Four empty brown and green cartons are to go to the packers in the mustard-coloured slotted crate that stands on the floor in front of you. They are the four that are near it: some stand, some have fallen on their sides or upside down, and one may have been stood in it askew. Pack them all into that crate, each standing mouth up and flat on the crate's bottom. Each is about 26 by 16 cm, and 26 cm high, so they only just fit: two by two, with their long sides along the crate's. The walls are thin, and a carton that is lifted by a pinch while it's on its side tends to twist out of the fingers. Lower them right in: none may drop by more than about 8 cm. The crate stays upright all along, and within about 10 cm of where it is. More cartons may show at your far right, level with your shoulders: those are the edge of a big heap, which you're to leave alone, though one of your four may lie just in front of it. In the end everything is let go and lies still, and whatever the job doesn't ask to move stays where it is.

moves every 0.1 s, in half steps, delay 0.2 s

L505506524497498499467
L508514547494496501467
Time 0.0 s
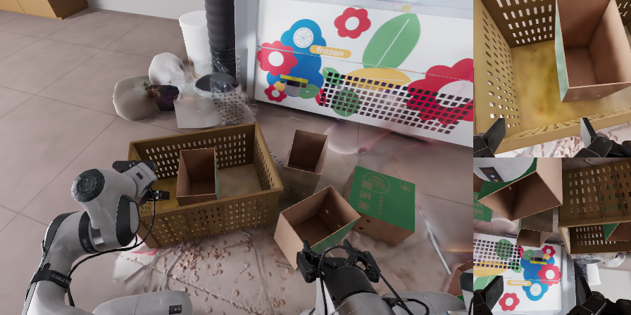C550 R552639309500554584400499500089e649662270 L427679361501589545600500498089e446626214

L517524589488494499471
L527534624482492499481
L534540660477490497491
L541548684474488497500
L542554696472488496500
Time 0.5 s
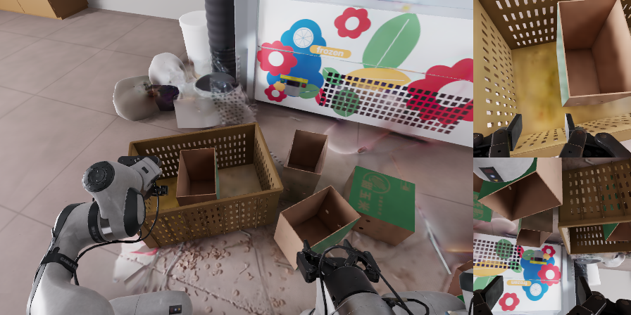C550 R552639309500554584400499500089e649662270 L427681367499590544600501500055e446620219

L542560701472488496500
L534572678476490496500
L523580655481490498500
L508580613488492499500
L498572578494494501500
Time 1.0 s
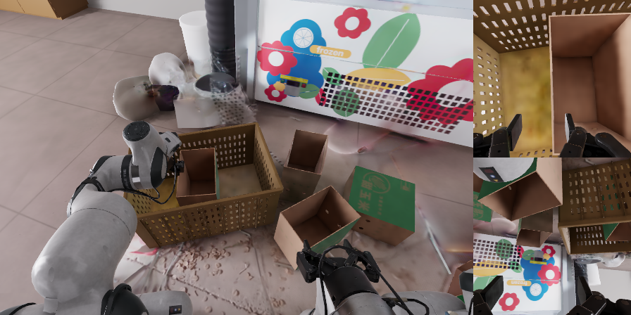C550 R552639309500554584400500500089e649662270 L435690394498595531600500505055e443601257

L494544549
L492518530
L494498520
L494490516
L493490514
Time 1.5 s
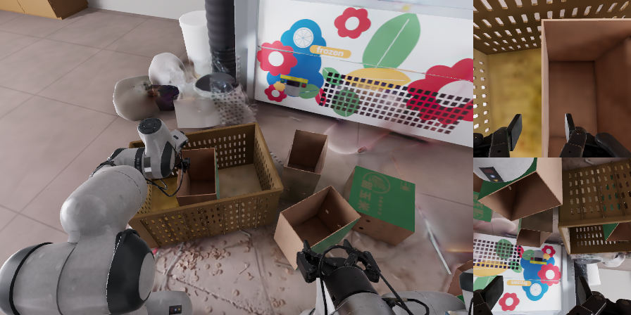C550 R552639309500554584400500500089e649662270 L437703407500597525600499507055e441599278

L494494511
L497500508
L497504503
L499506503
L501504502
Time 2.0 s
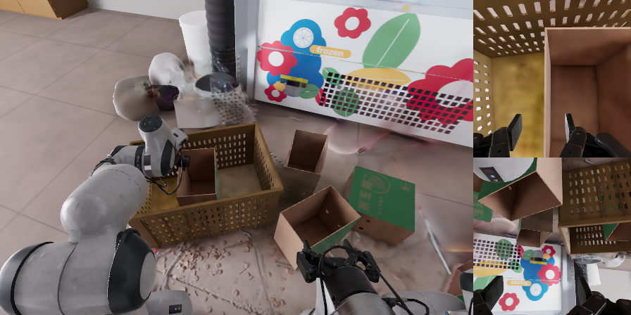C550 R552639309500554584400500500089e649662270 L436701409498596526600500508055e441599279

hold
hold
hold
hold
hold
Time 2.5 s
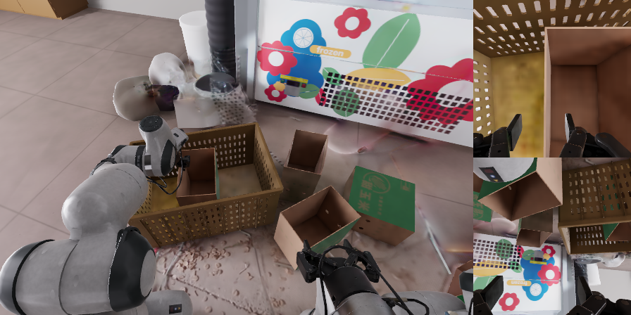C550 R552639309500554584400500500089e649662270 L436702409498597526600500508055e441599280

L500516500500500500483
L499534503500500500483
L499550503500500500487
L499564503
L498570501
L498572501
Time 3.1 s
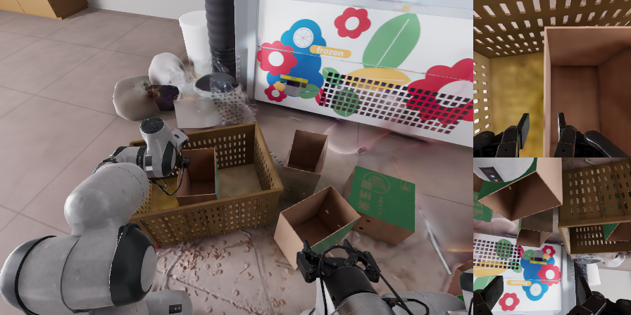C550 R552639309500554584400500500089e649662270 L436705410498597526600500508038e441599282

L497552499
L498532496
L497514495
L499502494
L498496492500500500489
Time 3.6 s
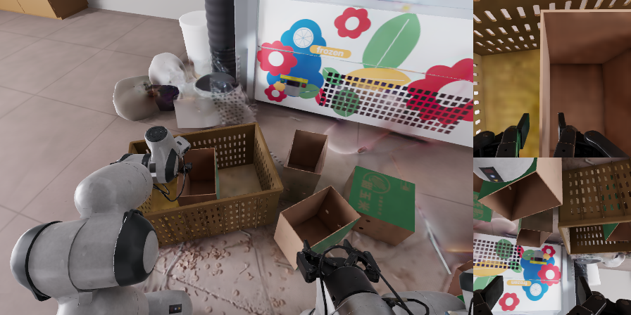C550 R552639309500554584400500500089e649662270 L436716411498597525600500508038e440600288

L498494492500500500489
L498492492500500500464
L498490492500500500472
L498490492500500500475
L498490492500500500485
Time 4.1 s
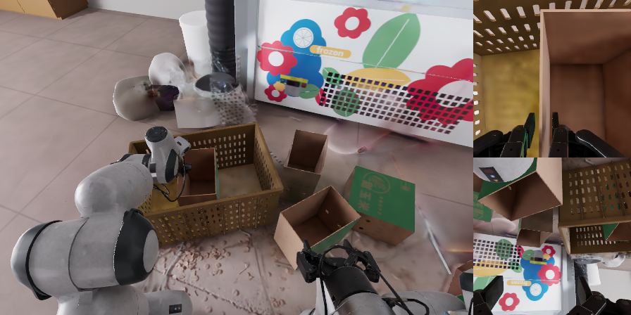C550 R552639309500554584400500500089e649662270 L436716411498597525600500508019e440600288

L498490492500500500495
L498490492500500500495
L498490492500500500495
L498490492
L500490491
L500492491
L500494491
L501496493
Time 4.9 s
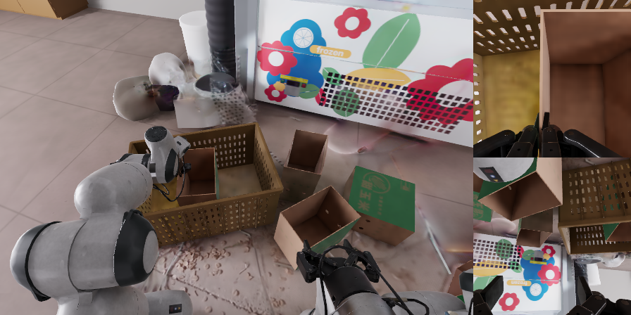C550 R552639309500554584400500500089e649662270 L435715411498597526600500508004e440600288

hold
hold
hold
L502502504
L502502504
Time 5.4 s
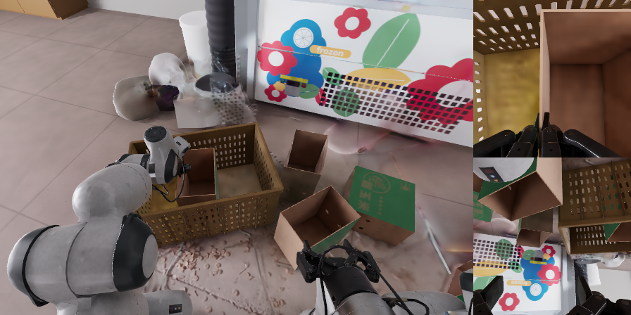C550 R552639309500554584400500500089e649662270 L435714410498597525600500509004e440600286

L502502504
L502502504
L502502504
L502502504
L502502504
L502502504
L502502504
L502502504
L502502504
L500502504
L500502504
L503488501500496500495
L505472497502490499495
L515470489502478499495
L523470478501464497495
L537472465499448498495
L545472455500436500495
L553476452502428504495
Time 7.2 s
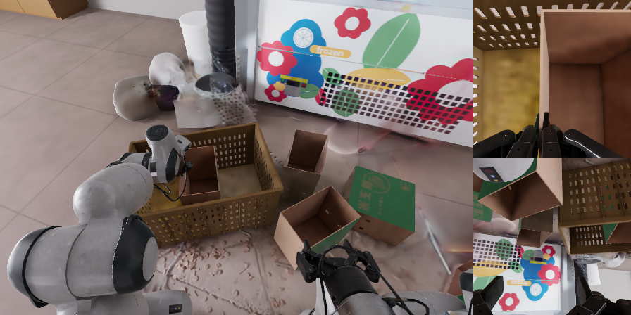C550 R552639309500554584400500500089e649662270 L438712410498597525598498518004e441600285

L556478450503424505495
L560484453503422505495
L562486458503422505495
L565488470503420507495
L568486484503420507495
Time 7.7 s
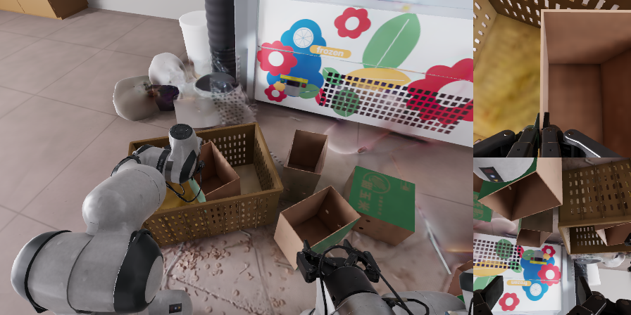C550 R552639309500554584400500500089e649662270 L453710403490597521583496556004e444599281

L572484502504420509495
L576488518503420507495
L581492537503422507495
L586498553503422505495
L589500573503422505495
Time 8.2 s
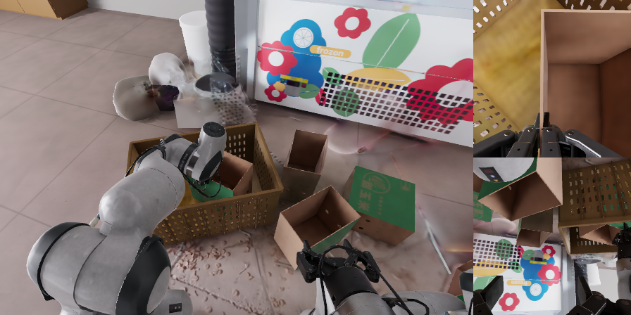C550 R552639309500554584400500500089e649662270 L469709398480597513548498588004e447600284

L594502589503420505495
L590504604503424505495
L585506613503428505495
L567508606503442505495
L549506596503452507495
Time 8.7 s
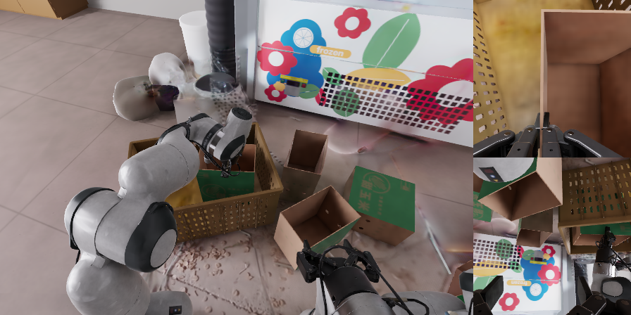C550 R552639309500554584400500500089e649662270 L486708406477597502504499600004e447605303

L526504572504468509495
L509498549505480511495
L499494531505488511495
L493490523508492512495
L491488518508494512495
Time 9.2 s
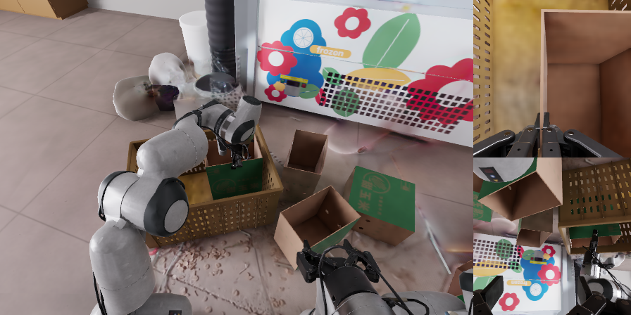C550 R552639309500554584400500500089e649662270 L495710417479598495483502599004e449615321

L490488516508494512495
L492492512507496510495
L495496509505498506495
L496500506
L496504502
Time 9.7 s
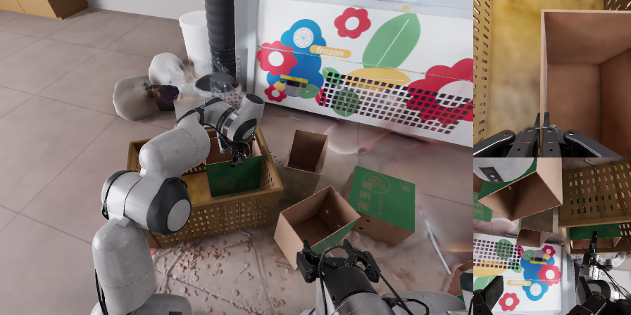C550 R552639309500554584400500500089e649662270 L495709419475597496480498598004e450616322

L496504502
hold
hold
hold
hold
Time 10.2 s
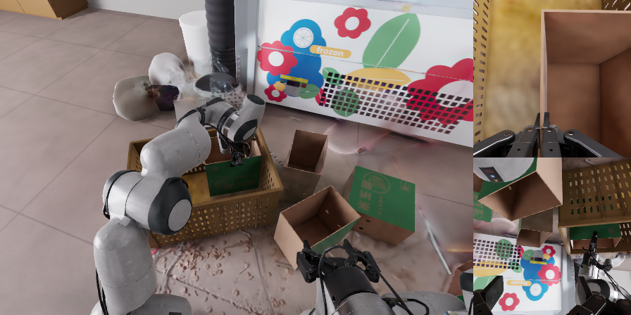C550 R552639309500554584400500500089e649662270 L494709420474596497479498598004e450616322

hold
L503508505
L503518512
L506526517501502497495
L506532523
L507528521
L506518517
L506510513
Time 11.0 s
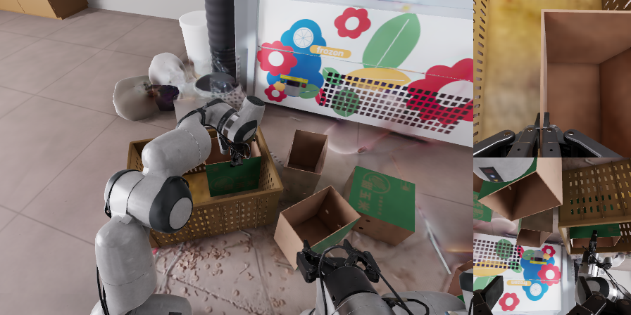C550 R552639309500554584400500500089e649662270 L494712421474596496479498598004e451617324

L506502508
L506500508
L505500506
L503502505
hold
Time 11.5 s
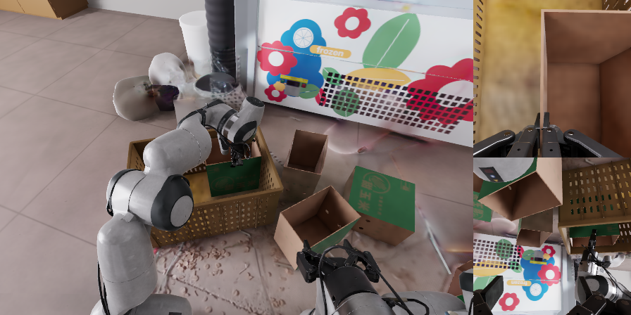C550 R552639309500554584400500500089e649662270 L494714422474597497479498598004e451618325

hold
hold
hold
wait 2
L499504498502500499514
L499506498502500499509
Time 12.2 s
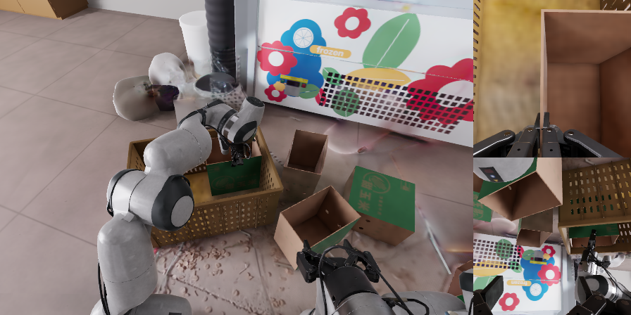C550 R552639309500554584400500500089e649662270 L495714423475597498480497598004e451618325

L498506496500500500509
L497506493
L497478493
L497450493
L499416494499504498540
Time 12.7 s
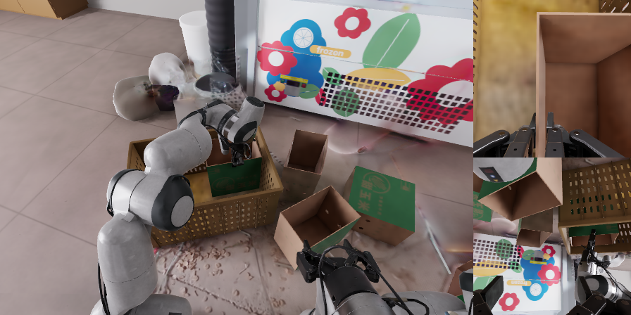C550 R552639309500554584400500500089e649662270 L495714424475597498480496598014e451618325

L500388491499510498540
L505386487498522496538
L512396483499532494528
L522404481498546492519
L528408478498556492509
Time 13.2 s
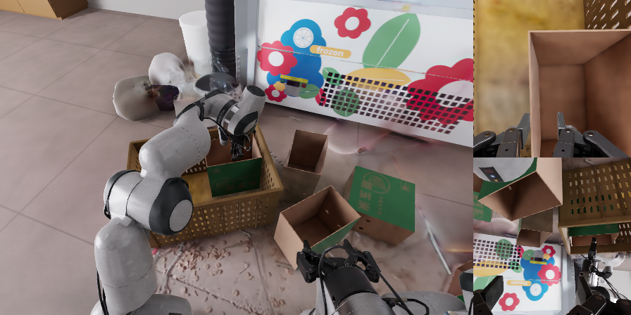C550 R552639309500554584400500500089e649662270 L495699426475597504486492599041e451615321

L532410483500564491500
L536410488503568488500
L543422493505570491500
L550438494506570493500
L567464498508568498500
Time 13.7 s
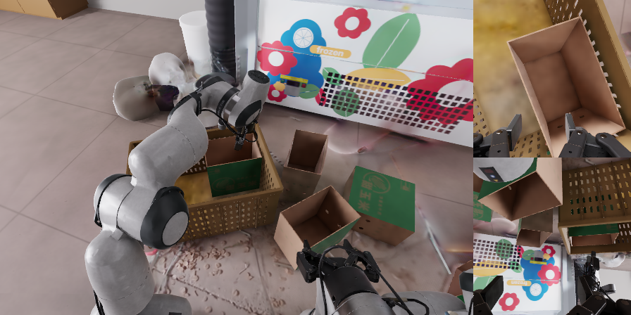C550 R552639309500554584400500500089e649662270 L501680427482597517521487597056e451610314

L581484500510568502500
L592500504513568505500
L596510508518568509500
L598512512518568511500
L602514515519568513500
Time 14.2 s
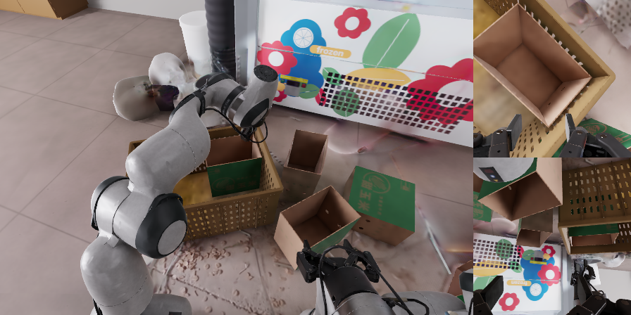C550 R552639309500554584400500500089e649662270 L516672430492594532559479578056e452609310

L603516518519568513500
L605518522518568511500
L604522525517568512500
L604524525517566512500
L598534525520566515500
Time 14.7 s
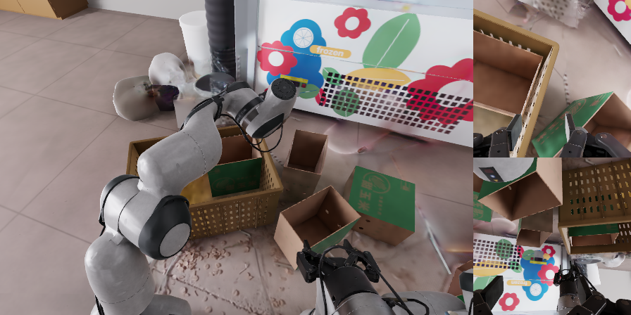C550 R552639309500554584400500500089e649662270 L535671433501588548587476542056e454610311

L593544525520564515500
L581564522524562518500
L568580519524560520500
L552596513525556521500
L543602511526552523500
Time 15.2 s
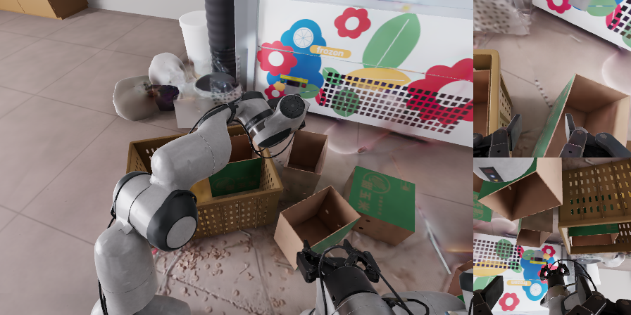C550 R552639309500554584400500500089e649662270 L552675437514580559598483500056e457614317

L534610515522544519500
L529616520518536516500
L522604523511524510500
L516594526504514505500
L511560519
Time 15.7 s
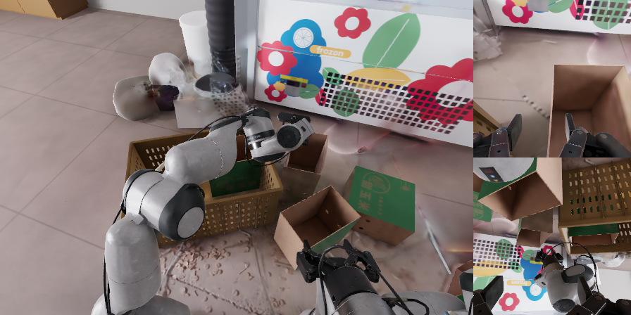C550 R552639309500554584400500500089e649662270 L559693440523572566595499469056e459618323

L509530516
L507508515500496496500
L505500511500496496500
L504502509499494494500
L502506508497494495500
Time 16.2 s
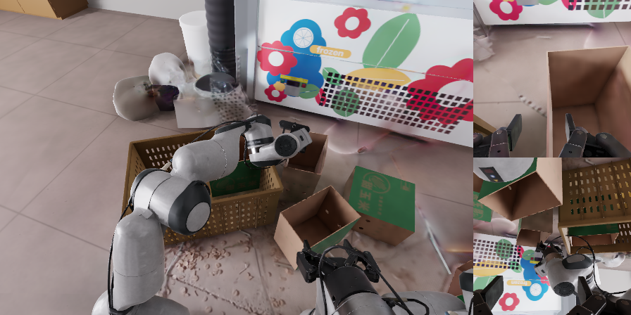C550 R552639309500554584400500500089e649662270 L561702442524571566593502463056e461623327

L502508508498496496500
L501508506
L502506504
L503504501
L503500501
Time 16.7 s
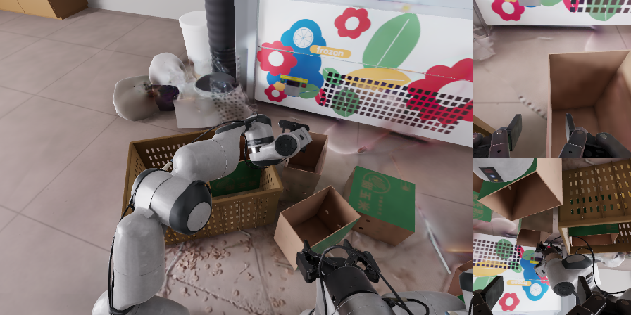C550 R552639309500554584400500500089e649662270 L561702443524571566594501465056e461623327

hold
hold
hold
hold
hold
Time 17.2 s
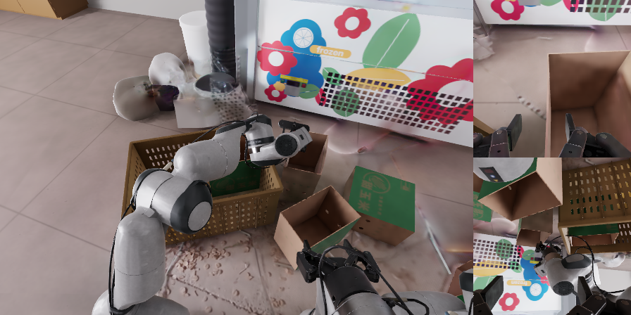C550 R552639309500554584400500500089e649662270 L561702443524571566594500465056e462624328

L499512503500500500483
L503526505500500500483
L504540509500500500487
L508550512
L511554515
L513554518
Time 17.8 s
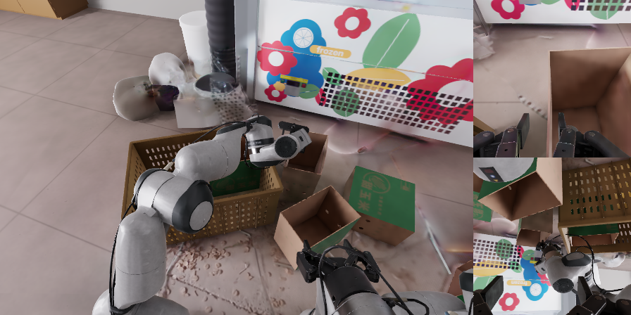C550 R552639309500554584400500500089e649662270 L561706444524571566594501465038e462625328

L511538515
L510520511
L508504507
L505496506
L502490504501500497489
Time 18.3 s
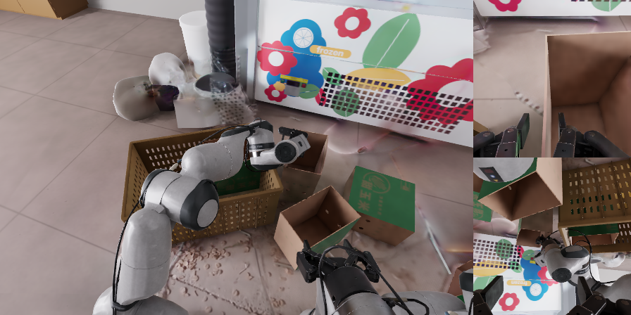C550 R552639309500554584400500500089e649662270 L562714445524571566594501465038e465629332

L501492502501500497489
L497494499499500498464
L497494497500500500472
L497496497500500500475
L496496495498500501485
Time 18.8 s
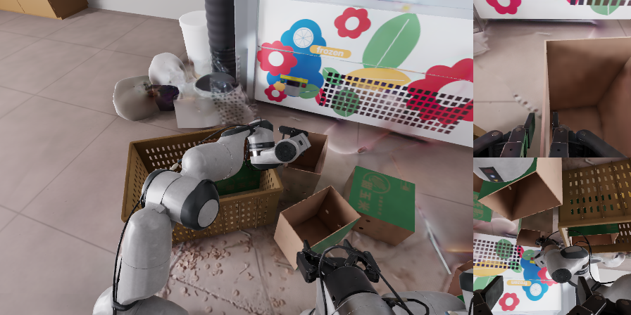C550 R552639309500554584400500500089e649662270 L563713446525571566594500465025e465629332

L496498495498500501495
L496498495
L496498495
L496498495
L496498495
L496498495
L496498495
L496498495
L496498495
L496498495
L496498495
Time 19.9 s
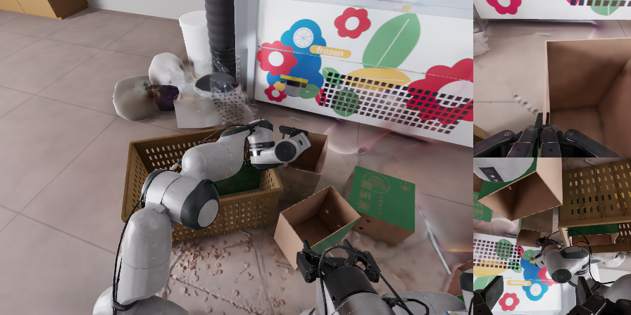C550 R552639309500554584400500500089e649662270 L563713446525571566594500465004e465629332

L496498495
L496498495
L494498496
L494500496
L497500497
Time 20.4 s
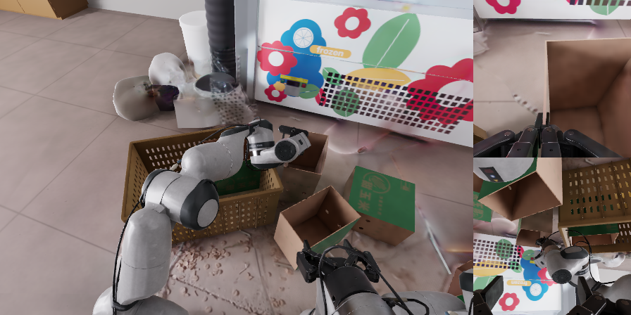C550 R552639309500554584400500500089e649662270 L563712446525571566594500465004e465629332

hold
hold
hold
L501472502
L501446502
L501396502
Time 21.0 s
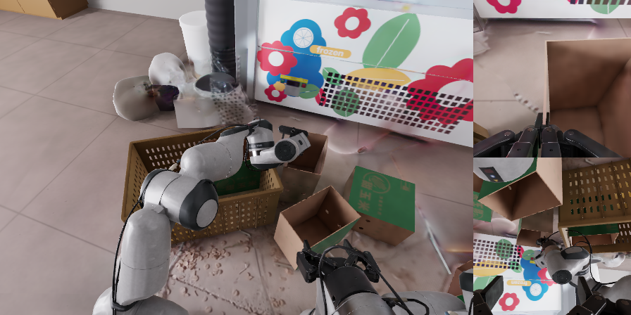C550 R552639309500554584400500500089e649662270 L563712445525571566594500465004e464628331

L499358503
L497328503
L496312506504500498496
L499308507
L500310509
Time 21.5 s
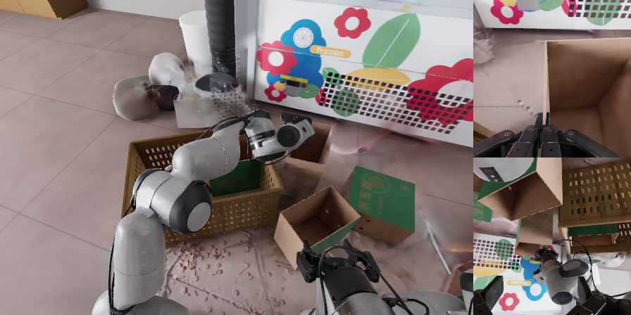C550 R552639309500554584400500500089e649662270 L563692445525572565594499465004e462623326

L501312511
L502314514
L503314516500500496496
L505316520
L503334521
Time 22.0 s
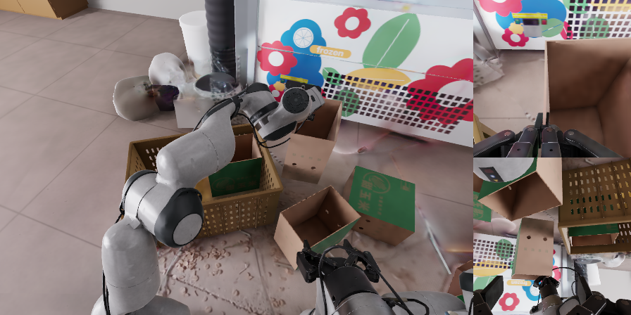C550 R552639309500554584400500500089e649662270 L562656443525571566594500465004e460616319

L503354521500502496496
L484396514497512495496
L468432508497520495496
L424470498497534495496
L383490486500544496496
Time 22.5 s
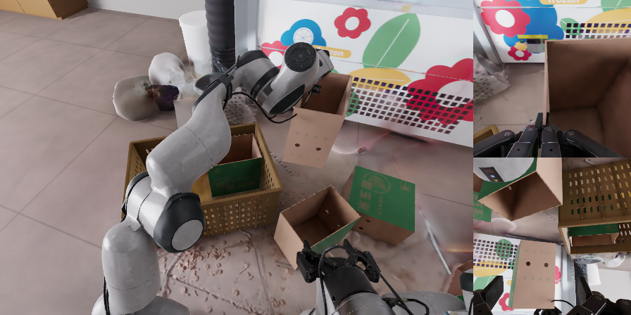C550 R552639309500554584400500500089e649662270 L560627441527571565592500462004e460614316

L353500473504550498496
L366506476507536501496
L366512467509534505496
L401510471508524503496
L389506465508532503496
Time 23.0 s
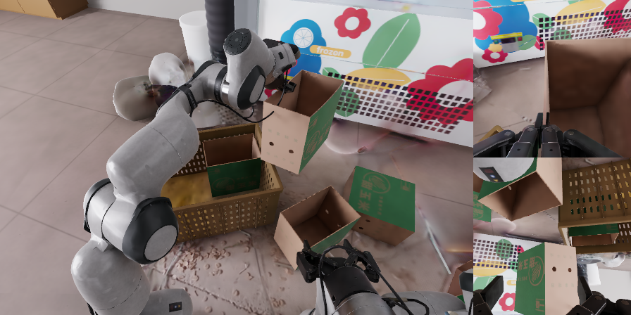C550 R552639309500554584400500500089e649662270 L542625437548572550577494436004e448606306

L406500477507524501496
L375498467507536501496
L349494460507546501496
L323492450506556499496
L317488452506556499496
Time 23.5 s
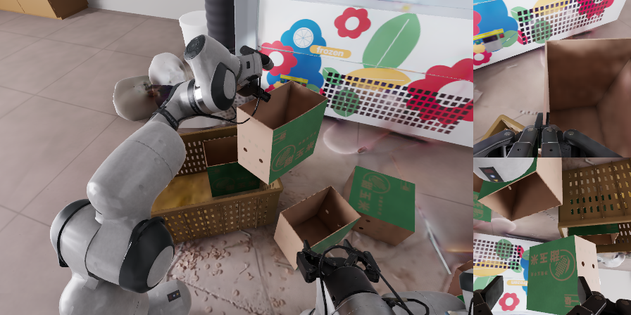C550 R552639309500554584400500500089e649662270 L526628429558572538559495419004e447602292

L327488454506554499496
L365490465505544497496
L399488476503536497496
L441484492503522497496
L469480505501512497496
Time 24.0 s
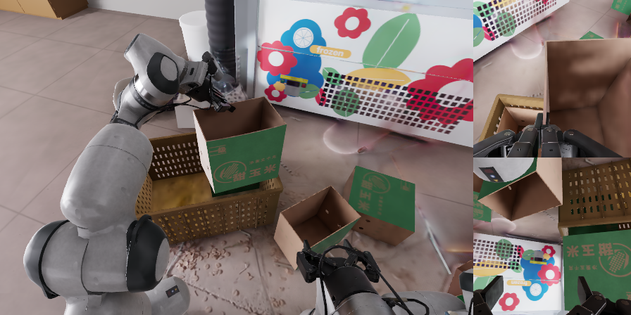C550 R552639309500554584400500500089e649662270 L496630418567572517528497404004e445600287

L485480516500504496496
L490482520
L487484524
L487484524
L488486521
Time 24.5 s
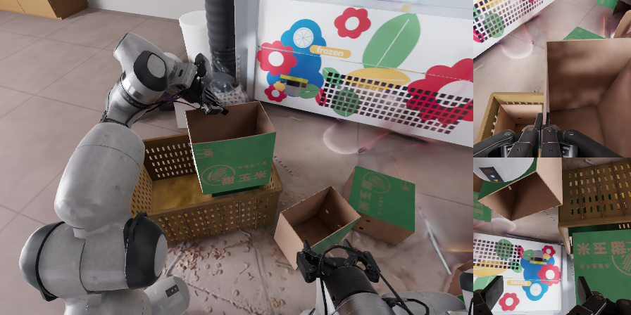C550 R552639309500554584400500500089e649662270 L492629415568572513520498402004e444600288

L488488517
L492492510
L497496503
hold
L503502497
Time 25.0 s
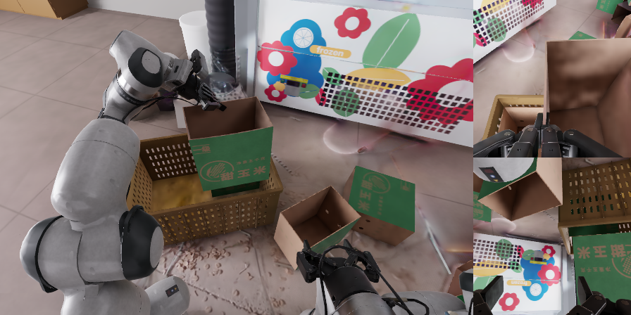C550 R552639309500554584400500500089e649662270 L490627418570570513520498402004e441601291

L504502494
L502504495
L498504496
L497504497
L495502498
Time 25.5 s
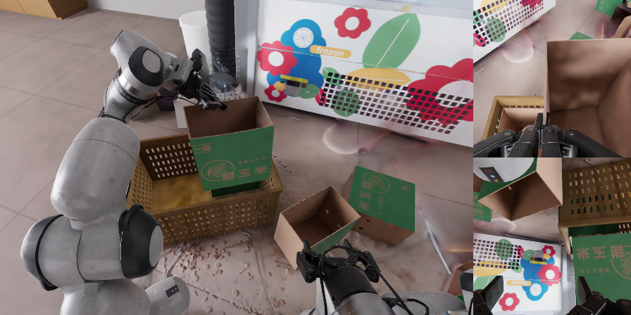C550 R552639309500554584400500500089e649662270 L491627418571570512520497402004e441601291

L497502499
hold
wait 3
L500504500
L498504501
hold
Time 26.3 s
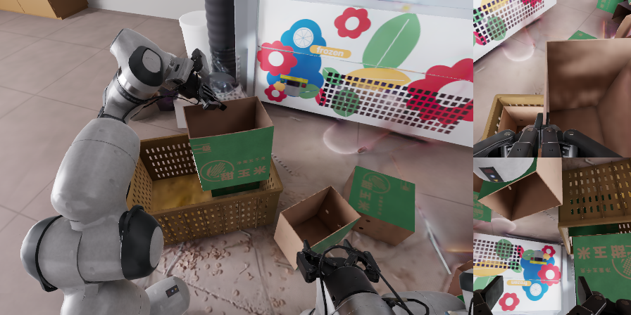C550 R552639309500554584400500500089e649662270 L491627417570571512520497402004e441601291

hold
hold
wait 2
L504524500
L508548498
L514578496503502501496
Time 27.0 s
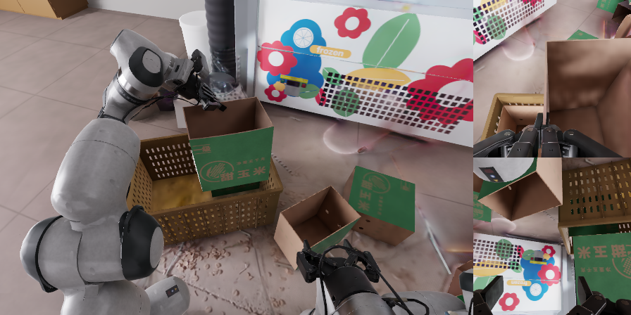C550 R552639309500554584400500500089e649662270 L490628417569571512521497402004e442601291

L517598494
L515620493505504497496
L515634493505504497496
L510644493505502496496
L506648495505502496496
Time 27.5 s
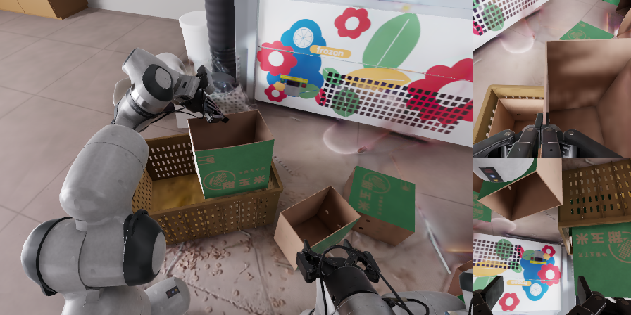C550 R552639309500554584400500500089e649662270 L492643417568572512521497402004e443600289

L506648493505502496496
L506648495505502496496
L508648498504504494496
L512650501504504494496
L516648506503504492496
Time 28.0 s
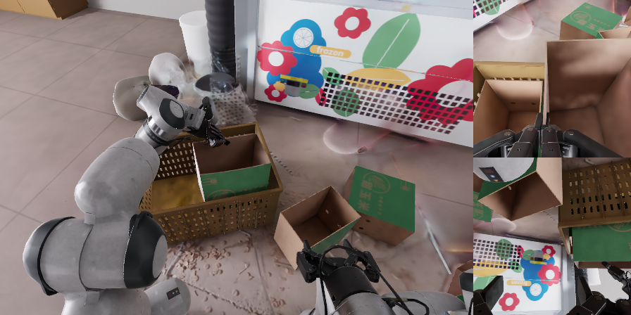C550 R552639309500554584400500500089e649662270 L492669416567573513522497402004e444600289

L521646508503504492496
L530626508503504492496
L538606507503504492496
L544580504503504492496
L547562501503504492496
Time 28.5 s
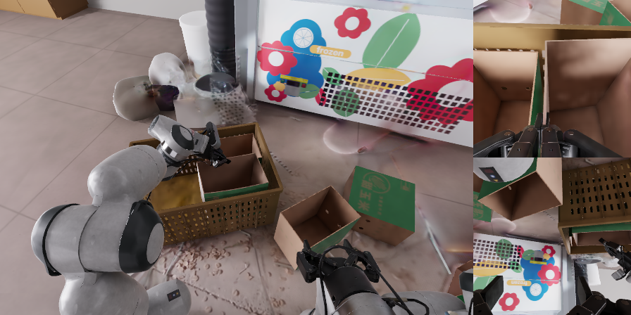C550 R552639309500554584400500500089e649662270 L492699415567573513522498402004e441602296

L538536502503504492496
L528516504503502492496
L519504509503502492496
L516498510504502494496
L515498509504502494496
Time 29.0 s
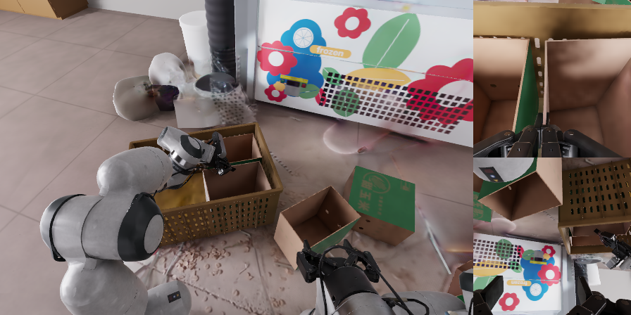C550 R552639309500554584400500500089e649662270 L496709414567573512521497402004e439604301

L515498509504502494496
L514498507504502494496
L510500507
L505500506
L501498506
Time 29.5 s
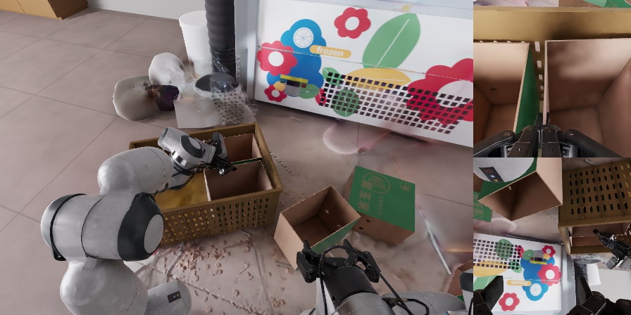C550 R552639309500554584400500500089e649662270 L498709414569572513520498402004e439604302

L498496505
L498496505
L499496503
hold
hold
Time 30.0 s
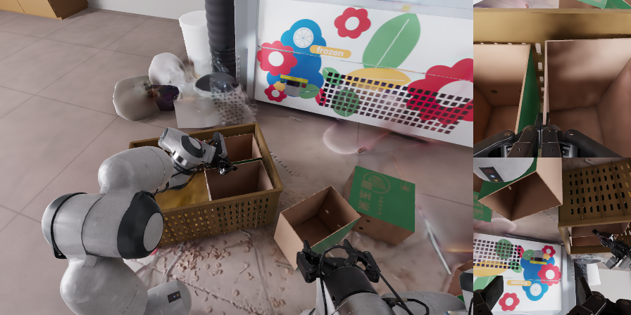C550 R552639309500554584400500500089e649662270 L498709415569571513520499402004e439604303

hold
hold
L499504498497500499514
L499506498497500499510
L499506498497500499509
L501504497
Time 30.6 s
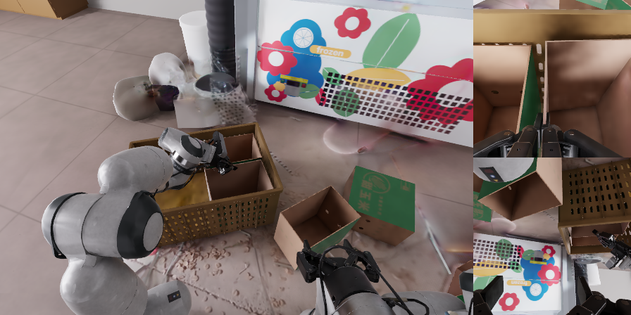C550 R552639309500554584400500500089e649662270 L498709415569571514520499402010e439604303

L500474496
L500444496
L500404496
L496372491
L484368483498496505500
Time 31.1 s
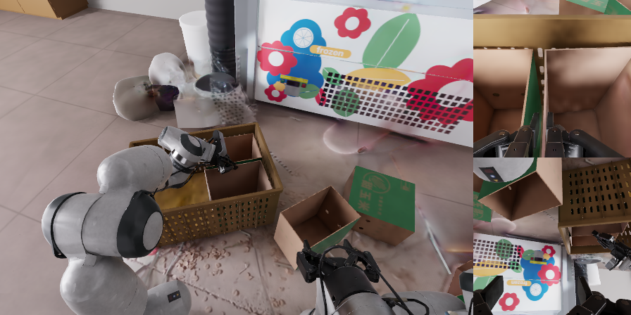C550 R552639309500554584400500500089e649662270 L499706417571570513520499402014e439604302

L471378476497494508500
L437414468495488509500
L407444461493484510500
L366472454493476508500
L339492447492470506500
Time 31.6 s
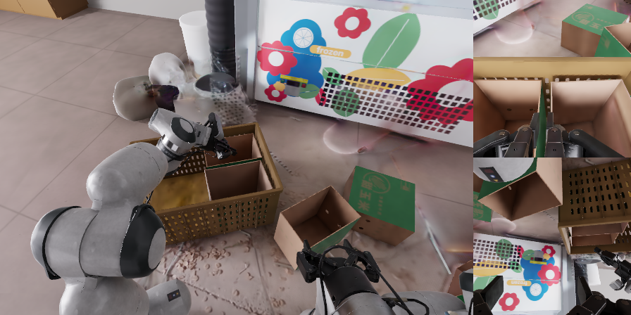C550 R552639309500554584400500500089e649662270 L497684418572568516522500402014e442601293

L324500438494464505500
L320500434495462504500
L325496431497462503500
L329494429499462503500
L331494426498462501500
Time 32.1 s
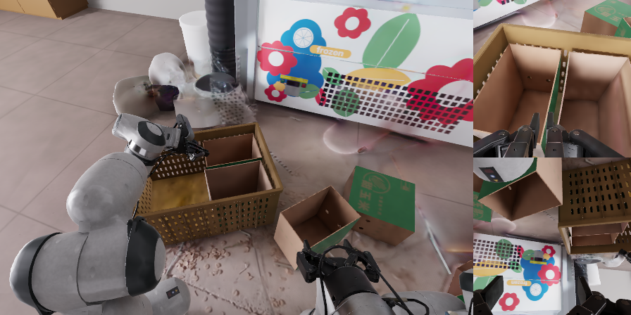C550 R552639309500554584400500500089e649662270 L466682414566570528540498408014e444600283

L334494422500462500500
L338494412500462500500
L342494406500462500500
L349494393498462501500
L354496385499460503500
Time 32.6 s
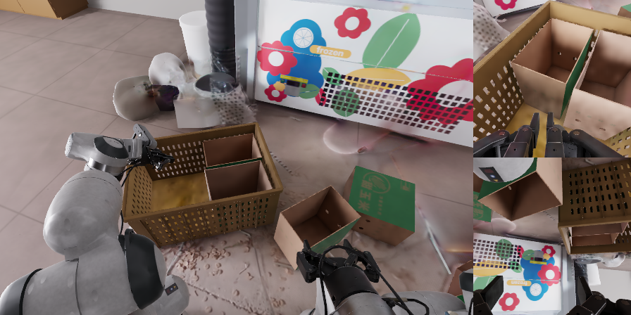C550 R552639309500554584400500500089e649662270 L432681405557570543562498422014e447599273

L362498372497460503500
L369498364497460503500
L377498354496458502500
L384498349496458500500
L391498345496456500500
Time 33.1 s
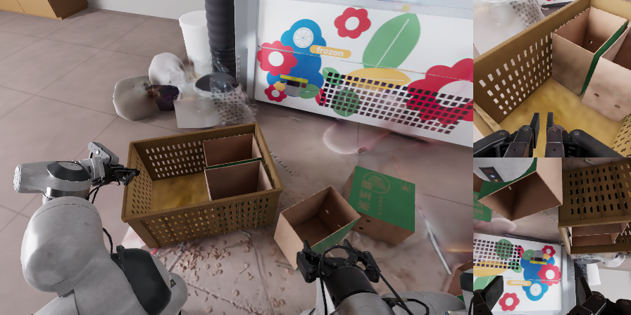C550 R552639309500554584400500500089e649662270 L402680388543570558580499441014e451600264

L397498345495456498500
L411498354495458498500
L420498365496462495500
L443500390496470495500
L460502413496476495500
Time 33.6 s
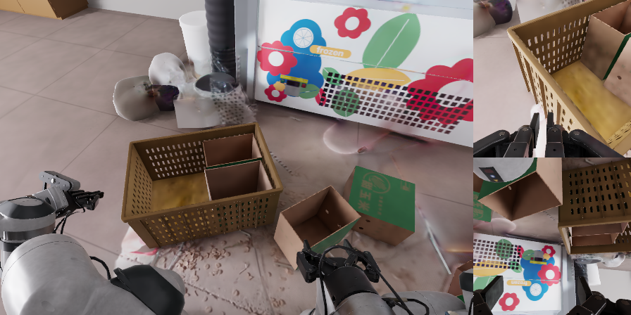C550 R552639309500554584400500500089e649662270 L377679363525570567593501464014e459603257

L486504445496486495500
L505506467496492495500
L515506480496496495500
L517508484496498495500
L517506484496498495500
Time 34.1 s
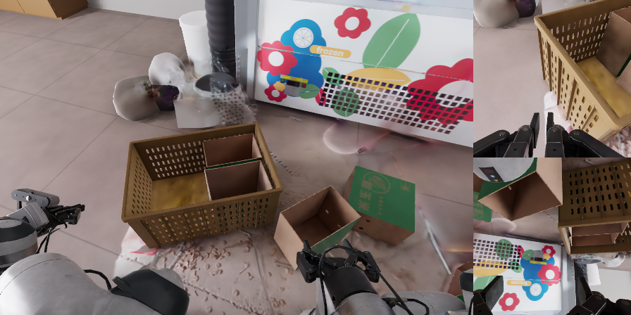C550 R552639309500554584400500500089e649662270 L368679352517570570597501476014e463604255

L517506484496498495500
L516504486
L514500491
L510500498
L507498501
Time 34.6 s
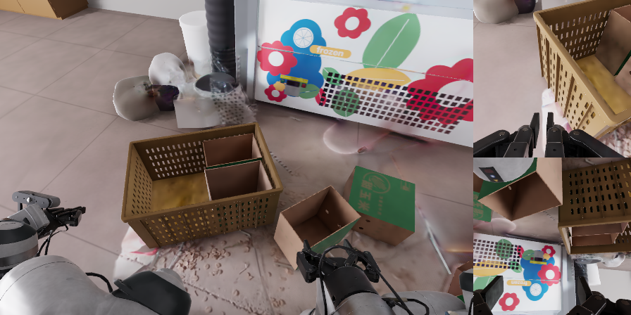C550 R552639309500554584400500500089e649662270 L369680351517571569597499477014e463605254

L503500503
L500500504
L497500503
L496502502
L496502502
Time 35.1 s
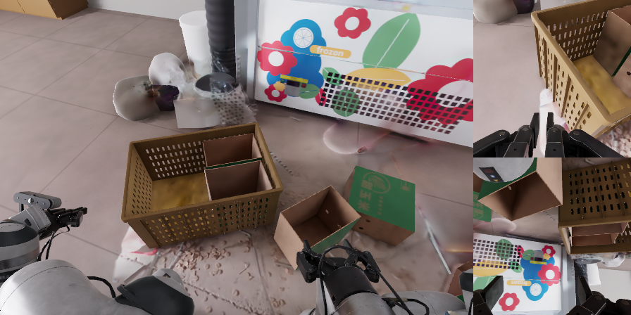C550 R552639309500554584400500500089e649662270 L370679350518570569597498477014e465606253

L496502502
L496502502
L496502502
L496502502
L496502502
L496502502
L496500502
L496500502
L496498502
L496498502
L496498502
Re498498496 L496498502
R497502499497502497500e497490488 L496498502
R495506498492504493500e492476473
R490512498486506489500e487460453
R485518496479510483500e477440431
R480520496472514478500e465420410
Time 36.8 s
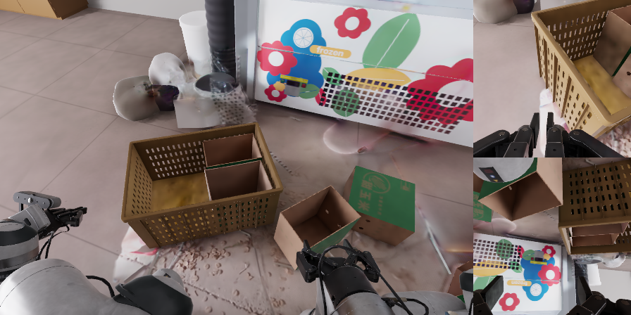C550 R552639309500555584400500500089e648661269 L370679350518570569597498477014e464605253

R476520496465516477500e451402393
R471520498458520475500e432386382
R467524504452524476500e413376379
R464526512445528477500e392366380
R461528520439532482500e370360390
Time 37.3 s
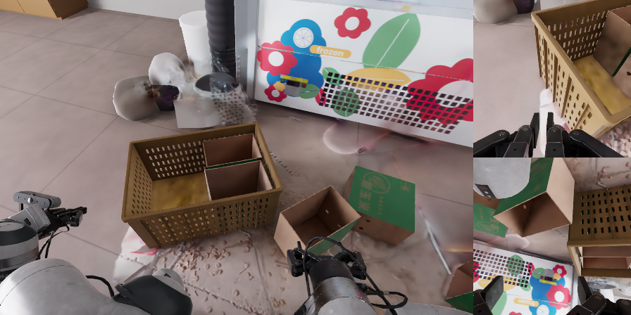C550 R550645309514567573401512508089e643650256 L370679350518570569597498477014e464605253

R461530531434536486500e350358404
R464532545431540494500e333358425
R466532560428544502500e318362450
R472534577428548511500e309368478
R480534595430554521500e306374510
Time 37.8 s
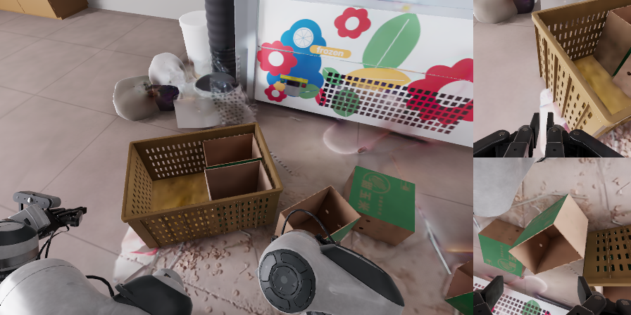C550 R545652313533586539406526522089e622629239 L370679350518570569597498477014e464605253

R496534614432560529500e309384544
R515536632438564537500e320394577
R537538648445568543500e336408607
R563542660454572548500e359422633
R594546666462576551500e388438653
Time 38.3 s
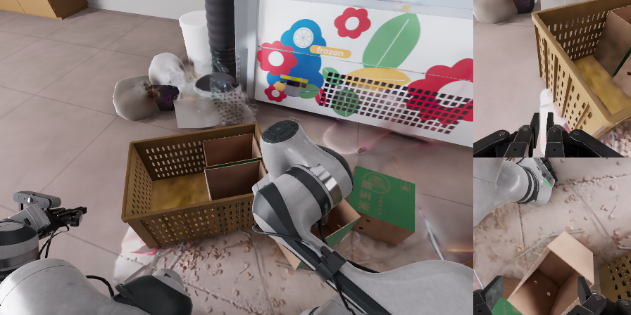C550 R546661331523597490415525546089e592610239 L370679350518571569597498477014e464605253

R627550666469578552500e420454669
R660556660478580552500e453468676
R691562646486582551500e486484676
R717568627495582546500e516498669
R738572601501580541500e543510656
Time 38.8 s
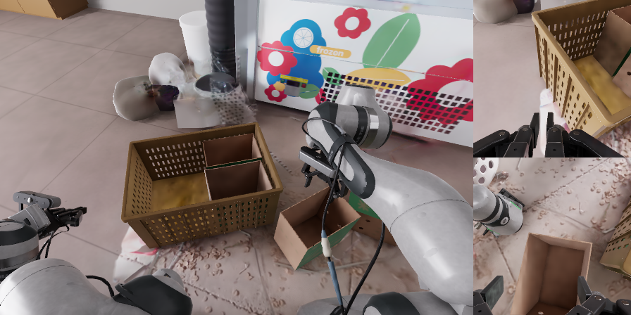C550 R569672358481593468442516580089e574600263 L370679350518571569597498477014e464605253

R752576573505578535500e567522641
R758578544507576530500e583530622
R756580516509572524500e594538604
R747580492511568519500e600542584
R733580470512562516500e604546564
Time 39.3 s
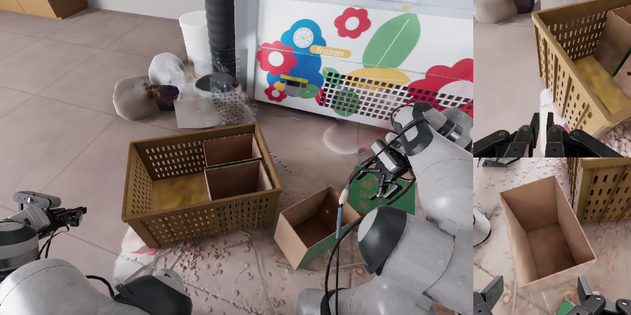C550 R616687370447584488490507599089e582601286 L370679350518571569597498477014e464605253

R713574455512556512500e601546546
R687568447510548508500e594546532
R660558446509542505500e583542521
R628548452508532503500e568536513
R596534464507524501500e553528509
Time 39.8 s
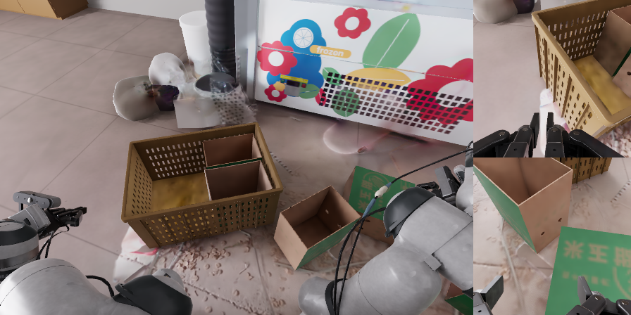C550 R655701361441579514527504596089e598608296 L370679350518571569597498477014e464605253

R565520483507514501500e534520506
R538508500506508499500e520512506
R518500511506502499500
R509496514505500497500
R506494513505498497500
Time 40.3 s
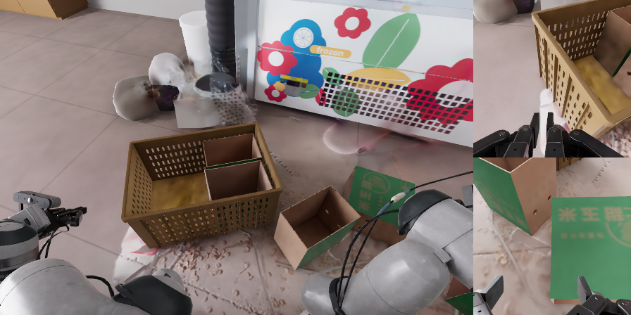C550 R673709351442578525543503590089e607613297 L370679350518571569597498477014e464605253

R505494511
R503496512
R502496510
R501498506
hold
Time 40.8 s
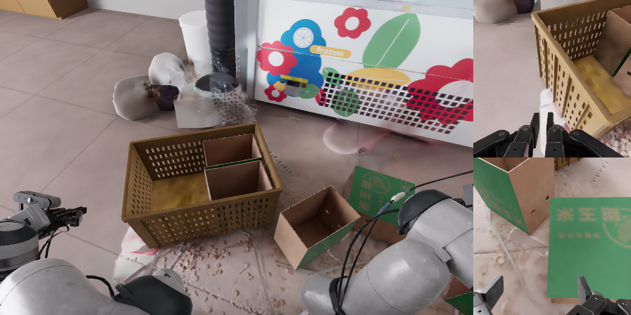C550 R673708352443578526543502590089e608613297 L370679350518571569597498477014e464605253

hold
hold
hold
R511522495500502500460
R521542488500502500460
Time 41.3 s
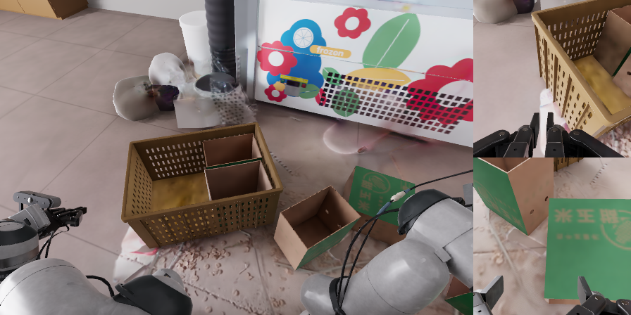C550 R673708353443578526542500591089e608613298 L370679350518571569597498477014e464605253

R537574481501500502460
R549600473501500502464
R551620472499500503473
R548632476499500503482
R526634490499500503491
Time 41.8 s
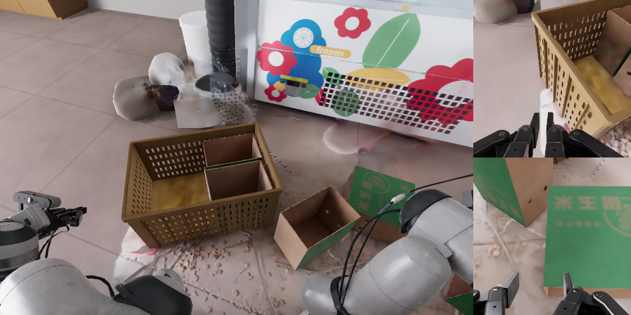C550 R678718351444578527543500590053e612617300 L370679350518571569597498477014e464605253

R507632501
R484614514e532536512
R466596522e520520504
R455572523
R451554518
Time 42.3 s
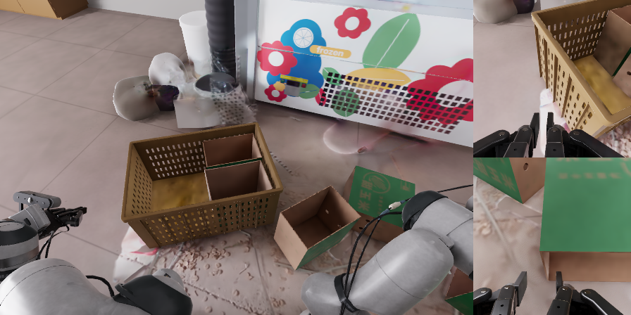C550 R681743349443578526543501590039e620627306 L370679350518571569597498477014e464605253

R449544515
R448540515
R458528509
R469516503e496488486
R480504500e497488484
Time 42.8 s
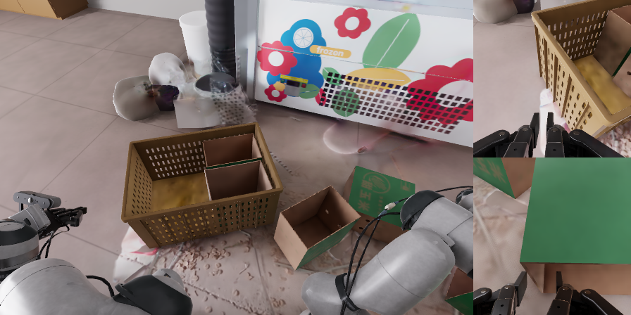C550 R675754354443578526543501590039e622629308 L370679350518571569597498477014e464605253

R486498498
R490492492503500501488
R490490489501500502488
R492488488500500500463
R493486490500500500472
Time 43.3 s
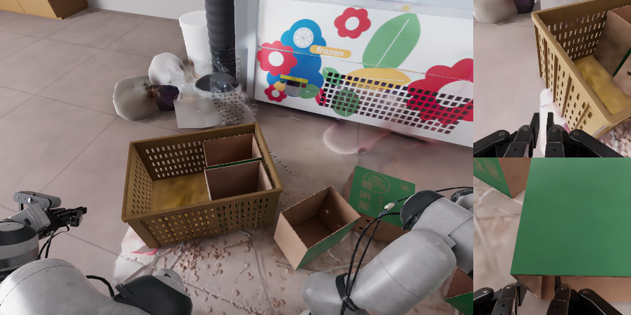C550 R673756355443578527543500590032e622629307 L370679350518571569597498477014e464605253

R490486493500498500473
R490486493500498500483e497484479
R489486496500498500491e497484479
R488488499500498500495
R488486497500500500495
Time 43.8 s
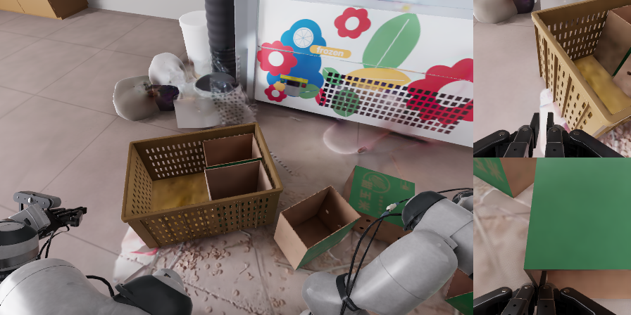C550 R674756354443578527543500590004e622629306 L370679350518571569597498477014e464605253

R488488497498500501495
R489488496
R489492496
R494496496
R497500497
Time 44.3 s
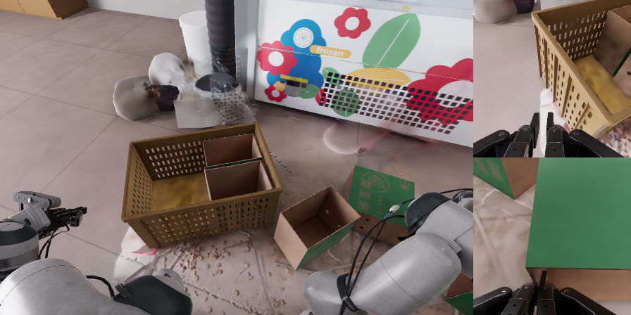C550 R673755354443578527542500591005e622628305 L370679350518571569597498477014e464605253

R501504497
R504504498
R504504498
R504504498
R504504498
R504504498
R504504498
R504504498
R504504498
R504504498
R504502498
R504502500
R504502500
R504502500
R504500500
R502478508495500489495
R498456514491502480495
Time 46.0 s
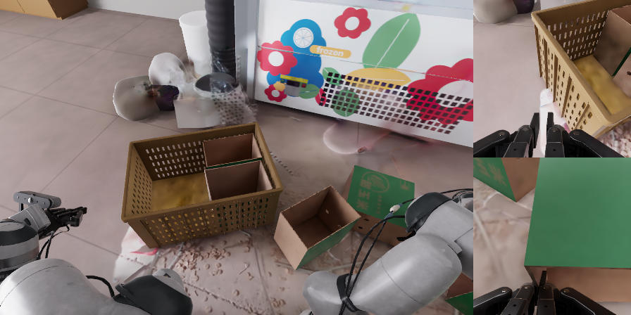C550 R672755353443577527543501590005e621626304 L370679350518571569597498477014e464605253

R486414533482502462495
R471374547478500448495
R456344562475496437495
R441332573475494432495
R440344580477488431495
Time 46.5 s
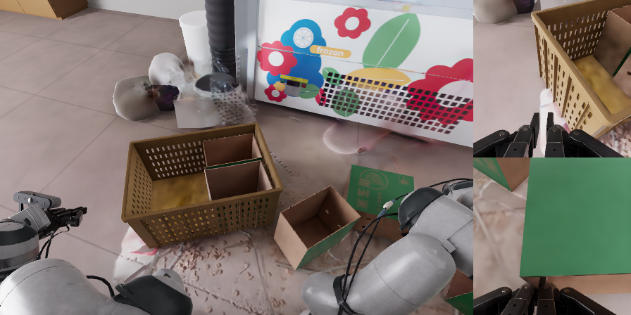C550 R675747357458589517542503591005e613620304 L370679350518571569597498477014e464605253

R448362579482482431495
R461386573485474434495
R473406570488470435495
R469418572490466436495
R465424576493462437495
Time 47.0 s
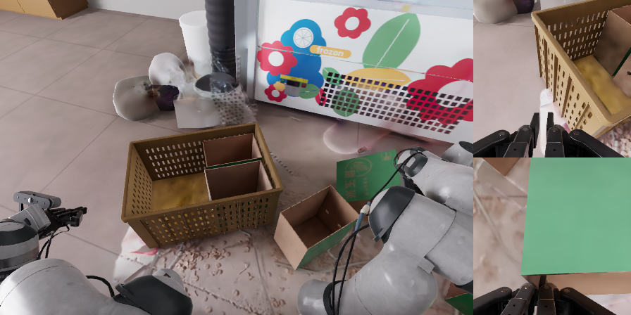C550 R670720372501600497530502595005e590606297 L370679350518571569597498477014e464605253

R441420587498460439495
R418412595501458440495
R393390593504456443495
R379370587507454444495
R376348570510452449495
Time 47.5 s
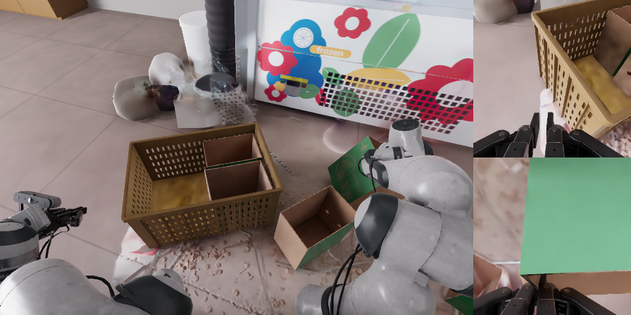C550 R665705388544590495506503600005e582603293 L370679350518571569597498477014e464605253

R380332551512452455495
R393318530511454462495
R404310516510454469495
R413306507506452480495
R417306507502450486495
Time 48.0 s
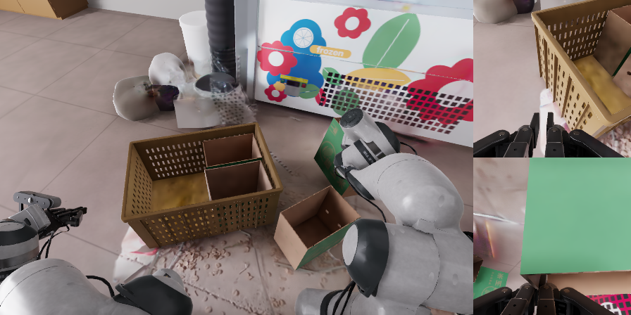C550 R644678406568571519474499597005e573600281 L370679350518571569597498477014e464605253

R414310509501446493495
R405314519502442499495
R381330529502436504495
R361346533500434504495
R334388532500432504495
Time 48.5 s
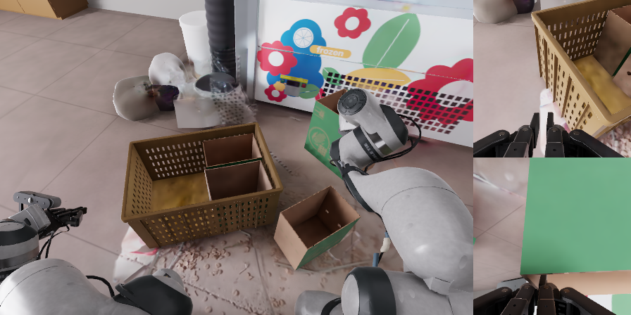C550 R630643409565563541446501584005e568599264 L370679350518571569597498477014e464605253

R313424534499432507495
R298460530499436507495
R292482526499438507495
R290492522501444506495
R287500517501446506495
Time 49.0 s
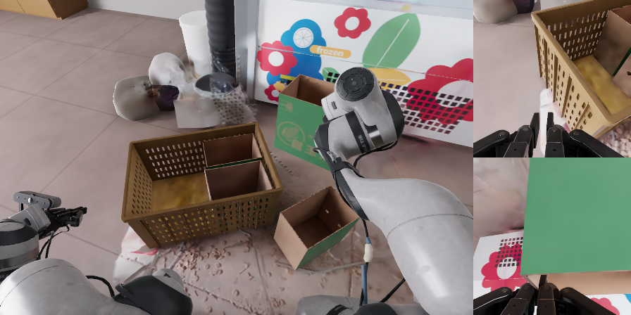C550 R599624415544564563418500557005e569601256 L370679350518571569597498477014e464605253

R287504510501450506495
R286506509501454506495
R288506508501458506495
R288506512501460506495
R289508516501460506495
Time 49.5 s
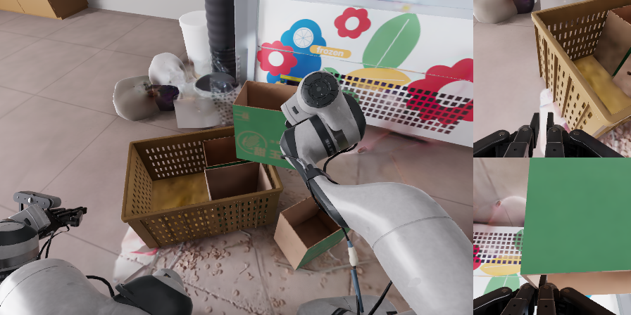C550 R561624418523565573405499531005e569601255 L370679350518571569597498477014e464605253

R289504520499462507495
R286500524499464507495
R285496526499466507495
R282494528500468509495
R281494531500470509495
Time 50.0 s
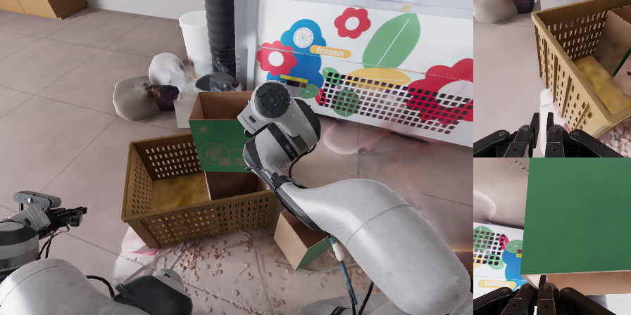C550 R523627419507564576400500509005e566600261 L370679350518571569597498477014e464605253

R281494531501472511495
R279492532500474509495
R290490533500476509495
R299490533500478509495
R335490530497484508495
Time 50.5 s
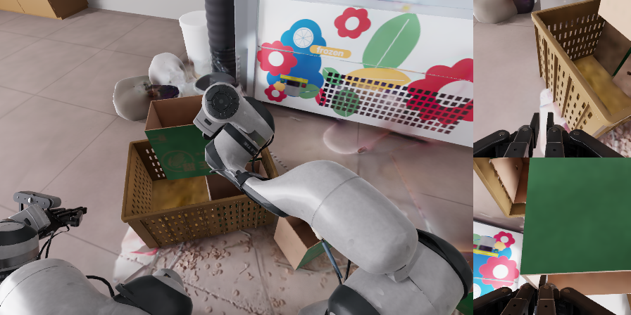C550 R485628421492564576401499490005e561600275 L370679350518571569597498477014e464605253

R367490526496488506495
R415488522496494506495
R452486516
R476486509
R486486502
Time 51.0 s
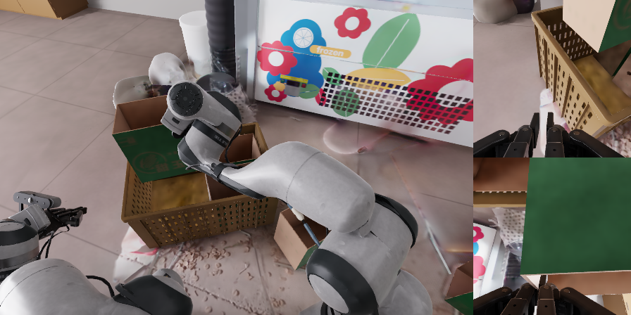C550 R460629424482563575402497479005e555602290 L370679350518571569597498477014e464605253

R488488497
R487490495
R487494495
R490498498
R494502501
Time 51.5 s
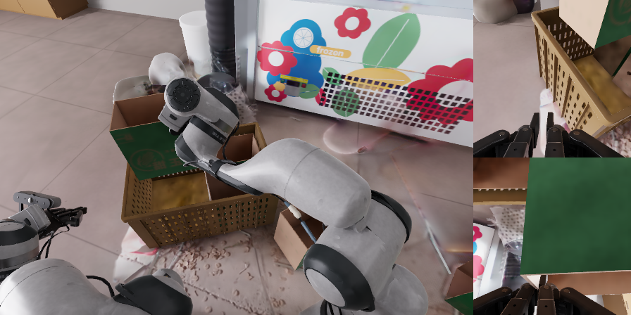C550 R458627425482563575402496479005e554603292 L370679350518571569597498477014e464605253

hold
hold
hold
hold
hold
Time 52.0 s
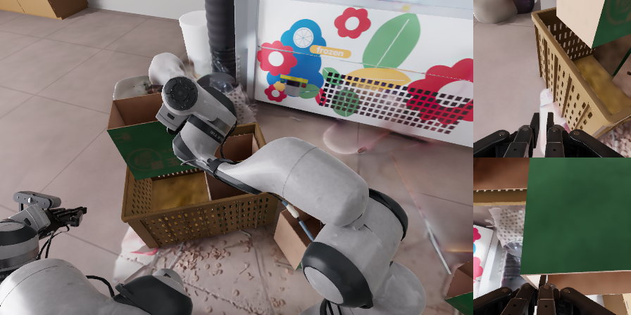C550 R457627425481564575402495480005e554603293 L370679350518570569597498477014e464605253

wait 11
R501524497502502499495
R500548496
R498580496504504500495
R497604497508504503495
R494628505508502503495
R494644511508502503495
R494654520506500504495
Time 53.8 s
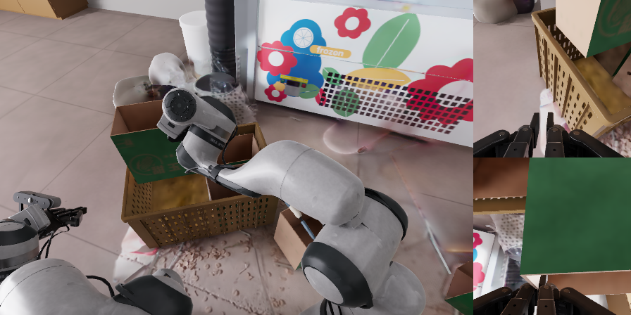C550 R457637425483564575402495482005e553603294 L370679350518570569597498477014e464605253

R492658526506498504495
R488660527503496503495
R484658527502496504495
R481658522502494504495
R480656518502494504495
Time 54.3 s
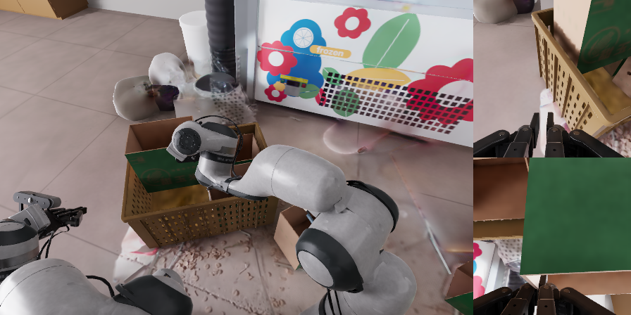C550 R457665429485562577401496484005e552606300 L370679350518570569597498477014e464605253

R480654514502494504495
R481652511500494504495
R479632512500494504495
R477614517500494504495
R472584526502494504495
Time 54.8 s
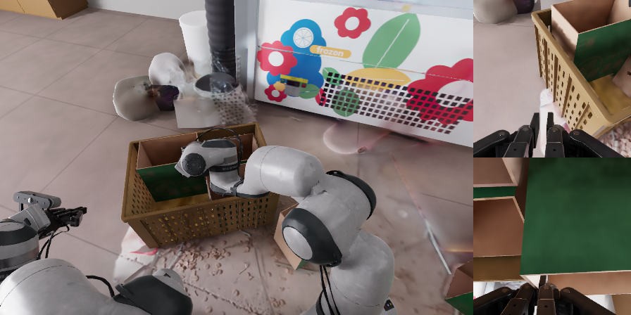C550 R457693432486562577401496485005e548612311 L370679350518570569597498477014e464605253

R470562536502494504495
R470538531503494505495
R472522522503492505495
R475510512503492503495
R478506504503492503495
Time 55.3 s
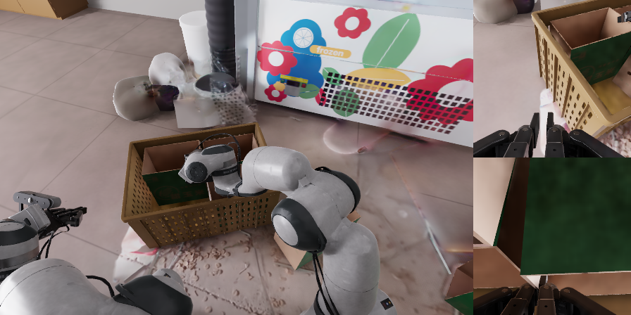C550 R456706436486563577401496486005e545618319 L370679350518570569597498477014e464605253

R479504498503492503495
R481506498502494504495
R486508498
R491508500
R495504503
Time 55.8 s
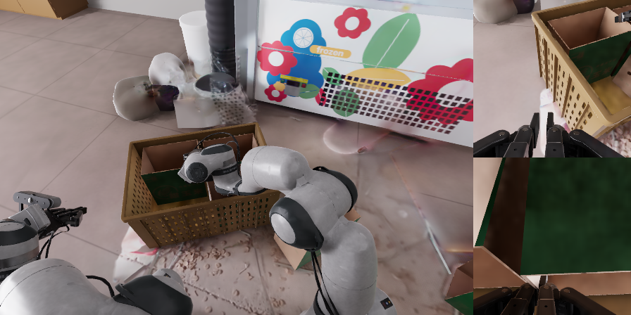C550 R454707437484562577402495483005e545619320 L370679350518570569597498477014e464605253

hold
hold
hold
hold
hold
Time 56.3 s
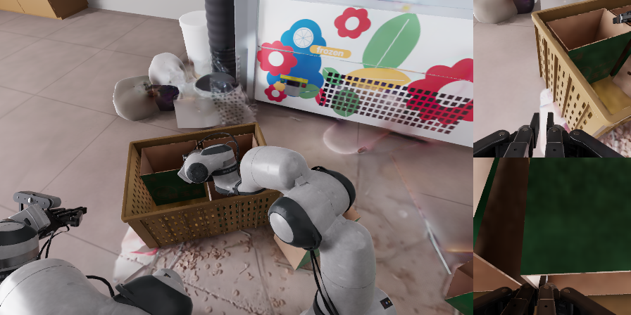C550 R453708438483562577402494482005e544620321 L370679350518570569597498477014e464605253

hold
R501502497500500500514
R501506497500500500509
R501506497499500498508
R503508497
R505482496
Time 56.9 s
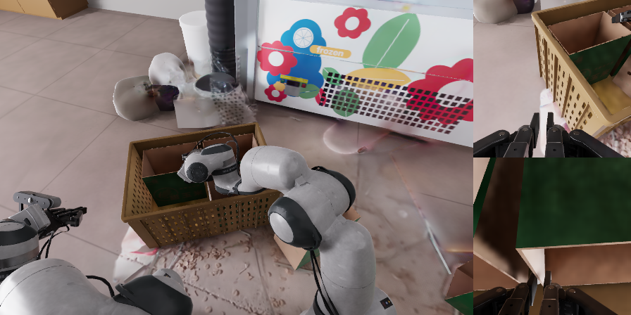C550 R453707438482561577402493483014e544620320 L370679350518570569597498477014e464605253

R506456495
R516420491496502500540
R526392484493506503540
R551394472485514511539
R573406462479522516530
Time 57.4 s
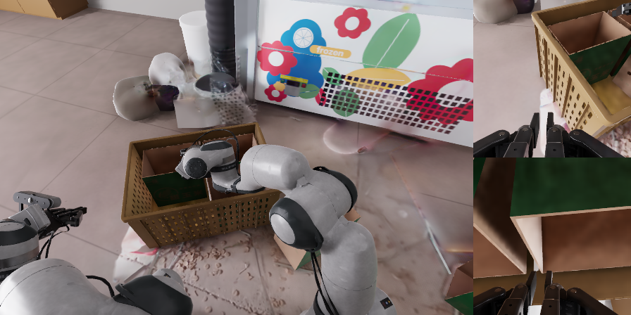C550 R452699439481561577402490484021e545618319 L370679350518570569597498477014e464605253

R601422447472532522521
R619432434468538526513
R638448421465544525500
R649462413465548525500
R663490405465554520500
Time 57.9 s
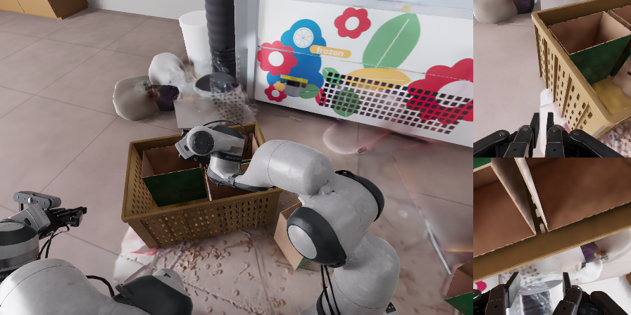C550 R461676437481565573405469503056e552610308 L370679350518570569597498477014e464605253

R670510400466556518500
R677528396467560515500
R679536395468562517500
R679538395469564519500
R679536395469566519500
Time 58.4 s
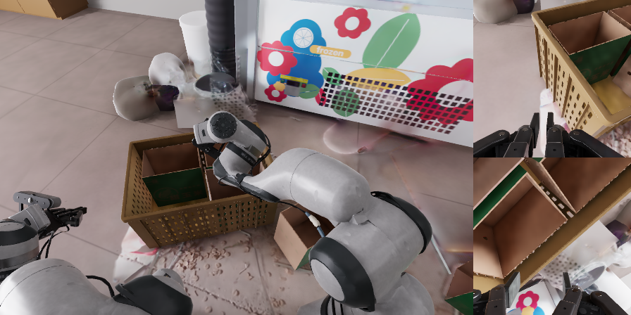C550 R483668429489573567418455536056e558602291 L370679350518570569597498477014e464605253

R678536394469566519500
R673534394468564521500
R669534393468564521500
R667534394468564521500
R663534394469562523500
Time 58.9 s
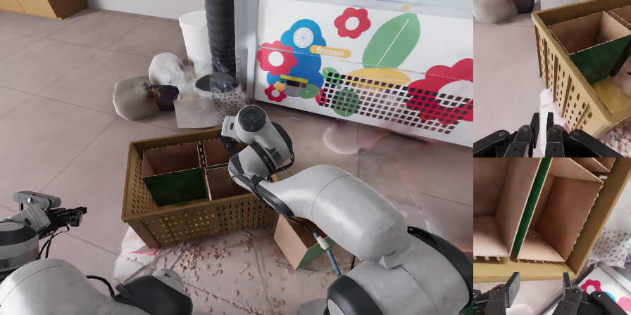C550 R515668417501583556452451573056e562599273 L370679350518570569597498477014e464605253

R656534395469562523500
R654534396470562525500
R650534395468562526500
R646534395468560526500
R642532397469560528500
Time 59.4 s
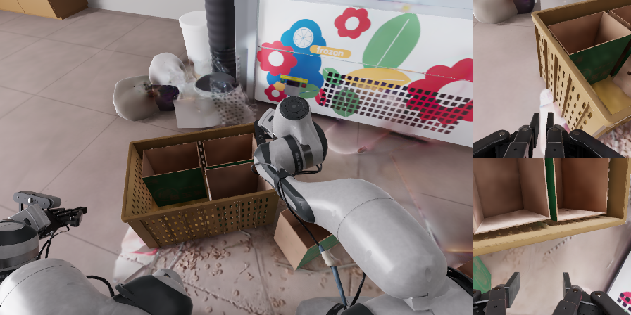C550 R545669405507591542494458591056e565600260 L370679350518570569597498477014e464605253

R636532400469560528500
R632530399470560529500
R625538403469560528500
R617544406469560528500
R607562413469562523500
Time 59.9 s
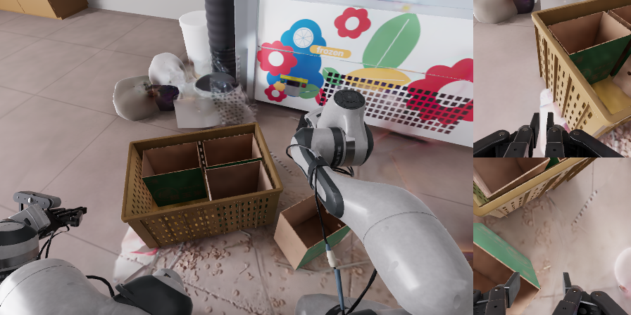C550 R574670393505596526538474589056e565601255 L370679350518570569597498477014e464605253

R599578419470562521500
R585600427470562516500
R576618432470560512500
R558636440471552509500
R548644447475544507500
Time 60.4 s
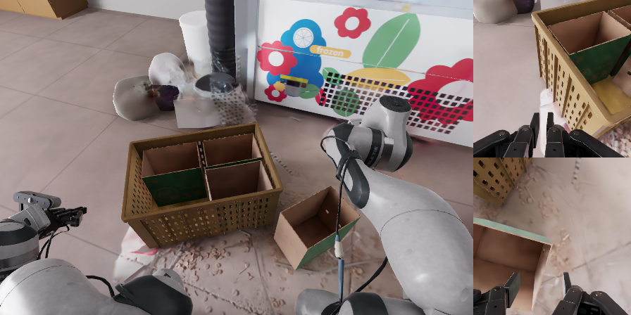C550 R598678381502599513574490567056e564600257 L370679350518570569597498477014e464605253

R528632461482528504500
R512618468486514502500
R497582475489504501500
R491550476491500500500
R489528476494498501500
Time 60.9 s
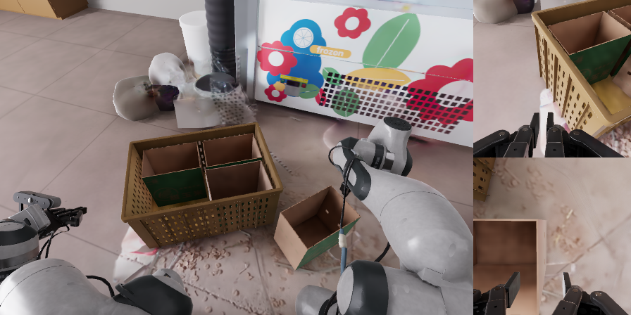C550 R607698377500600503588499547056e566599266 L370679350518570569597498477014e464605253

R489520476496496500500
R489518476496496500500
R488518475496496500500
R491516476496496500500
R493510481
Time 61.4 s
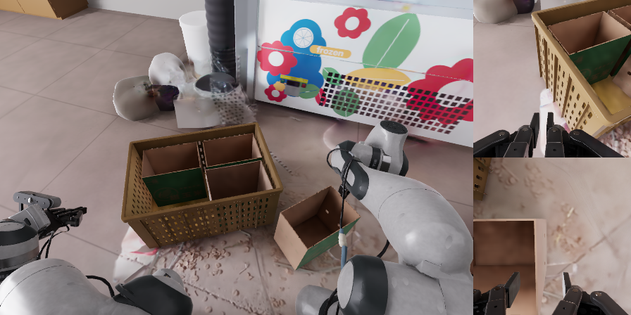C550 R607702376500600502589499547056e567599267 L370679350518570569597498477014e464605253

R497504488
R499498494
hold
hold
hold
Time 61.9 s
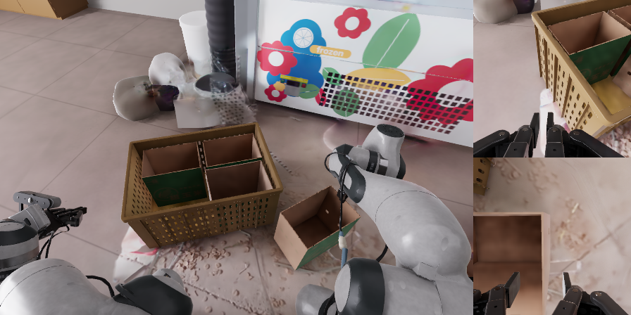C550 R606703373500600500588500547056e566599267 L370679350518570569597498477014e464605253

hold
hold
hold
R499518503498500501483
R499534503498500501483
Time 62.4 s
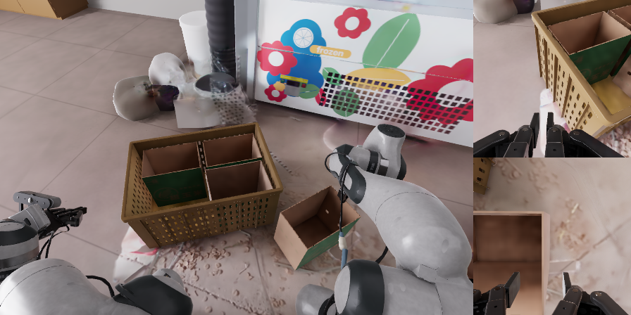C550 R606703373501600500588499548056e565599266 L370679350518570569597498477014e464605253

R499550503498500501486
R500562504
R501568506
R502570508
R502552508
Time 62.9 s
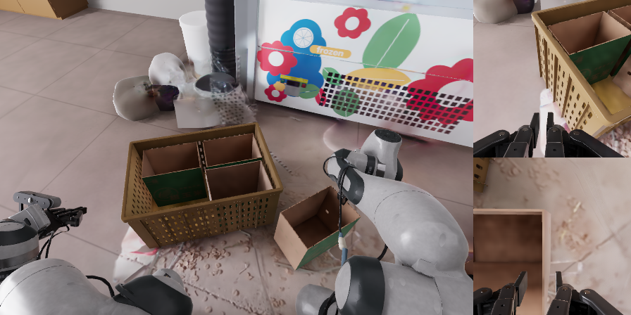C550 R606709373500600500588500548039e566599268 L370679350518570569597498477014e464605253

R502532508
R502514508
R502504508
R502500508502500499489
R503498505502500499489
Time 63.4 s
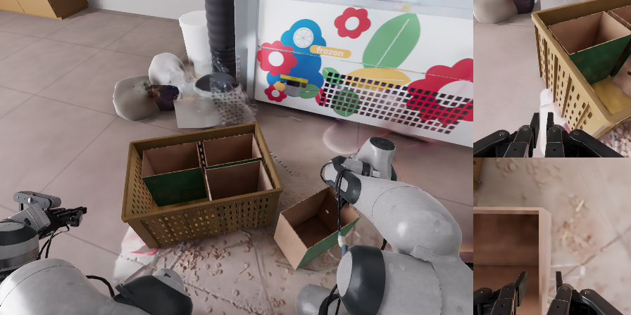C550 R606716373500600499588500548039e567599271 L370679350518570569597498477014e464605253

R502496504500500500464
R501494502500500500472
R501494502500500500474
R501494502500500500483
R501494502500500500493
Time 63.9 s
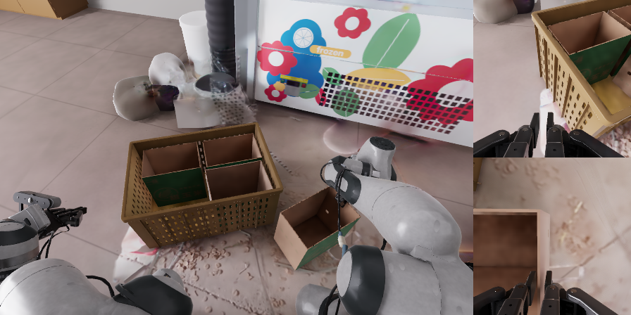C550 R606716373500600500588500548012e567599271 L370679350518570569597498477014e464605253

R499494503500500500495
R499494503500500500495
R501494502500500500495
R501494502
R501494502
R501494502
R500494500
R500496500
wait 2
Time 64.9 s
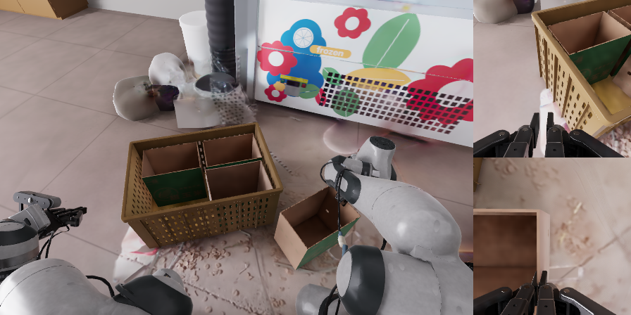C550 R606715374501600500587499549005e567599271 L370679350518570569597498477014e464605253

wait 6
R493474494
R488450492
R466414483501502502495
R445386477
R421364468504504500495
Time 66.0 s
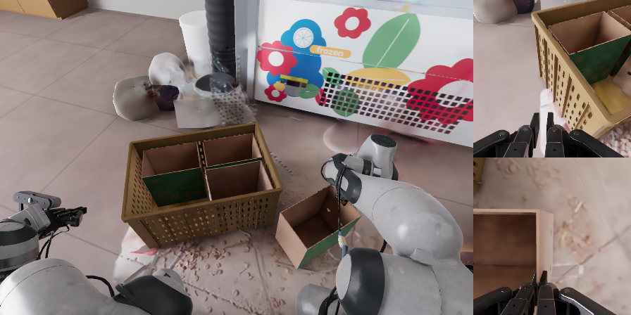C550 R606712373500600499587500549005e566599269 L370679350518570569597498477014e464605253

R408352463504506500495
R400346460507506501495
R397346459507506501495
R401350462505508502495
R402352464505508502495
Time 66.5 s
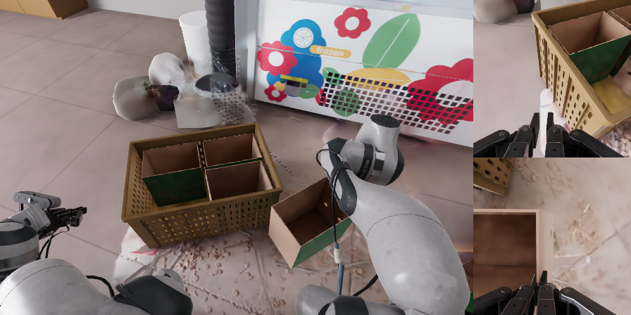C550 R593687367501600500588499548005e558602254 L370679350518570569597498477014e464605253

R403354467504506505495
R405354471504506505495
R407352475504506505495
R408352477504506505495
R402354484504506505495
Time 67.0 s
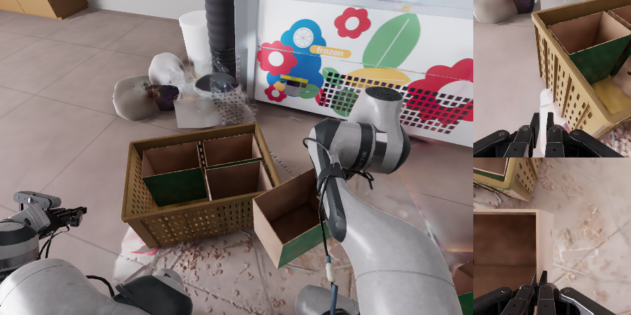C550 R576659357503600502589497546005e552607241 L370679350518570569597498477014e464605253

R396358489503508507495
R378378508504510509495
R367396526503510512495
R353432553502512514495
R344458572500514515495
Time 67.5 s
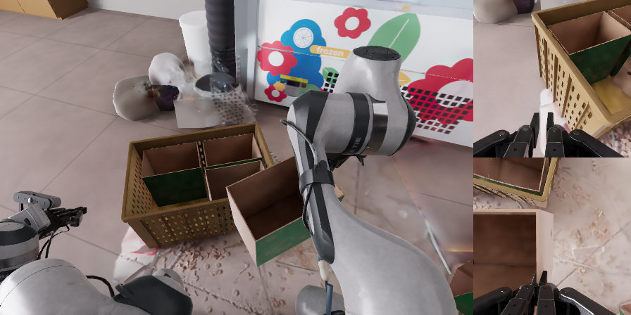C550 R557633350502600505590496544005e549608239 L370679350518570569597498477014e464605253

R341482589499516518495
R340496596499516518495
R339498605502516519495
R337498610506518522495
R335494609506518522495
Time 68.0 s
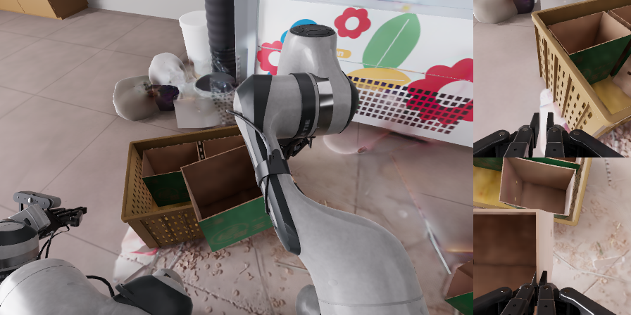C550 R527628357498600505593500538005e548606248 L370679350518570569597498477014e464605253

R332492608506518523495
R329490607505518524495
R327490606505518526495
R340488602505516524495
R354484598505516524495e564492673
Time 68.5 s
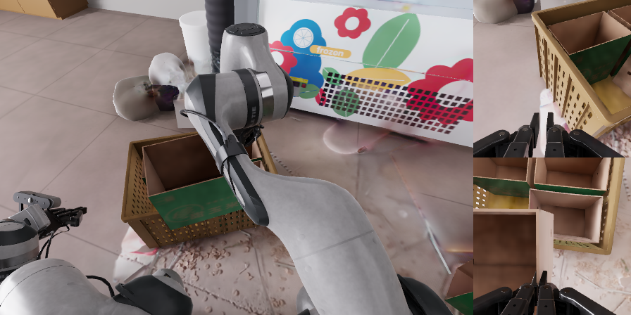C550 R497631370493599508595505530005e548602263 L370679350518570569597498477014e464605253

R379480587502512523495
R397480576500510524495
R423486562497508523495
R446490549497506521495
R462490537499504516495
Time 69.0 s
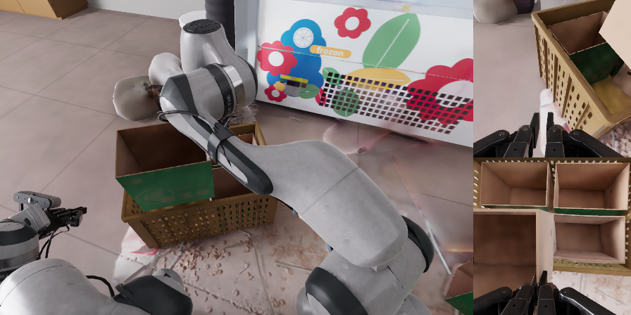C550 R477631380489599512597508524005e554601282 L370679350518570569597498477014e464605253

R471488529501504513495
R473488523503504512495
R474490521502504510495
R479494521502502508495
R486498517501502506495
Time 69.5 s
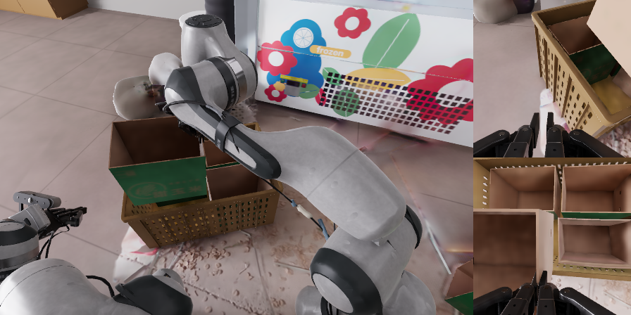C550 R473630383485598510597513523005e557602290 L370679350518570569597498477014e464605253

R492502512
R498502505
hold
R501498497
R500498496
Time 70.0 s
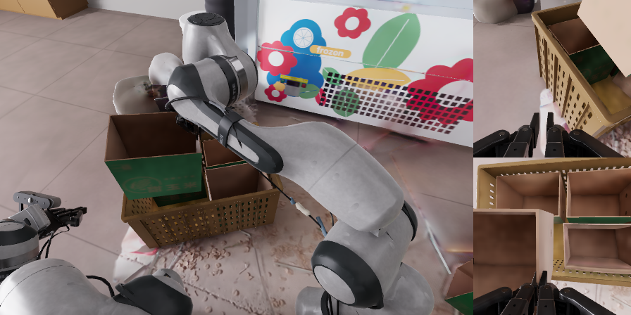C550 R471630386481598511596516521005e557603293 L370679350518570569597498477014e464605253

R502498495
R503500497
R505500497
R505500497
R505502497
R506502499
R506504499
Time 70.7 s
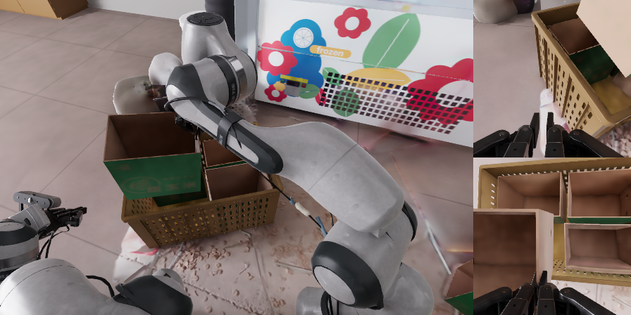C550 R470629385481598511596516522005e557603293 L370679350518570569597498477014e464605253

R504504500
R504504500
R504504500
R504504498
R504504498
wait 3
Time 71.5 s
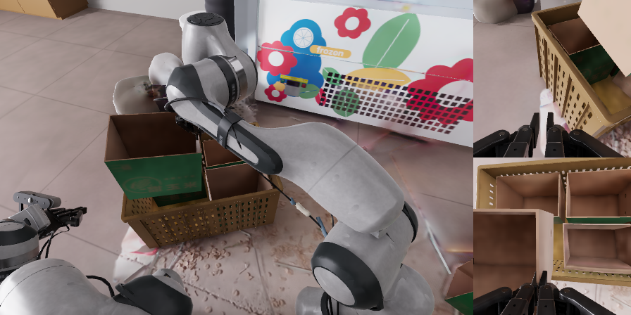C550 R471630385482598511596516521005e557602293 L370679350518570569597498477014e464605253

hold
hold
hold
hold
hold
R492524502497498497495
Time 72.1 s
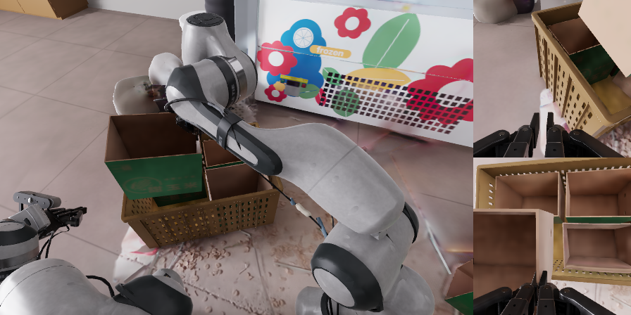C550 R471630385482598511597516521005e557602292 L370679350518570569597498477014e464605253

R485548505495498494495
R475578507491498491495
R464600512490498487495
R454618519487498486495
R446628525485500487495
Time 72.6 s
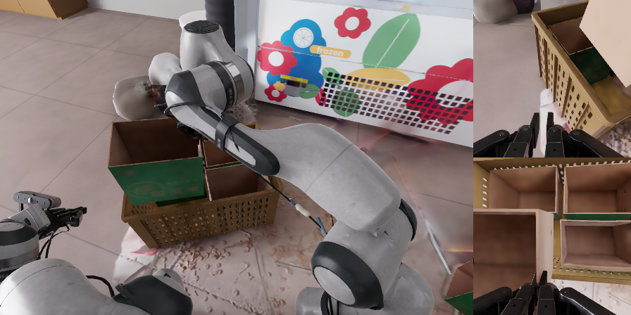C550 R471636385485599509597513521005e557603294 L370679350518570569597498477014e464605253

R444640530486500489495
R445646534487500491495
R454654530490500493495
R462658522494502496495
R471660513e494514525
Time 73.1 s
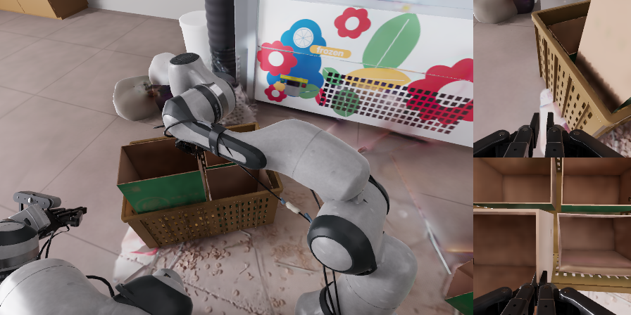C550 R466659388495600500598505521005e557608307 L370679350518570569597498477014e464605253

R478662506e494508511
R481660498
R480658490
R478642486
R474628488
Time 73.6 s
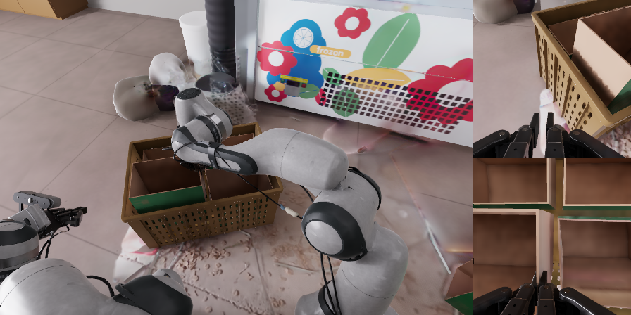C550 R464688391496600497598505520005e556611314 L370679350518570569597498477014e464605253

R473604490
R470586492506498499495
R470556492506498499495
R472532493504496500495
R472516493
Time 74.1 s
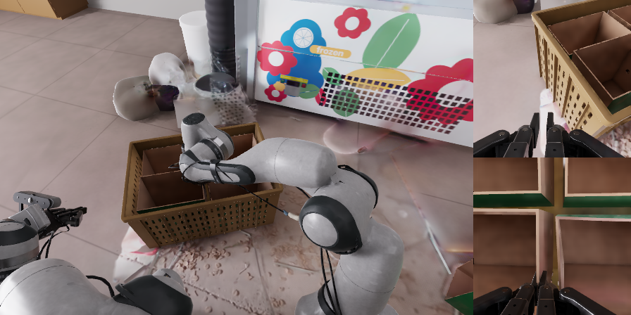C550 R464709390496600496598505519005e557613317 L370679350518570569597498477014e464605253

R473508495
R473508495
R475508494
R477508493
R482508495
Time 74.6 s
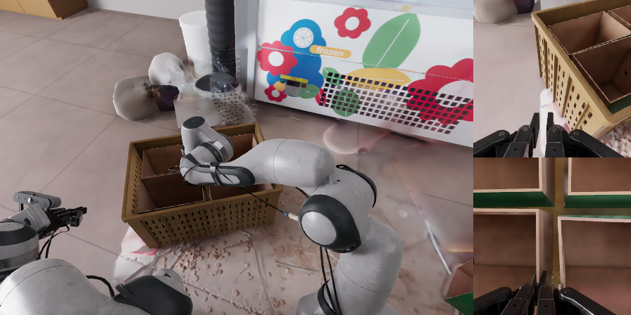C550 R463711390496600497598505520005e556614318 L370679350518570569597498477014e464605253

R491506500
R497502503
R500498504
R500496504
R500496504
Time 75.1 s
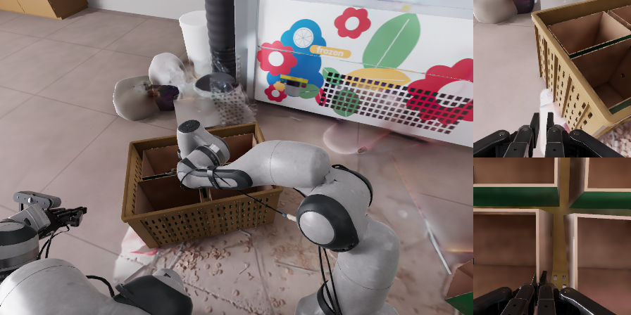C550 R460712389496600498598504521005e555615318 L370679350518570569597498477014e464605253

R502496504
hold
hold
hold
hold
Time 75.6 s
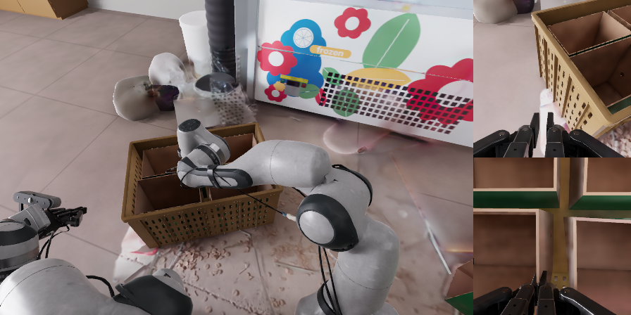C550 R460712389495600499598505521005e555615318 L370679350518570569597498477014e464605253

hold
R501502497499500498514
R501504497499500498509
R501504497499500498508
R502508495
R503484492
R503458492
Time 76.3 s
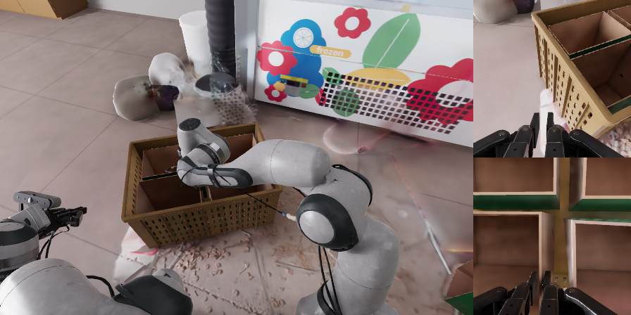C550 R460711390495600499598505521013e555615318 L370679350518570569597498477014e464605253

R508416488
R512384483
R533364461
R551358443
R568372429
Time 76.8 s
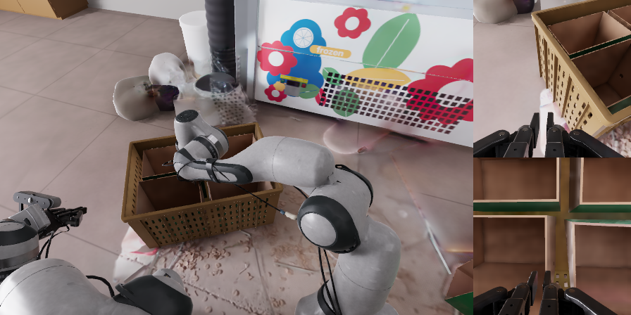C550 R459701391495600499598505520013e555613316 L370679350518570569597498477014e464605253

R580390421e500434343
R577422427502496495500
R571448434503498492500
R558478453503498492500
R546498470502498495500
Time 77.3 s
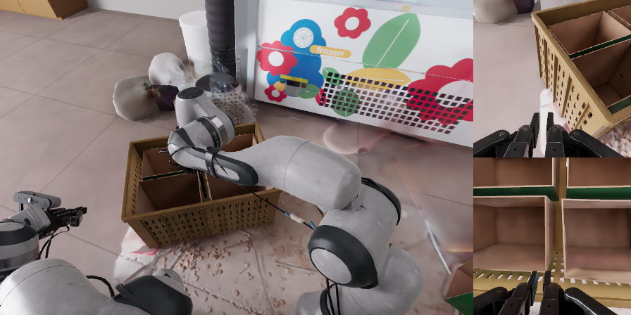C550 R466677381493600498598507520013e557605300 L370679350518570569597498477014e464605253

R535510481
R530516488
R524514491
R521512493
R516508492
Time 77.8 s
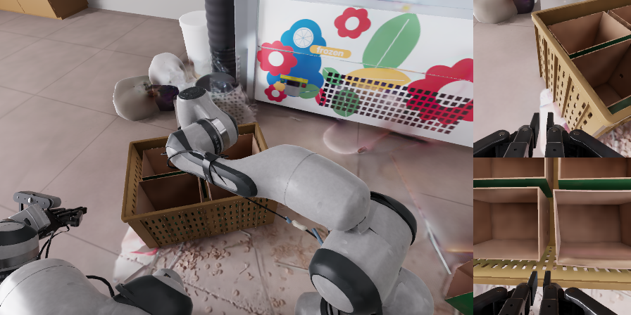C550 R470674377495600499598505520013e556602290 L370679350518570569597498477014e464605253

R509504496
R504500498
hold
R495500504
R495502504
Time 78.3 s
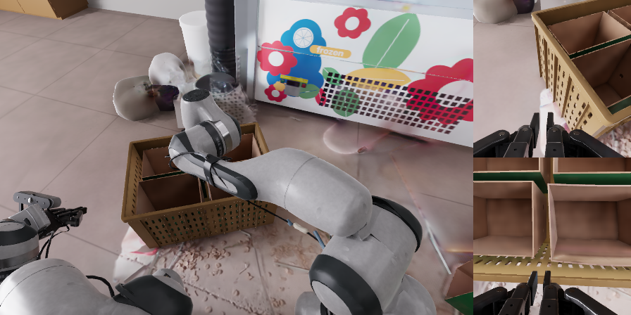C550 R473675376496600498598504521013e556602288 L370679350518570569597498477014e464605253

R495502504
R497502503
hold
hold
R496500500
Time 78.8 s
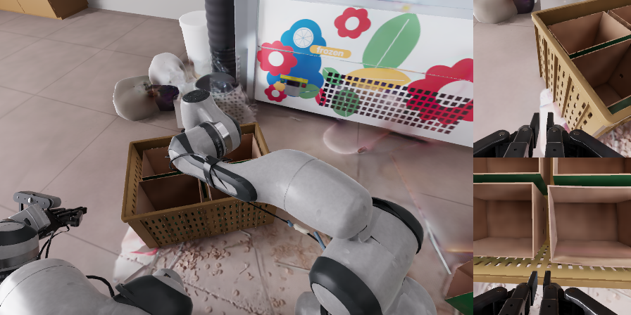C550 R473676376496600499598504521013e555601287 L370679350518570569597498477014e464605253

R496500500
R496500500
R496500500
R496500500
R496500500
R496498500
R496498500
R496498500
R496496500
R497496499
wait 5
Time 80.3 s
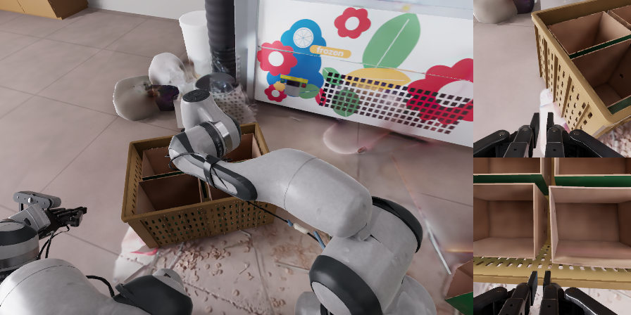C550 R472675376495600499598505521013e556602288 L370679350518570569597498477014e464605253

hold
hold
hold
hold
hold
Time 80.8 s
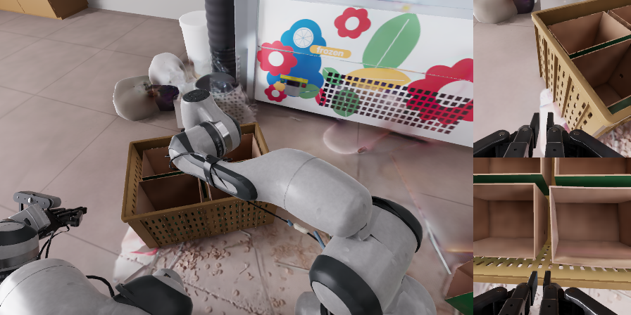C550 R472675376495600499598505521013e556602288 L370679350518570569597498477014e464605253

done
